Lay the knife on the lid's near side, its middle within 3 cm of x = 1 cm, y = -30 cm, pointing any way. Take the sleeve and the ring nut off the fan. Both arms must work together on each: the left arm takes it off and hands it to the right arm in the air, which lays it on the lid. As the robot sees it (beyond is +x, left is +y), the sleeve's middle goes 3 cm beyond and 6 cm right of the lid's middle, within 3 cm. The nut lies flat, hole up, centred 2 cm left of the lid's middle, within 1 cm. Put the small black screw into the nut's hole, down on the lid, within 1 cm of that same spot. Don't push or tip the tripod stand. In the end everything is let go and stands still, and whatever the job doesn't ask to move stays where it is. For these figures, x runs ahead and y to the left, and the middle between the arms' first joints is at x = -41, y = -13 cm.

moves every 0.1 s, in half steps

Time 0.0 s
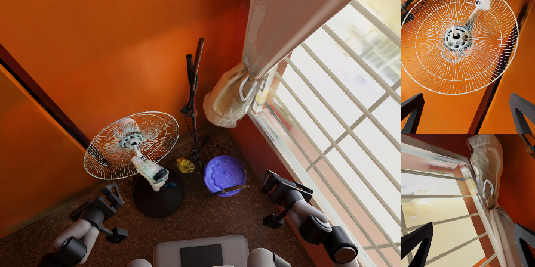C564 R556698310495564577411463526089e599724220 L427698297496564576421544458089e403725201

R500518498496500504460 L502504504500500500460
R498534498491500509460 L503508510498500502460
R498558496485500515464 L504512516498500502460
R497570494482498516485e480538480 L506516521498500502480e492506519
R499576492480498518500e478542480 L508518523e492506521
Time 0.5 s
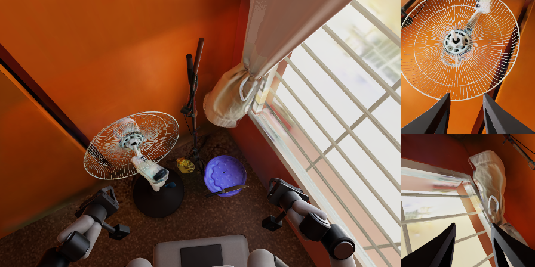C564 R556711309488572569415457530038e596728215 L428701300496566575420543458034e402724202

R499568492484500517500 L506510523500498502500
R503568494484502517500 L504510522500498502500
R499574494482500516500 L508518523498500504500
R499572492482500516500 L510516523
R501572492482500516500 L510516525498500502500
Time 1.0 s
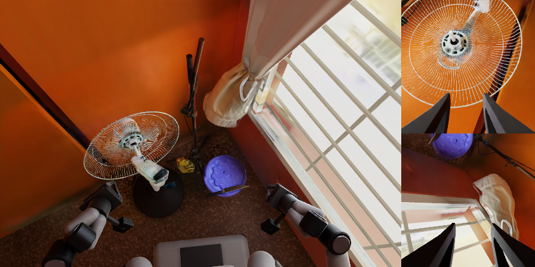C564 R556728307477579557421450537038e592734209 L428704305494567574420541456034e401724205

R501574492480500518500 L510516525
R500550496487500513500e488520495 L508512517
R502548496489500511500e486524499 L508512517498502502500
R502556498487500513500 L508516521
R501572494482500516500 L510518523496500504500
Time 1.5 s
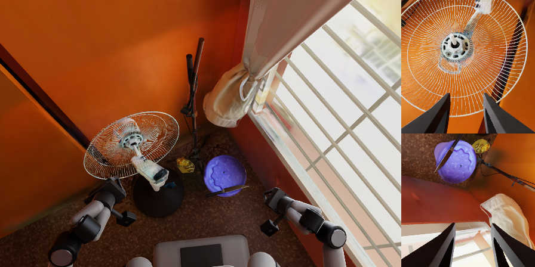C564 R556744305466582545427446543038e589738207 L429707310493568573420540455034e399721207

R504548496487502511500 L507512515
R504548496487502511500e490520501 L507514515
R502562496485500515500e487526505 L506516519
R508570497482502516500 L510518521498502502500
R508544501489504511500 L509514515
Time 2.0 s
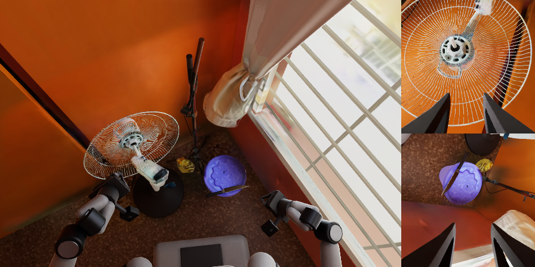C564 R556759304456583534435444551038e587741206 L430710314492569572419538455034e397719209

R500548502489504507500 L506514517498500502500
R491562505485504507500e493520511 L506518521
R491574507481506508500e491526515 L510522523496500502500
R501538510491506505500 L509516515
R494532522494510497500 L508516517
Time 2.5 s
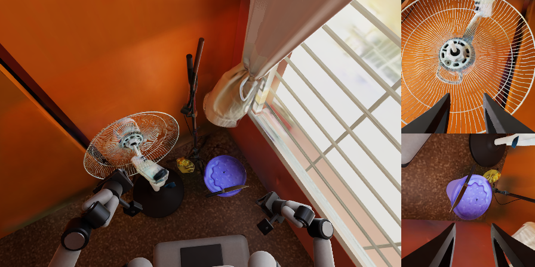C564 R554773305452584525439447559038e586745208 L431713318491570571419537454034e396716212

R481546530491514493500 L508518521498500502500
R471552529491512493500e494520522 L510522523
R473548534493514491500e494520526 L510518523496502502500
R472548540493518491500 L508520523
R472548540491516489500 L508518523498500502500
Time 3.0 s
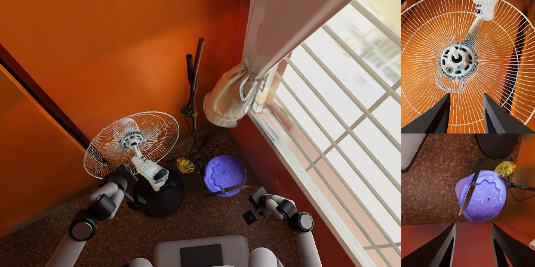C564 R547786311460589523444456571038e586748213 L433717322491572569419535453034e394713216

R481530528495510491500 L502512516
R483530531497510492500 L504512516
R477544536495514489500e502510540 L504514518498500502500
R470552537491516489500e499512550 L506518521
R487530533497512492500 L502510516
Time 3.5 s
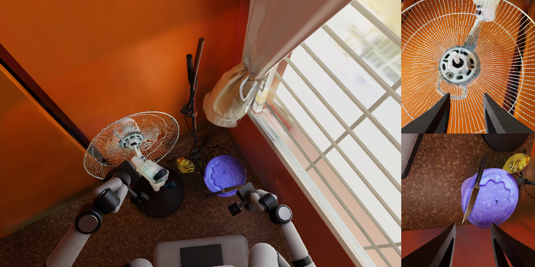C564 R538798318469593519449467580038e587750224 L434721326490573568418533453034e393710220

R491532535497512490500 L502512516
R482546539493516489500 L504514520498500500500
R474554540491518489500 L506520523496500502500
R491530535495514491500 L504512516
R487530535495514491500 L504514516
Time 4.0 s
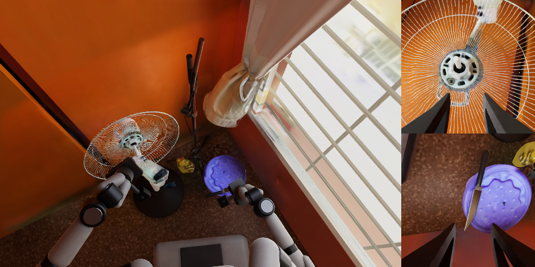C564 R533809325478596515456477587038e582754234 L435724330490574567418531452034e392707223

R482546539493518489500 L504516520498498500500
R472556540491518489500 L506520525
R487534533495514493500e476508542 L506512519
R485530535495512493500e474506546 L504514518498500502500
R482542539493516489500 L504516520
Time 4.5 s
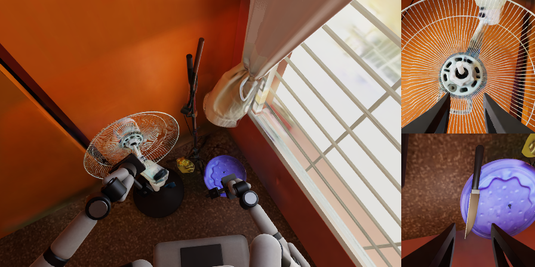C564 R527820332487599509465487593038e574758245 L436727335489575565418530451034e392703228

R474554538491518489500 L506520525498500504500
R471546535493516491500 L506518521
R479538534495514491500 L504514518
R483528533497512494500 L505512515
R488526525497510494500 L503510512498500500500
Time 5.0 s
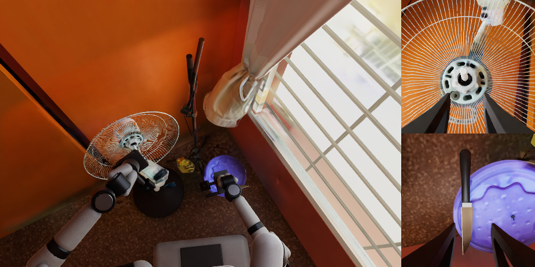C564 R520832339495600503475496597038e561761256 L437730338488576564418528451034e392700232

R490522519496510496500e479492534 L503508510
R495516514498508496500e487492527 L501506508
R498510516500506496500 L503506506
R501512514 L501506508
R499514510500504498500 L501506508
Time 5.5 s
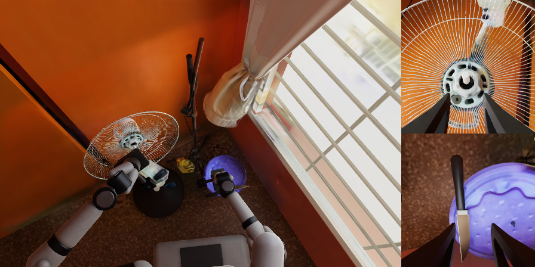C564 R517835341497600500479499598038e556760261 L438731340488576563418528450034e392699234

R501514510498504496500 L501506508
R499512512498506496500 L501506506
R499508512500506496500 L499506506500500502500
R501504508 L499504506e499488508
R506504505 L500504504
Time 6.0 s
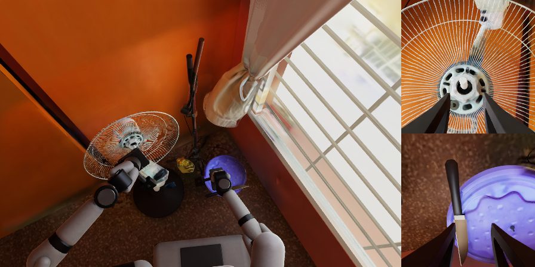C564 R516837342499600498481501598038e553759264 L437734340487578561418527449034e392698235

R510504503 L504492504
R510504503 L504486504
R510502503 L502490504
R510502503 L500496502
R508502503
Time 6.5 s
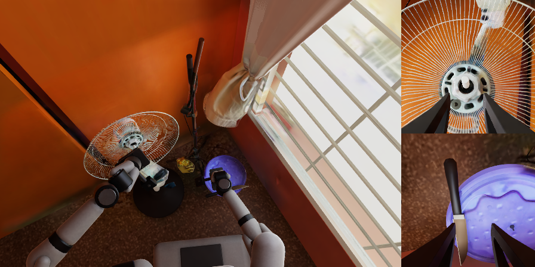C564 R516837343499600499481501598038e553759264 L438733341487577563418527450034e392698235

R506502501
R504500500
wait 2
R505510494500498500500 L500504504
R507520487500496500500 L499508508
R512536475500492500500 L497520516
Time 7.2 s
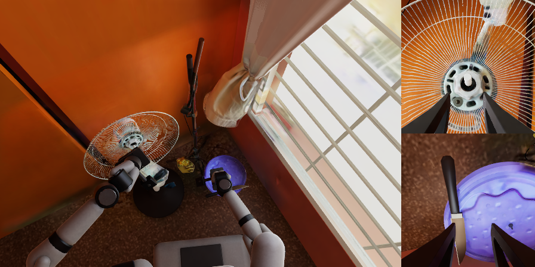C564 R517839343499600501480499598038e553759263 L438733342488576564417528451034e392697236

R516552461498488500500 L496532520
R516554461496490500500 L494534520
R513548471496494500500 L495534516
R503536486 L495526514
R499532494 L495522510
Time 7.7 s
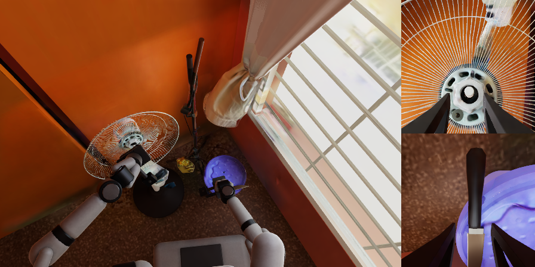C564 R521851336501600499474501597038e554760261 L437737346488576564417528451034e392696239

R494524501 L497516506
R495520506 L496514502e499488506
R497510508 L496510502496500500466e499488506
R498504504 L502500500498500500466
R496500504502498502461 L504492502500500500480
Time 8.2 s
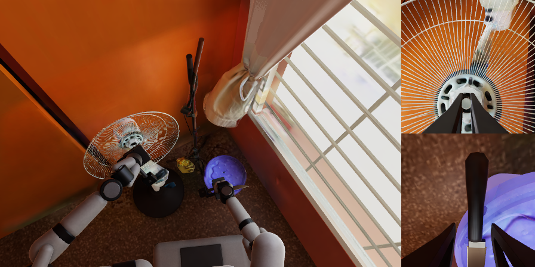C564 R520855336500600499474501597031e551760262 L437740347488577563418528450008e392695240

R498500502500498502461 L500498500500500502492
R500500502500500500475 L500498500500500500493
R502500500500500500483 L500498500500500500493
R502500500500500500483
R502500500500500500483
L500498498
hold
R500494500 L505498490
R500486502 L507496487
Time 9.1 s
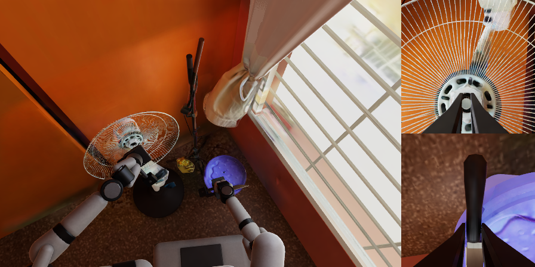C564 R520854336499600500473500596017e552760263 L437740346487577563418527450008e392695240

R499480510 L510496481
R499484510 L510496483
R499490506 L507496489
R499496510 L505498490
R499502510 L503504486
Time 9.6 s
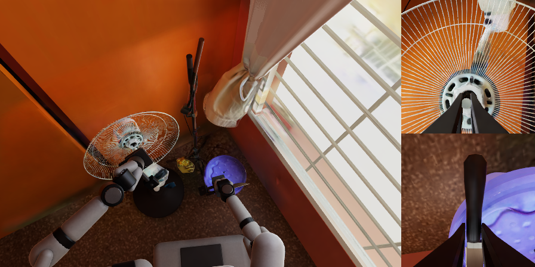C564 R520852338500600500473500596017e552760263 L439738343487576564417527451008e392696238

R501508508 L508506483
R495504508 L505506488
R493502505 L503506492
R495504508 L503506492
R497504506 L503506492
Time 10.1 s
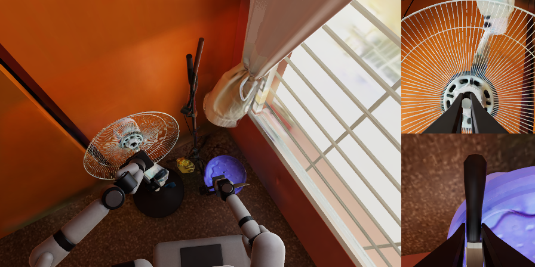C564 R520854338500600499474501596017e551759265 L440738341487576564417527451008e392697237

R498500504 L501506494
R495496506 L498506496
R497496506 L500506496
R498496504 L500506496
R498496504 L500506496
R498498504 L500506498
R498498504 L500506498
hold
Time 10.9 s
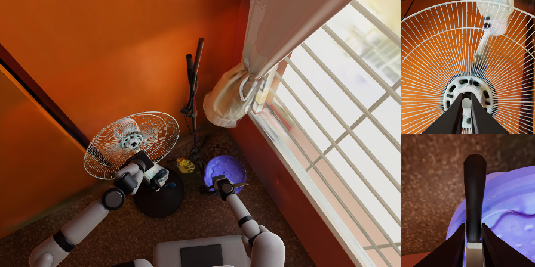C564 R520854339500600499474501596017e550759265 L440738341488576563417528451008e392697236

hold
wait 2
R500500500500500500518 L506502497496502498493
R500500498500500500518 L511500493496504496493
R500496498498500500516 L521496488493510493493
R500492498 L534496483491514491493
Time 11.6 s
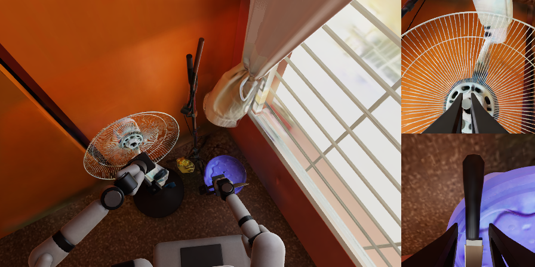C564 R520853339499600500473500596033e551759264 L443739338493580560417528452008e392697236

R500464498500500502500 L538492481489516489493
R500440496502500504500 L540492482489516487493
R501432486505498513500 L536490485491516487493
R502438474504498520500 L533490487491514489493
R509462467500498516500 L525494490495510491493
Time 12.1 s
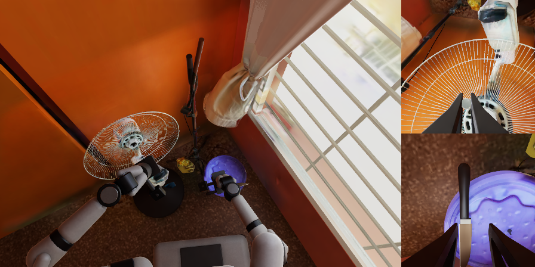C564 R518837340488599506472491596033e560760257 L452738333507585552414532459008e392695237

R511462471504496518500 L525494490495510491493e504502504
R501446470508494527500 L529496487491514489493
R502458476506496521500 L523498490493510493493
R504462476506496521500 L525500488493510491493
R497450470507496529500 L534498485491514489493
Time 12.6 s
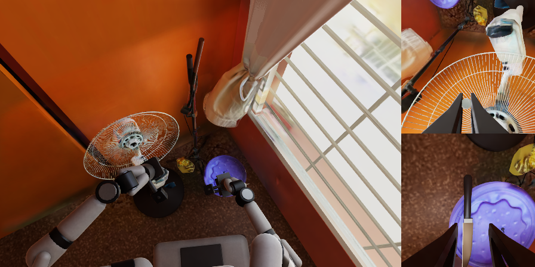C564 R517824335467594511472479594033e570760247 L458737329517588545413535464008e392694238

R498456478508496521500e520500456 L525496490495512491493
R500460476506496521500e516500457 L525496490495510491493
R493450469507494531500 L532494485491512489493
R494456477508494523500 L527494489493510491493
R498460478506496521500 L525494490493512491493
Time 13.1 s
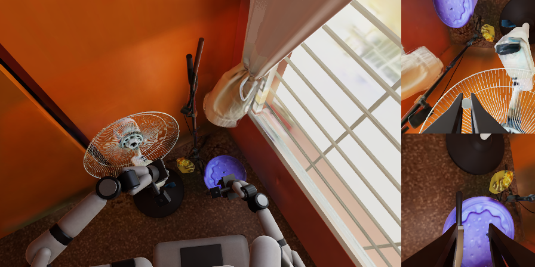C564 R516811331447583517474465590033e575759237 L464736326527589536413539469008e393691240

R492444473507494529500 L531494487491514489493
R498456480508496521500 L525494490495510491493
R494458477508496523500 L529494489493512491493
R492446473509494529500 L536494483489514489493
R496434474511494533500 L538494481489516487493
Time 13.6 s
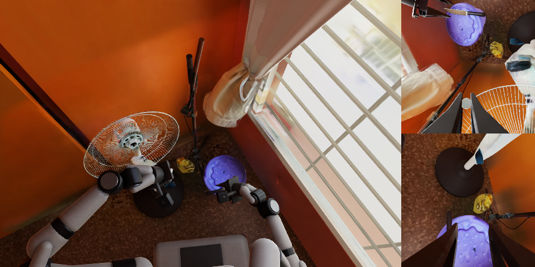C564 R515796326428566521481451585033e577758230 L472736321538589525413544475008e394688244

R493432471511494533500 L538494481491516487493
R496458478506496523500 L525496488493510491493
R494456477506494523500 L525498488493510491493
R494442477509494529500 L532496485491512489493
R498456484508496521500 L527496489493510491493
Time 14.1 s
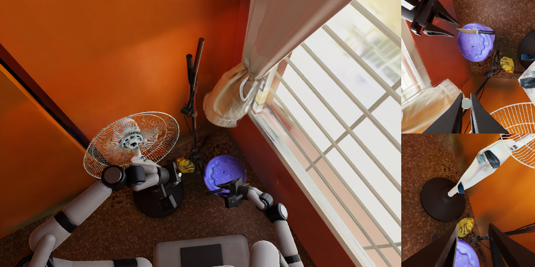C564 R514782322414545522490441580033e577758224 L479734317546587515415548480008e396685248

R494454479506496523500 L525498486491510491493
R494438477509496529500 L532496485489512487493
R496452482508496523500 L525496488493510491493
R494454481508496523500 L525500488493510491493
R496440480509496529500 L530498485489512489493
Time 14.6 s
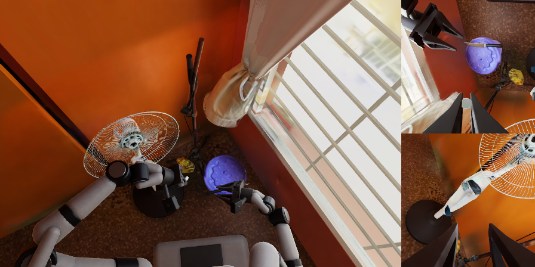C564 R512769317405524521500433575033e577758221 L485733314553585505417553485008e398683252

R498454484508496523500 L523498488491508491493
R496452484508496523500 L525500486491510491493
R496438480509496531500 L532498483489512487493
R496452484508496525500 L527500487491510491493
R496452484508496523500 L525500486491510491493e516480522
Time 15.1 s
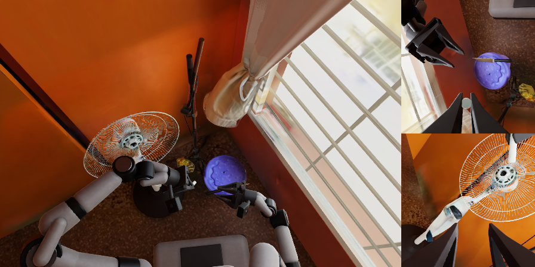C564 R512757313402503519511429569033e575758219 L490733311558582495419557487008e400681256

R494444481510494527500 L530496485491512489493e518478524
R494450481508494525500 L525496486493510491493
R495460485506496521500 L523492490495508491493
R495462487504496518500 L521492492495508491493
R495464487504496516500 L519494492495508491493
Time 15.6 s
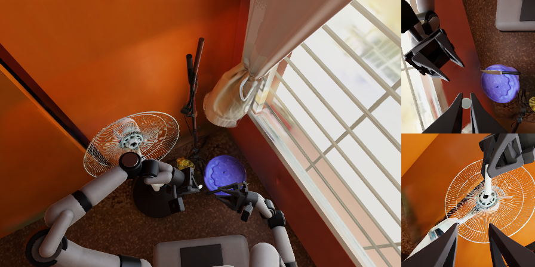C564 R511745310403483515523428565033e574759219 L495733307562577484422561489008e404678261

R497472490505498515500 L517496492497506494493e513486513
R497476492503498512500 L517496494497504494493e513482511
R497482494501498508500 L511498495
R497484494501498506500 L509500493498506498493
R497484492503498508500 L509500493498506498493
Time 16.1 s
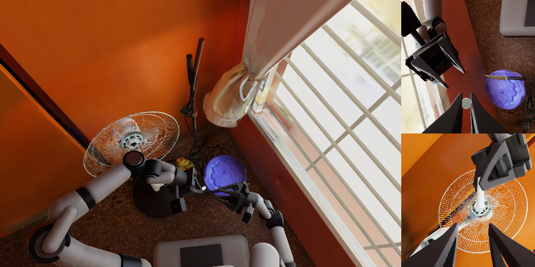C564 R511741308404476514527428563033e573760219 L498732306564575481423563490008e406676262

R497482492503498510500 L511498493496504496493
R499482494501498510500 L510496499499502494493
R498488496501498506500e510496505 L508496499
R498492498e510494505 L504498498e507490507
L504498498e508488505
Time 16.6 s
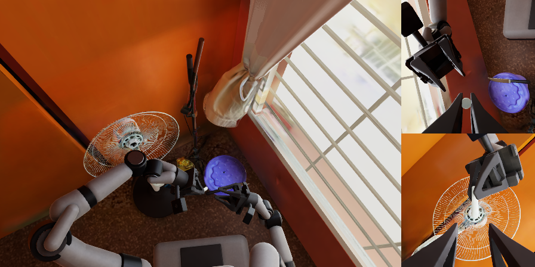C564 R510737308406470513531428562033e573760219 L499731306566573479425565489008e407675263

hold
hold
hold
hold
hold
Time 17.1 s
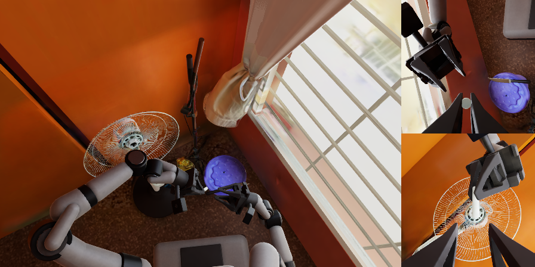C564 R510737307405470512531428562033e573760220 L499731305565573479425565490008e407674264

hold
hold
R485496505498500500490
R475490510498500500490
R479488508500502500494
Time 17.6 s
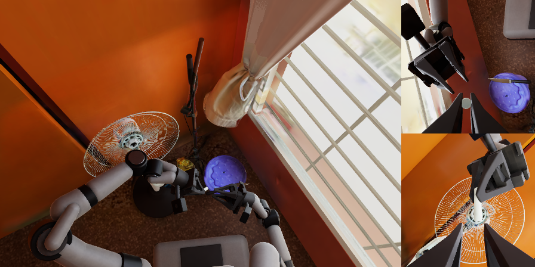C564 R507737308405470512530429563023e572760220 L499731305566573479425565490008e407674264

R483486508
R481492506
R481490506
R485490507
R487490505
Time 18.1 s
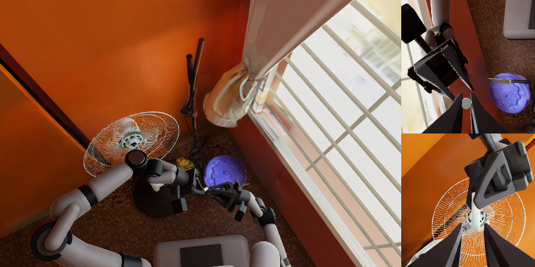C564 R503735309405470512531429563023e570762222 L499731305566572479425565490008e407674264

R492492503
R490492503
R487494505
R490494503e503498508
R496494504e507498507
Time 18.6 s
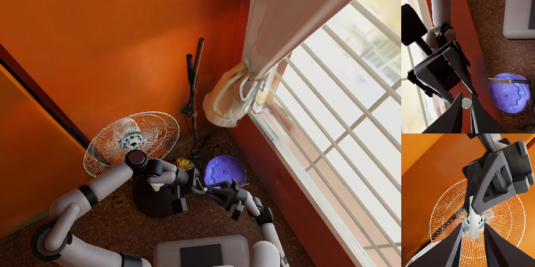C564 R501734310406470513532429563023e569762222 L499731305566573479425565490008e407674264

hold
hold
hold
R498498500500500500476
R500498500500500500476
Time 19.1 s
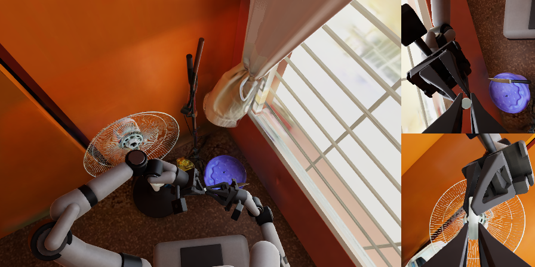C564 R501734310406470513531429563009e570762223 L499731305566573479425565490008e407674264

R500500500500500500489
R500500500500500500492
R500500500500500500492
R500500500500500500492
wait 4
L500500500498500500523
L500500500498500500523
L500500502500500500518
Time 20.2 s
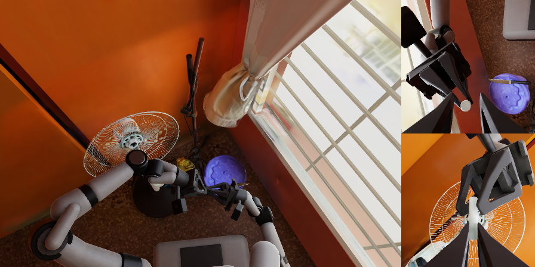C564 R501734310406470513531429563008e570762223 L500732305565573478425565491028e407674264

L498500504
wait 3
R502500500 L496496502
R504500500 L492492503
R518506498 L481482508
R533512495 L471468513502498502500
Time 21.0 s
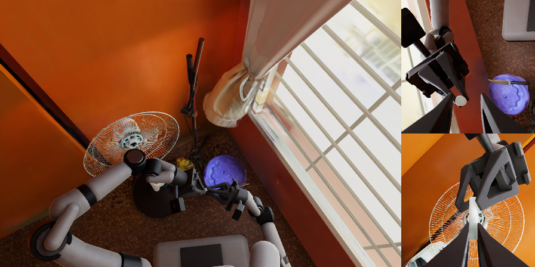C564 R502733310406469513532429562008e571761222 L497730305565572477425565490029e407674263

R542530506492506497492 L464472521505494507500
R543548514484512497492 L464482523509492509500
R536562525478516496492 L464494525511488509500
R529568533474520496492 L461502526513486511500
R518546524482516498492 L472504515509490509500
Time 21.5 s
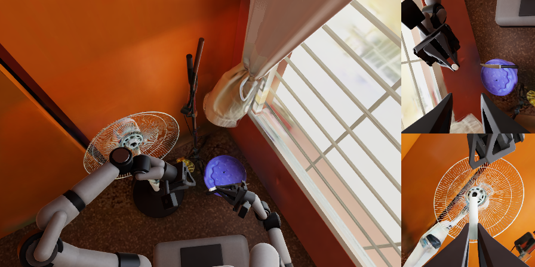C564 R510745314407475526536437568008e572760218 L489727311562577489422561488029e403673257

R518544524482516498492 L475504514507492509540
R523556532476520496492e497498486 L468506519511490511540
R523552530480518496492e499498488 L470506519509490511531
R522554526480518496492 L472504517509490511512
R523560532476520496492 L468506519511488511500
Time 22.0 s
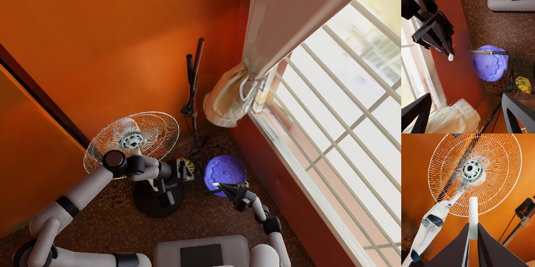C564 R514756321411484542544448573008e570760215 L483728315557582499419556486074e401674253

R522554526478518496492 L472504517509488509500
R521554528478518496492 L472504517509488509500
R525560534476522496492 L468504519511488513500
R521550528480518496492 L470504517509490511500
R522552524480518496492e500500500 L470504517509490509500e487524485
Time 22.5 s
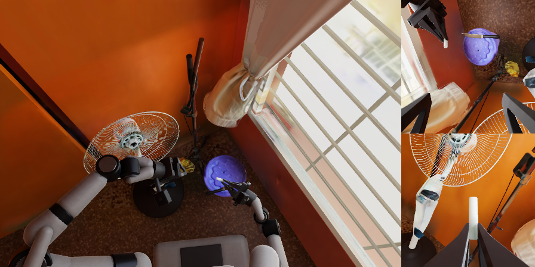C564 R518768328417495556553458574008e568761213 L477729319551585510416552482074e398676249

R523560530476520496492e500500502 L468506519511488511500e486530483
R518554524480516496492 L474506516509490509500
R518554526480516496492 L475506514507490509500
R521556534476520496492 L472506517509490511500
R517550528480518498492 L477504514509492509500
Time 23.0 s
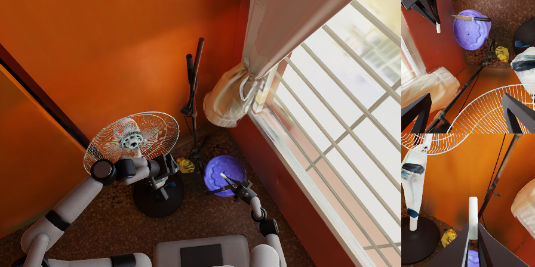C564 R523783335429512569564471571008e567762214 L469730324542588522415547477074e395681246

R518548526482518498492 L474502516509490509500
R521558530476520498492e496506520 L470504519511488511500
R519550528480516496492e500504520 L472502517509490511500
R517546528482516496492 L474502516509490511500e495528489
R521556532478520496492 L470504519511488511500e493532489
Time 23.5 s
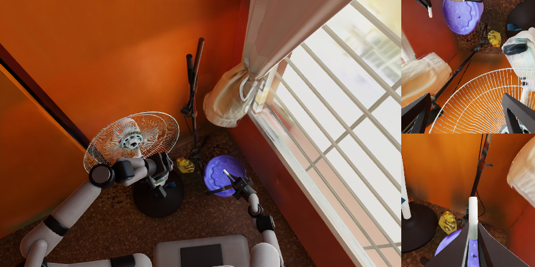C564 R527796342440527575573481565008e565763219 L464731328533589532413542474074e394685243

R518550526480516496492 L472508515507488507500
R517548528480516496492 L466510517507488509500
R519556534476520496492 L466506521509488511500
R517548528480518498492 L472506515507490509500
R517544528482516498492 L473506513507488509500
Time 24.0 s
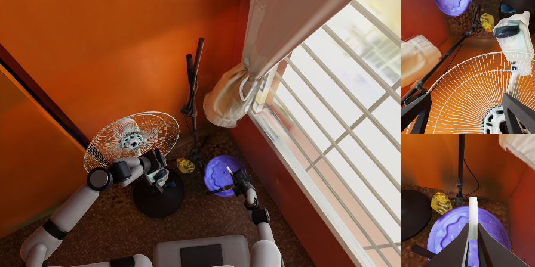C564 R532809349453544576582490556008e562766226 L456732333524588541413538468074e393688241

R519556532478520496492 L468506517511486511500
R515550528480518496492 L474504516509490511500
R513544529482516498492 L472504515509490511500
R519554534478518498492 L466504521511486513500e499522494
R514542525484514498492 L475506514507490509500e499522494
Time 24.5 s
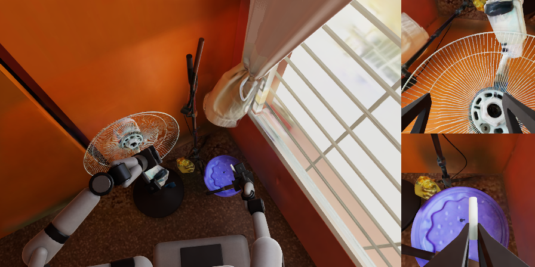C564 R537822356466559573590497544008e557767237 L450733338512585551413534463074e392691240

R510536525484514497492 L475510512505490507500
R515550530478518496492 L466506519507486509500
R513548527480516498492 L472504515507488509500
R511542531484516498492 L473506513507490509500
R515552532480520496492 L468506517509488511500
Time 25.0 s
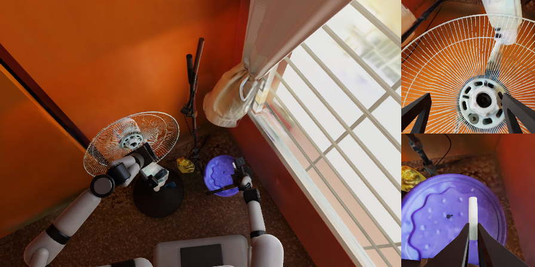C564 R540835362477572566595500532008e552766249 L443734342501582557415531457074e392693239

R512548525482516496492 L473506513507488509500
R508538521490510499492 L477504510505490507500
R508538517494508499492 L481504508505492507500
R507540509496506500492 L481504510505492507500
R501530506498504500492 L485504507503494506500
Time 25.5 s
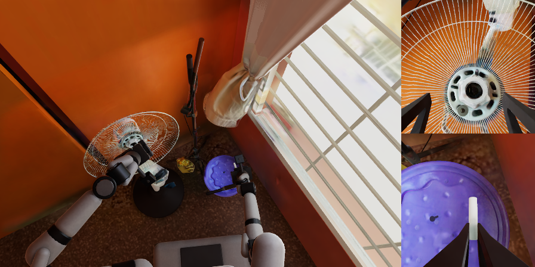C564 R542846365483578561597501525008e547763261 L438734345493579561417529453074e392695239

R502526504496504500492 L487504505503496506500
R501514508 L492504501
R499508510 L494504499500496502500
R502510504 L494502501
R502516498 L492502503502496502500
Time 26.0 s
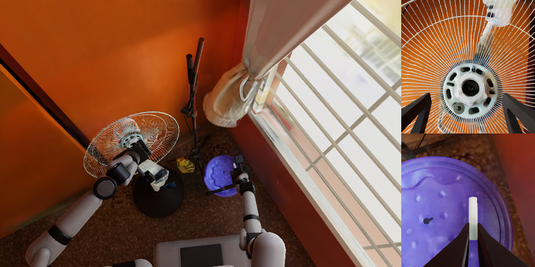C564 R542850366484579560597501524008e545760266 L436734346490578562417529451074e392695239

R502518498 L494502503
R500516500 L492504503502496504500
R500510502 L494502501
R498504504 L496502500
hold
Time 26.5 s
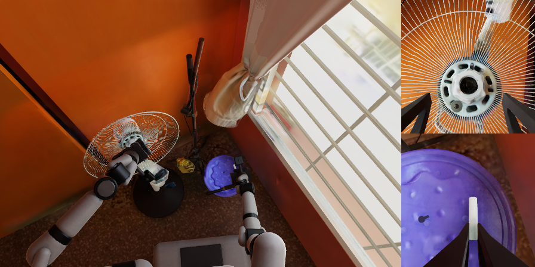C564 R543852366484579559597501524008e545759269 L435734347489577563418529450074e392695239

hold
hold
hold
hold
hold
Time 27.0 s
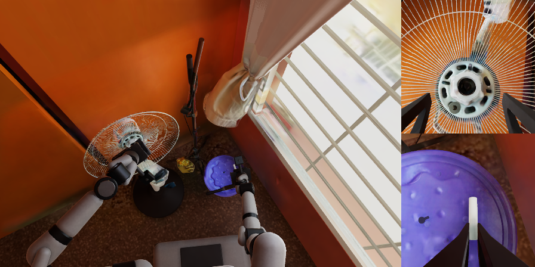C564 R542852366485579560597501524008e544759269 L435735347488577563418528450074e392695239

hold
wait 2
R500502500 L499502506502500500487
R500506500 L497506512502500500487
R500508500 L494514520500502500493
R500506500 L489518529
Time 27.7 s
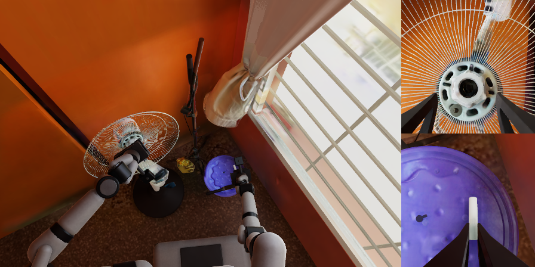C564 R543854365485579560597501524008e544758271 L434736349487576563417527450060e393694241

L487522531
L492522525
R500496502500500500514 L492518521e504476518
R500492502500500500512 L490514521e504474518
R498474502502500500510 L494498518
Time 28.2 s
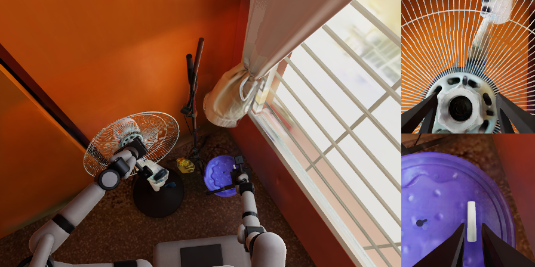C564 R543853367485578560597501523018e544758271 L432743353487578561418526449061e394691245

R494462497 L501488514
R487474489500496500500 L497490510504500498471
R481490486498494500500 L497492508502500498471
R471502487500492502506 L497494506502500498483
R467506493502492502506 L495494506502500498489
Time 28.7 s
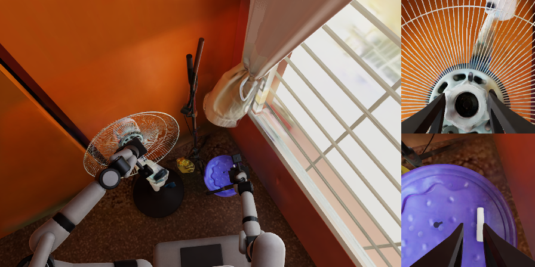C564 R539846367483577561597500526022e545762264 L433742354487577562417526451044e394690246

R464508495502492502500 L495494506502500498489e500486502
R460506494502490502500 L496496504502500498489e500484502
R460506494502490502500 L500494498
R460506494502492502500 L505494492
R463512492502492502500 L510492483
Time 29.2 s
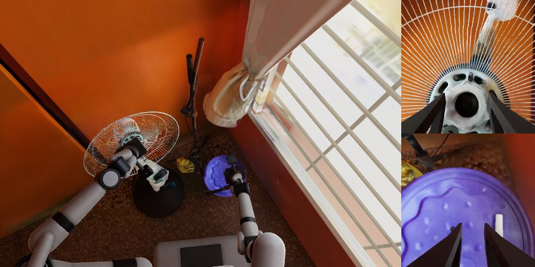C564 R532847367479575563595500532024e544762264 L433742354488577563417527451044e394689246

R467514493500492502500 L512492477
R476514494 L510494481
R484510498 L507494487
R487506505 L507490489
R492508503 L507490487
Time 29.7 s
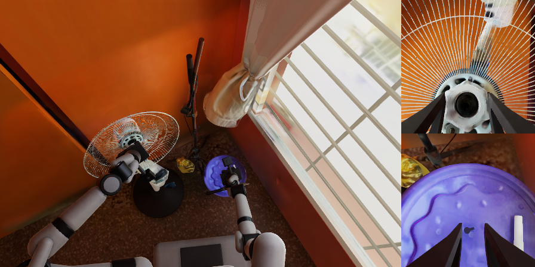C564 R528850365477575561594501534024e542761265 L435741350488577563417527451044e393690243

R494510499 L507492487
R496510500 L507494487
R496510500 L507494489
R498504500 L503492492
L502492496
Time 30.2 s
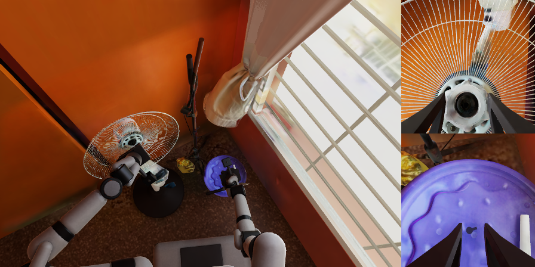C564 R527852365477576561594501535024e541760268 L436741348488577563417527451044e392692241

L502494498
L502496498
L502496498
L502496498
hold
hold
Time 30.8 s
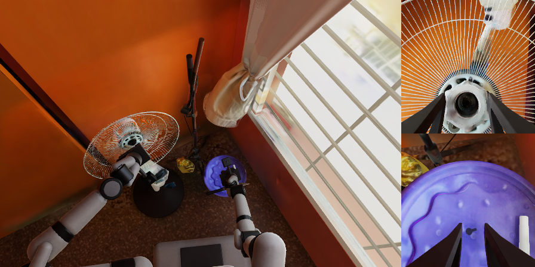C564 R527852365477575561594501535024e541760268 L436740348488577563417527451044e392692241

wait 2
R498506502
R496510504
R498512502
R495506506
R498502504
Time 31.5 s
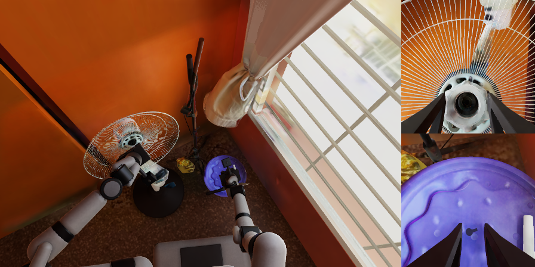C564 R527854365477576561594501535024e540758271 L436740347488577563417527451044e392692241

hold
hold
hold
hold
R498502500
R498504500
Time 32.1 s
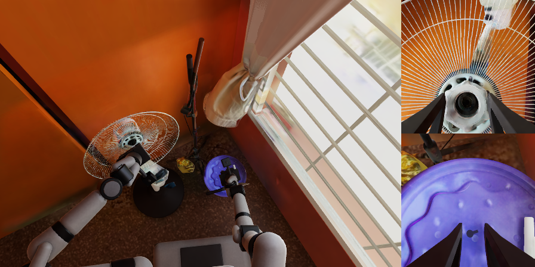C564 R527854366476575561594501535024e540757272 L436740347488577563417527451044e392692241

R502504500
R502502500
R502500502502500500476
R500500502502500500476
R502502500500500500488
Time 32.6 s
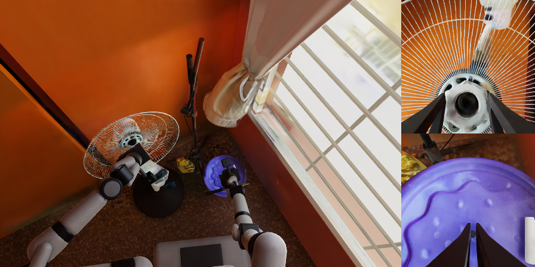C564 R527855366476575562594501535006e539756273 L436740347488577563417527451044e392692241

R502500498500500500494
R502500498500500500494
R500500500500498500494
R502504496
hold
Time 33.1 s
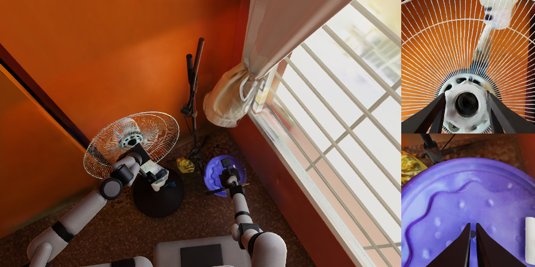C564 R527855366476575562594501535006e539757273 L436740347488577563417527451044e392692241

R498488500
R496476500
R473482483
R453498463
R444510455
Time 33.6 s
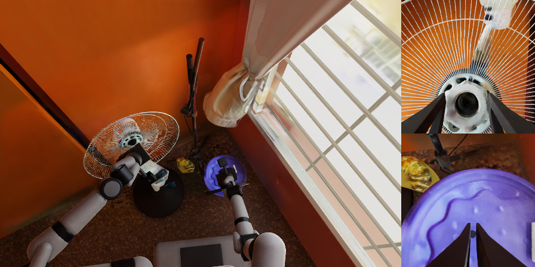C564 R522850365476574563593500536006e541761265 L436740347488577563417527451044e392692241

R449510463
R460502478
R465496487
R473498491
R477502492
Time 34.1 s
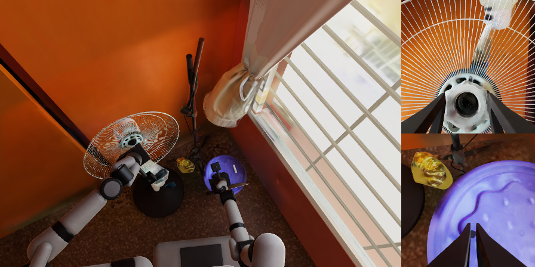C564 R514851359476575562593501536006e538764260 L436740347488577563417527451044e392692241

R477506488
R479506490
R483506490
R486504495
R490508497
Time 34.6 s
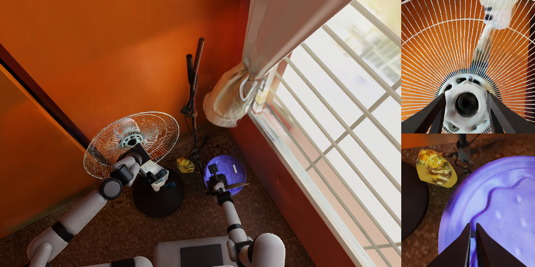C564 R510852357476575561594501535006e537764259 L436740347488577563417527451044e392692241

R494512497
R496510500
R499498506
R501494508
R502498504
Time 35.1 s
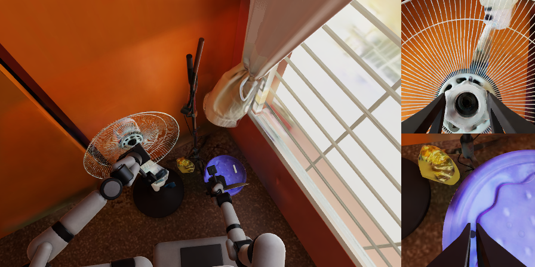C564 R509854356475575561593502536006e536764260 L436740347488577563417527451044e392692241

hold
R502496504
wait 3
R500500500500502500514 L506500501502504502490
R500500500500502500512 L512502501504508504490
R498500500500500500510 L526504502509516509490
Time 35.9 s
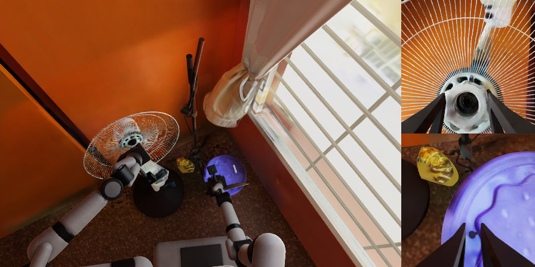C564 R509854356476575561594501535016e536764260 L437740348488575565416526453044e392692241

L536506503513522511490
R500488498 L544510502515528515490
R500474498 L546514500513530515490
R496450500500496504500 L548514501513530515490
R493440493495492510500 L544514500513528513490e503512508
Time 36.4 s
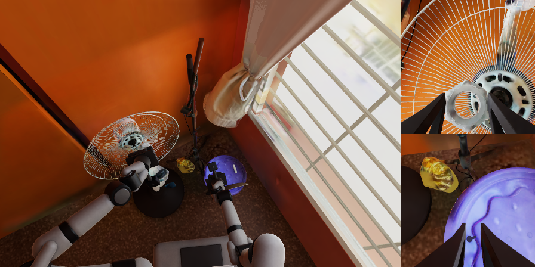C564 R509845358474574562593503536016e538765256 L446739350494563577405520476043e393692242

R495454491495492510500 L534514497507520509490e501514506
R495454493495488512500 L530516497505518509490
R487446487490484517500 L530514499507520511490
R489434493490484519500 L534512499509522511490
R488430499492482519500 L536514497507520511490
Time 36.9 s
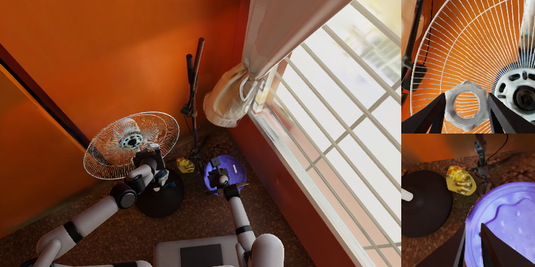C564 R507831357458573553588518545016e546766252 L452740350500556583401512492043e393694244

R488428499492482519500 L534514497507520511490
R492428499492482519500 L534512497507520509490
R492428501492484519540 L536512497509522509490
R496428502492484519540 L539514496509524511490
R494434501494486518540 L535516495507522511490
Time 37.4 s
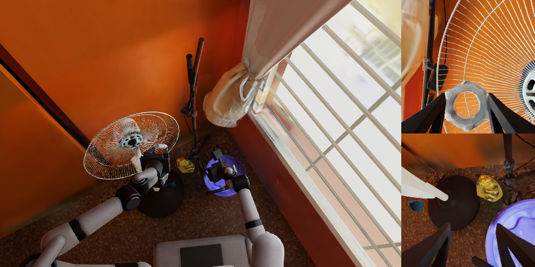C564 R504813356438567540575536556055e554763256 L459740351509548587400502509043e394693246

R494434503495486516525 L532516497507520511490
R492432499492484517513 L534516497507520511490
R494424501492482519500 L534516497507520511490e508486521
R495420506492484519500 L532516497507520509490e508484521
R494422503492484519500 L530514497507520511490
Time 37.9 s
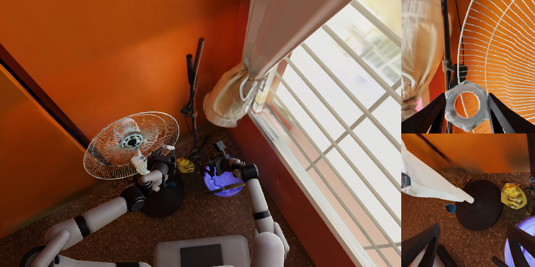C564 R502795356423558526560551562073e559758263 L467742351518542589403491524043e395692250

R490424501494484520500 L532506499509520511490
R492424501492484519500 L530510499509520511490
R494424501492484521500 L530516499507520511490
R496424504492484519500 L528518501505518511490
R496428502490484519500 L528518501507518511490e514482525
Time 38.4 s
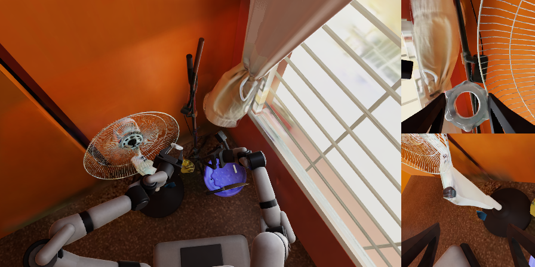C564 R499778356412546512542563565073e563752270 L474741351527536589409480536043e397690254

R494426501490484519500 L530518499507520511490e513480527
R496424504492484519500 L530514499507522513490
R496424502492484519500 L534506501511522511490
R496426502492484519500 L530506503511522513490
R494436499492486517500 L528512499509520511490e518480526
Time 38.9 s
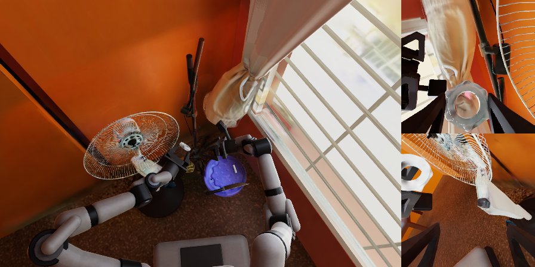C564 R498757356404529495519574565073e566743279 L482743352540530586420466549043e400687260

R494442501493488515500 L522516498505516509490e518480526
R492448497493488513500 L518514500503512510490
R494456497493488511500 L518504502505512509490
R496464498495490510500 L514506501503510506490
R496474498495492508500 L512506501502508504490
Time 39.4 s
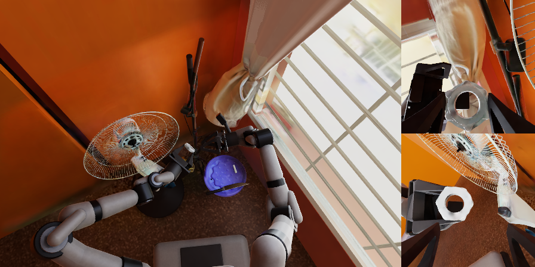C564 R497746356403518486505578563073e567736285 L485744352546529584426460554043e403684264

R496482496495494506500 L508508499502506502490e513482515
R496486498495496506500e511478507 L508506499502508502490e515480515
R498486498497496506500e513476507 L504510500501506506490
R502490502498498502500 L506506499502506504490
R502486500498496502500 L504508500
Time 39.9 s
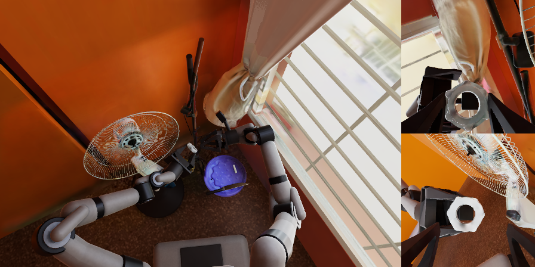C564 R496742356403514482500579561073e568732287 L488744352549528583429457556043e405682266

R496486498498496504500 L504508500500504504490
R496490498 L504508500e511486511
R498496498 L502508498e509488509
Re508488503 L500508500
Re508488503 L498510500
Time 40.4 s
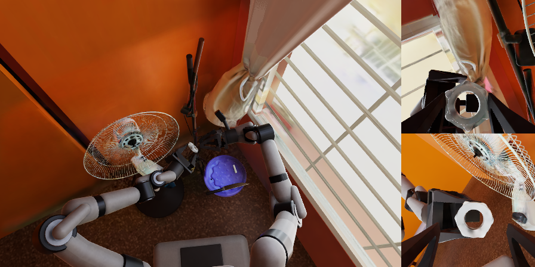C564 R495739355403511480497580560073e568730287 L489744352550528582431456557043e406680267

R504504500 L498510498
R504504500 L496508500
L498506500
hold
hold
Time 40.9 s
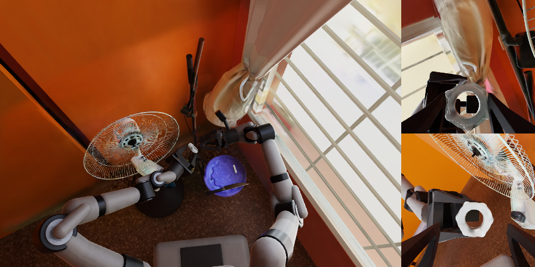C564 R496740356403512481498580560073e569729287 L488745352550529582431456558043e407680267

hold
hold
hold
hold
hold
R488502499502500500488
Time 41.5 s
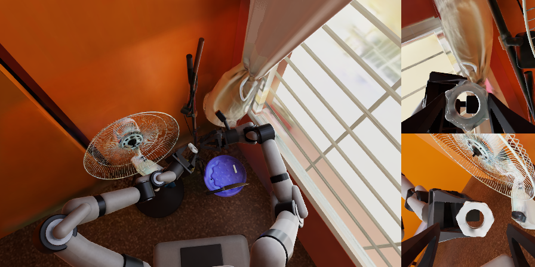C564 R496740356403512481498580560071e569730287 L488745352550529582431456558043e407680267

R478506498502502500488
R480504496502502500493
R481500492
R482502494
R482500494
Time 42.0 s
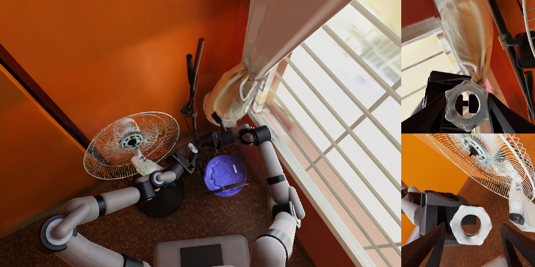C564 R492742355403513482499579561061e567732287 L488745352550529582431456558043e407680267

R482500494
R484500495
R488500495
R490500495
R488500495
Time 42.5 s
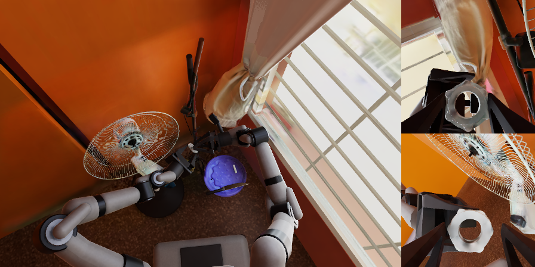C564 R489743354403513482499579561061e566733286 L488745352550529582431456558043e407680267

R490498495
R494496495e506498497
R498496498500502502470e508496499
R500500498500502500470
R502500500500500498483
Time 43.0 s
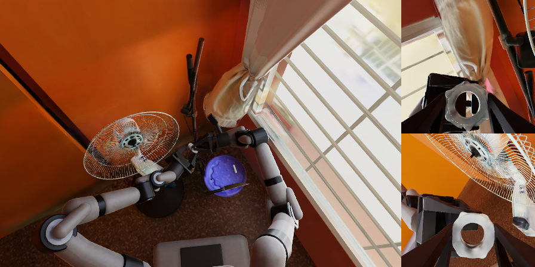C564 R488742353402512482499579561043e566734286 L488745352550529582431456558043e407680267

R502500500502500500489
R502500500502500500489
R502500500500500500489
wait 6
L500500500502500500523
L500500500502500500523
L500500500500500500517
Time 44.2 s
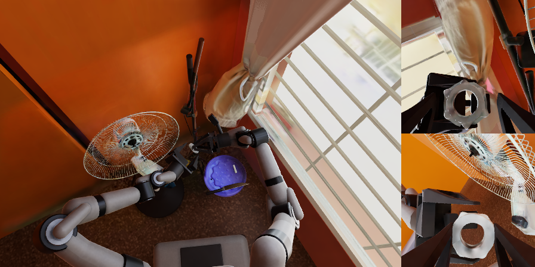C564 R489743354402512483499579561043e567733286 L489745352551528581432456558064e407680267

R496498500
R496498500
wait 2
R500498500 L498500500
R502498502 L498502498
R511494507 L496502496
R521490512 L497500494
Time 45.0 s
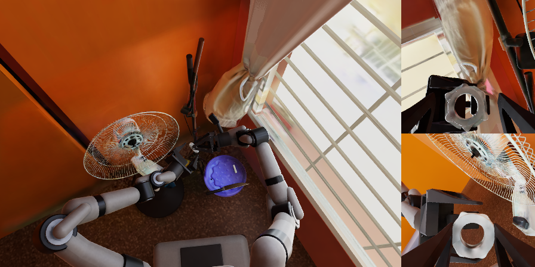C564 R489741354402511482498580561043e567733286 L488745352550529582431456558065e406680267

R533506515503504494490 L493500491
R542524518503508488490 L495500487
R539552514504512480490 L495498489e498490496
R531570509504514476490 L497496492e500488496
R524572504504514478490 L499492494
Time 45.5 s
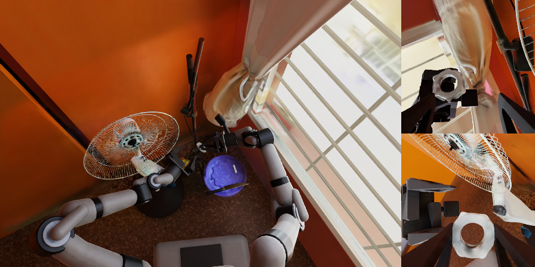C564 R496751357404524490512577563043e570733284 L486746350550529582431456558065e405679265

R522570504504514478490 L501492492
R524572504506514476490 L497496492
R522564504506512478490 L497496494
R522568504504514478490 L497496494
R522570504506516478490 L497496494
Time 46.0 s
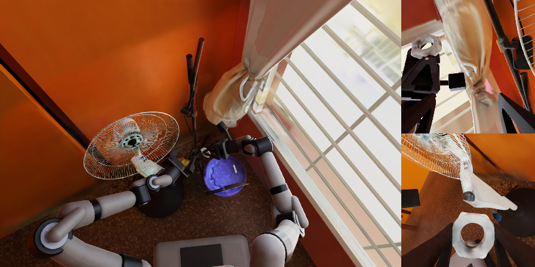C564 R501767358409542502534570564043e571738280 L485746348550529581431456558065e404679264

R520566502506514480490 L497496494
R520568500504512480490 L497496494
R522570504504514478490 L497496492
R520572502506514476490 L497498492
R518574500506514476490 L497498492
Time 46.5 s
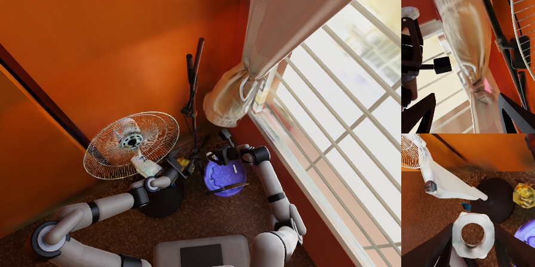C564 R507784360420558516554558561043e570745274 L484746347550529582431456558065e403680263

R516576500504514478490 L497498492
R514574499504512478490 L497498492
R514574497504512478490 L497496492
R518578498504514476490 L497498492
R516570498502512480490 L497498494
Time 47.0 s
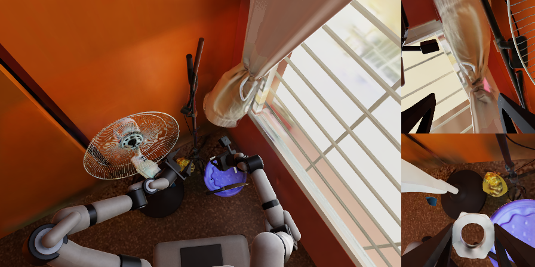C564 R512802361435571527571543556043e567750270 L482746346550528582431456557065e402680261

R515570495502512480490 L499498492
R518570500506514478490 L499498490
R512564499504512480490 L497498492
R513572493502512480490 L497500492e489512487
R516572500504512478490 L499498492e489514485
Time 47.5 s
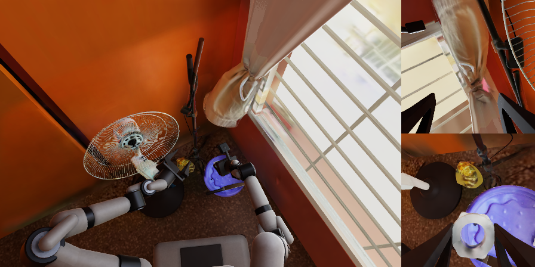C564 R517818362453580537583526549043e562755268 L480746345549528583431455556065e400682258

R516574500504514478490 L501498490
R515576495504514478490 L503500488
R512574497504514478490 L501500486
R512574497504512478490 L501500486
R508566497503510484490 L501500488
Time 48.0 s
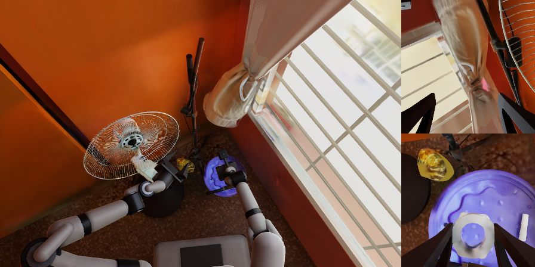C564 R521835363473585544591509540043e554757267 L479746344549528582431455557065e396688253

R504556496503506490490 L501502490
R504546498501506492490 L503500490
R508538501501506492490 L503500490
R505514509503504494490 L505500490
R501508510 L505500492
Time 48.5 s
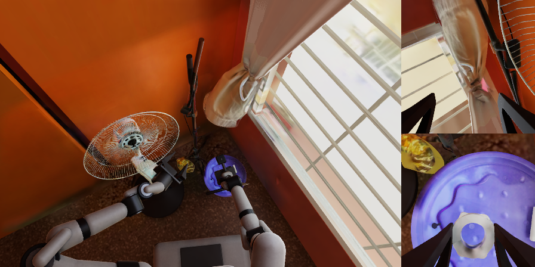C564 R522847361480587546593502536043e547757270 L478746343549528582430456557065e395693250

R503512506 L505498492
R504518500 L505498490
R502516500 L505498490
R502514502 L503500492
R501508506 L503500492
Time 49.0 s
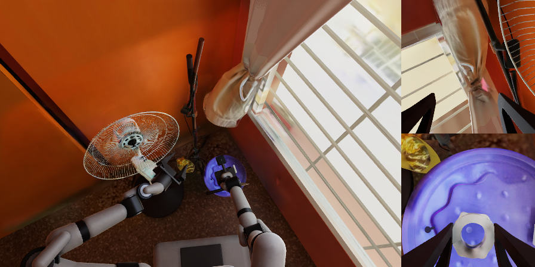C564 R523850361481587546593501536043e545756272 L478746342549528582430456557065e394695248

R502508504 L505500492
R500508502 L505500492
R500506502 L505500492
L507498493
L507498495
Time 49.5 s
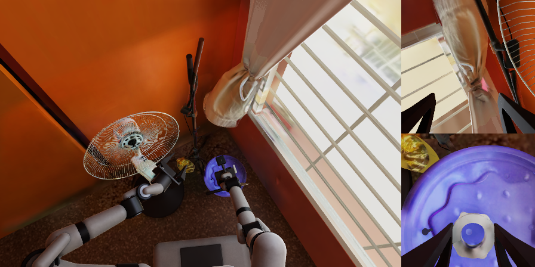C564 R522852362481587547593501536043e543755274 L477746342549528582430456557065e394696247

R502498502 L507498495
L507498495
L504498496
hold
hold
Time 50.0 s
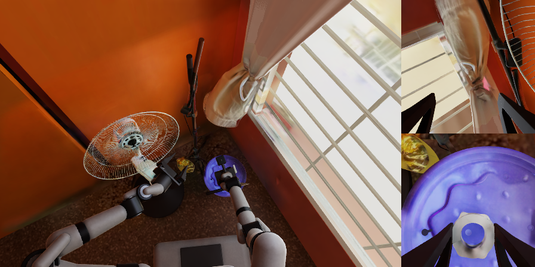C564 R523852362481586547594501535043e543755274 L478746341550528582431456557065e394697247

hold
R500502502
R500506502
R496512498
R494510499
R494506499
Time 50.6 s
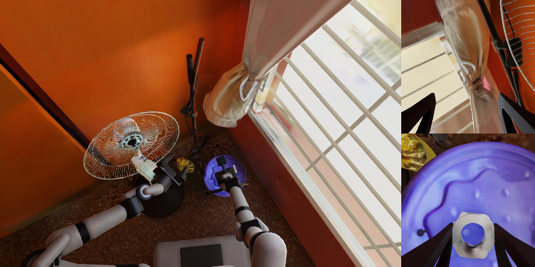C564 R523854362482587547594501535043e542754276 L478746341550528582431456557065e394697247

R494500501
R496500502500500500514
R498500502500500500514
R498500500500500500511
hold
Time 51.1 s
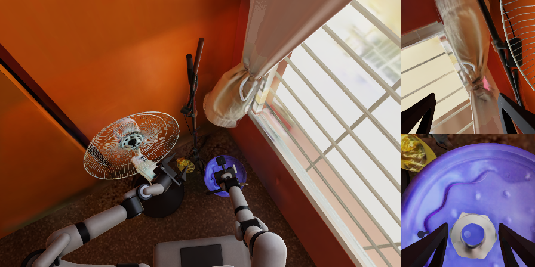C564 R523854362482587547594500535055e542754276 L478746341550528582431456557065e394697247

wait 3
R500496500
R500490500
R494476499
R497472492
R480484478
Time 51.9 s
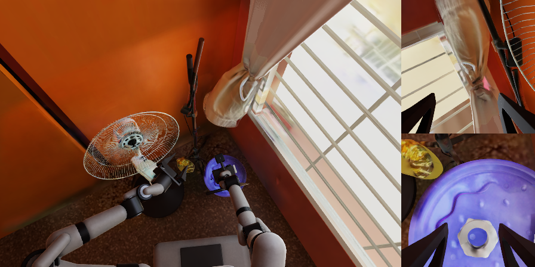C564 R521848363481586548594501535055e544756273 L478746341550528582431456557065e394697247

R467498471
R470508473
R472508477496500500469
R469504483496500500469
R461498486498500502482
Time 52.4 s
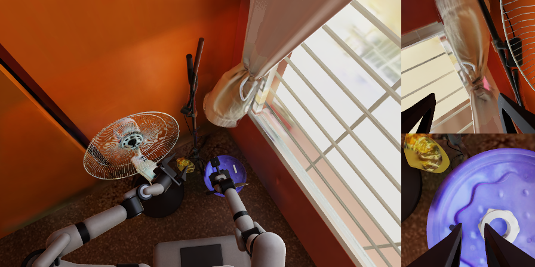C564 R515849358482587546594500535024e543758269 L478746341550528582431456557065e394697247

R467498489
R481504488
R489512489
R491514493
R490516495
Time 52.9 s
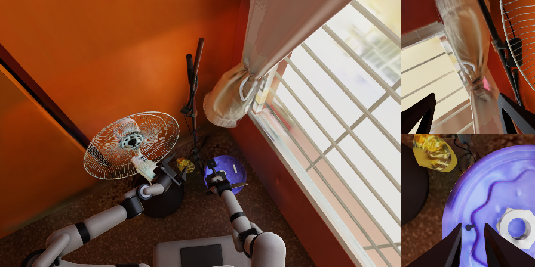C564 R510850356481587545594502535024e541759268 L478746341550528582431456557065e394697247

R494512497
R496508502
R502508504
R502506502
hold
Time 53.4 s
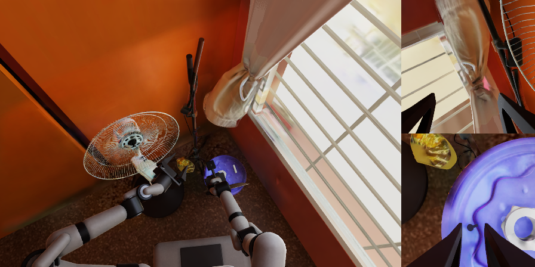C564 R510853355482587545594501535024e540758270 L478746341550528582431456557065e394697247

hold
hold
hold
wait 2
R500506502
R498510504
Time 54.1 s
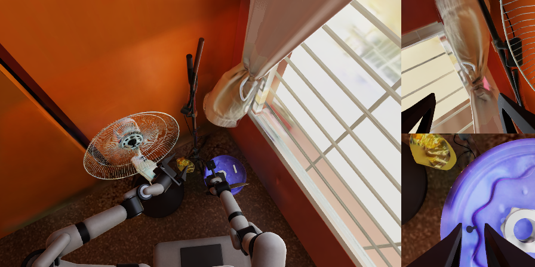C564 R510854356482587545594501535024e539758270 L478746341550528582431456557065e394697247

R498512502
R496508502
R498504502
hold
hold
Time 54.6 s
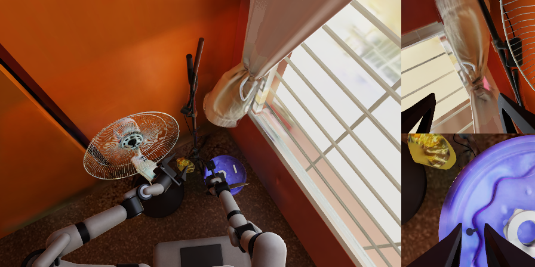C564 R510855356482587545594501535024e537757272 L478746341550528582431456557065e394697247

hold
hold
R500500500500500500475
R500500500500500500475
R500500500500500500488
R500500500500500498494
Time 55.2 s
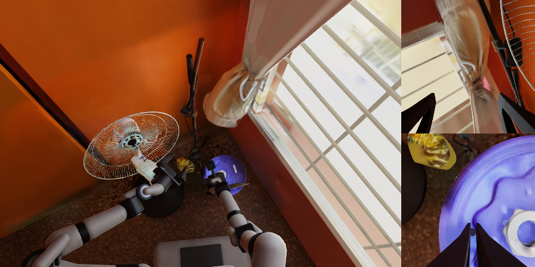C564 R510855356482587545594501535006e537757272 L478746341550528582431456557065e394697247

R500500500500500500494
R500500500500500500494
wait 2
R500496500
R500490500
R502472502
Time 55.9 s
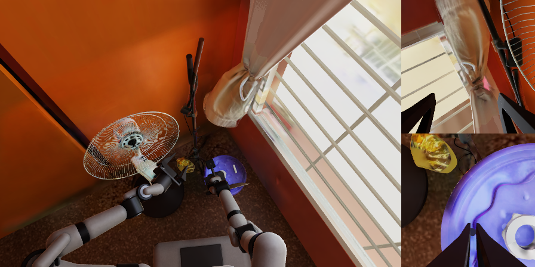C564 R509852357481587546594502535006e538757272 L478746341550528582431456557065e394697247

R510462501
R532476505502498498494
R543494508
R544504506500500500494
R522502506
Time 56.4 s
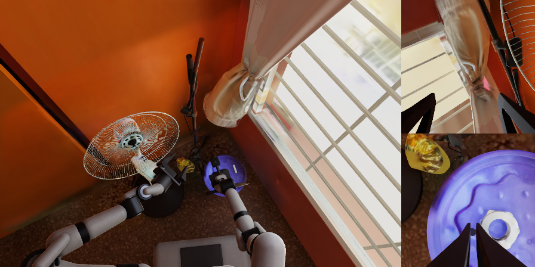C564 R516849359482586547594501535006e544758269 L478746341550528582431456557065e394697247

R519500512
R517502510
R519502508502500500494
R515502507
R518504504
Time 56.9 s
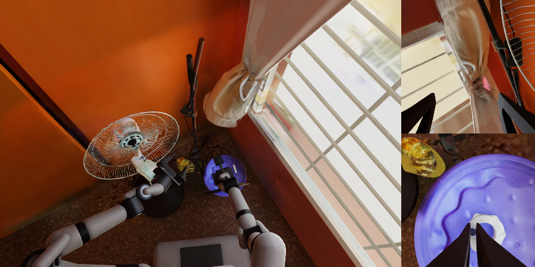C564 R519849361481585548594501535006e545757271 L478746341550528582431456557065e394697247

R518504504
R512502505
R508504503
R502510500
R500508500
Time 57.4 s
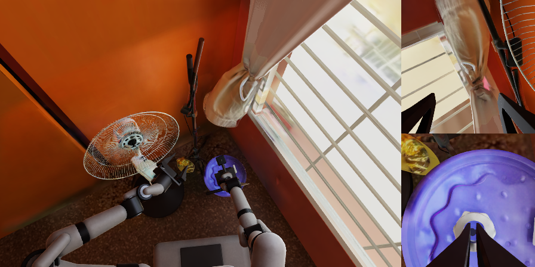C564 R522850362482586548594500535006e545756272 L478746341550528582431456557065e394697247

hold
R494496503
R496496502
R498500500
hold
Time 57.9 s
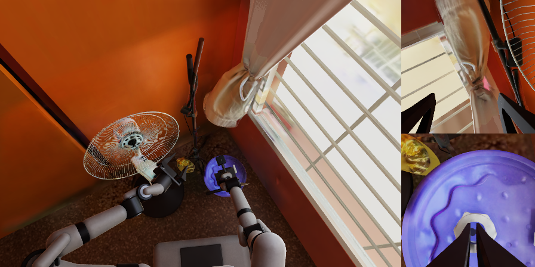C564 R522850362481586548594501535006e545756272 L478746341550528582431456557065e394697247

hold
hold
R500504500
R500508500
R500510500
R500506504
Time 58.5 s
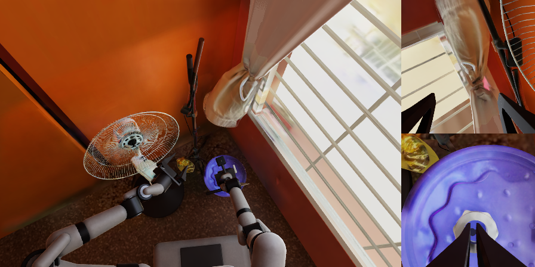C564 R522852361482586548594501535006e544756273 L478746341550528582431456557065e394697247

R500502504
R500498504
R500498502502500500514
R500498502502500500506
hold
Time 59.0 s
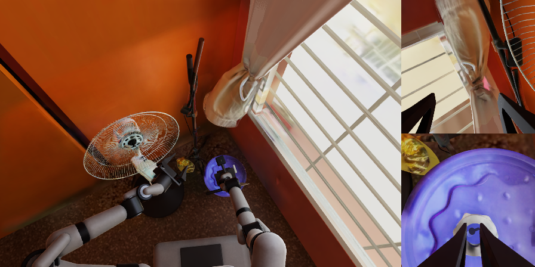C564 R522852362481586548594501535013e544755274 L478746341550528582431456557065e394697247

hold
hold
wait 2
R500498500
R500496500
R502484500
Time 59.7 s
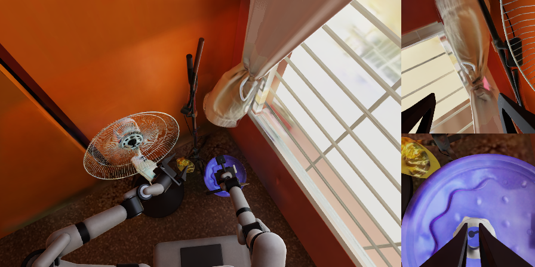C564 R522850363481585549594501535012e544756273 L478746341550528582431456557065e394697247

R502474496
R502456496
R505446492
R505450494498500498540
R505462492498500498540
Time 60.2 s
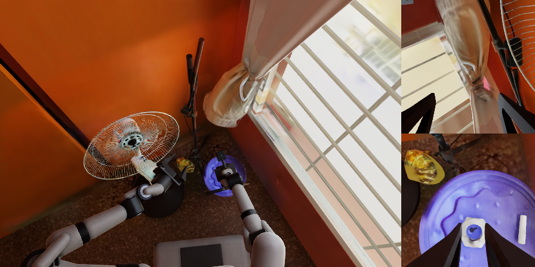C564 R522838364480585550594501535035e550758268 L478746341550528582431456557065e394697247

R505484490498500500529
R501500490498500500510
R501508492
R501506494
R501506494
R501506494
R500504496
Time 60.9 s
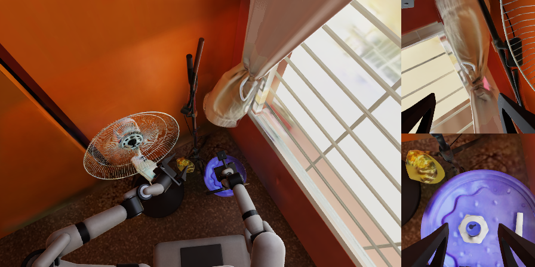C564 R522836363481585549594501535054e552758267 L478746341550528582431456557065e394697247

R498502496
hold
hold
hold
hold
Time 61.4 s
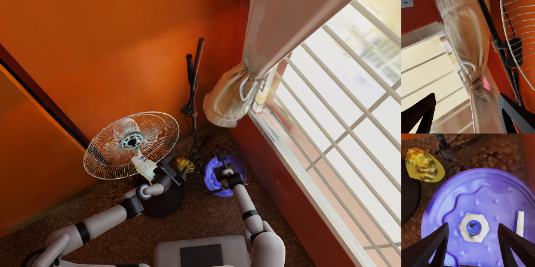C564 R522837362481585549594501535054e552758267 L478746341550528582431456557065e394697247

hold
hold
hold
hold
hold
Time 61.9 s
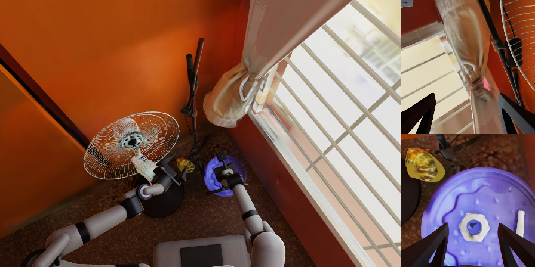C564 R522837362481585549594501535054e552759266 L478746341550528582431456557065e394697247

hold
hold
hold
hold
hold
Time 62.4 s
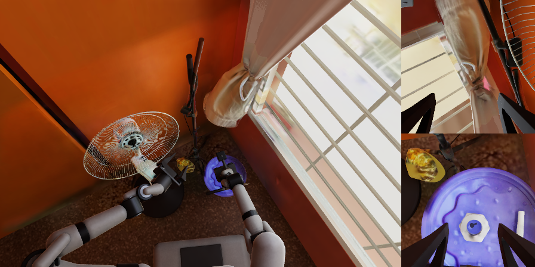C564 R522837362481585549594501535054e552759266 L478746341550528582431456557065e394697247

done
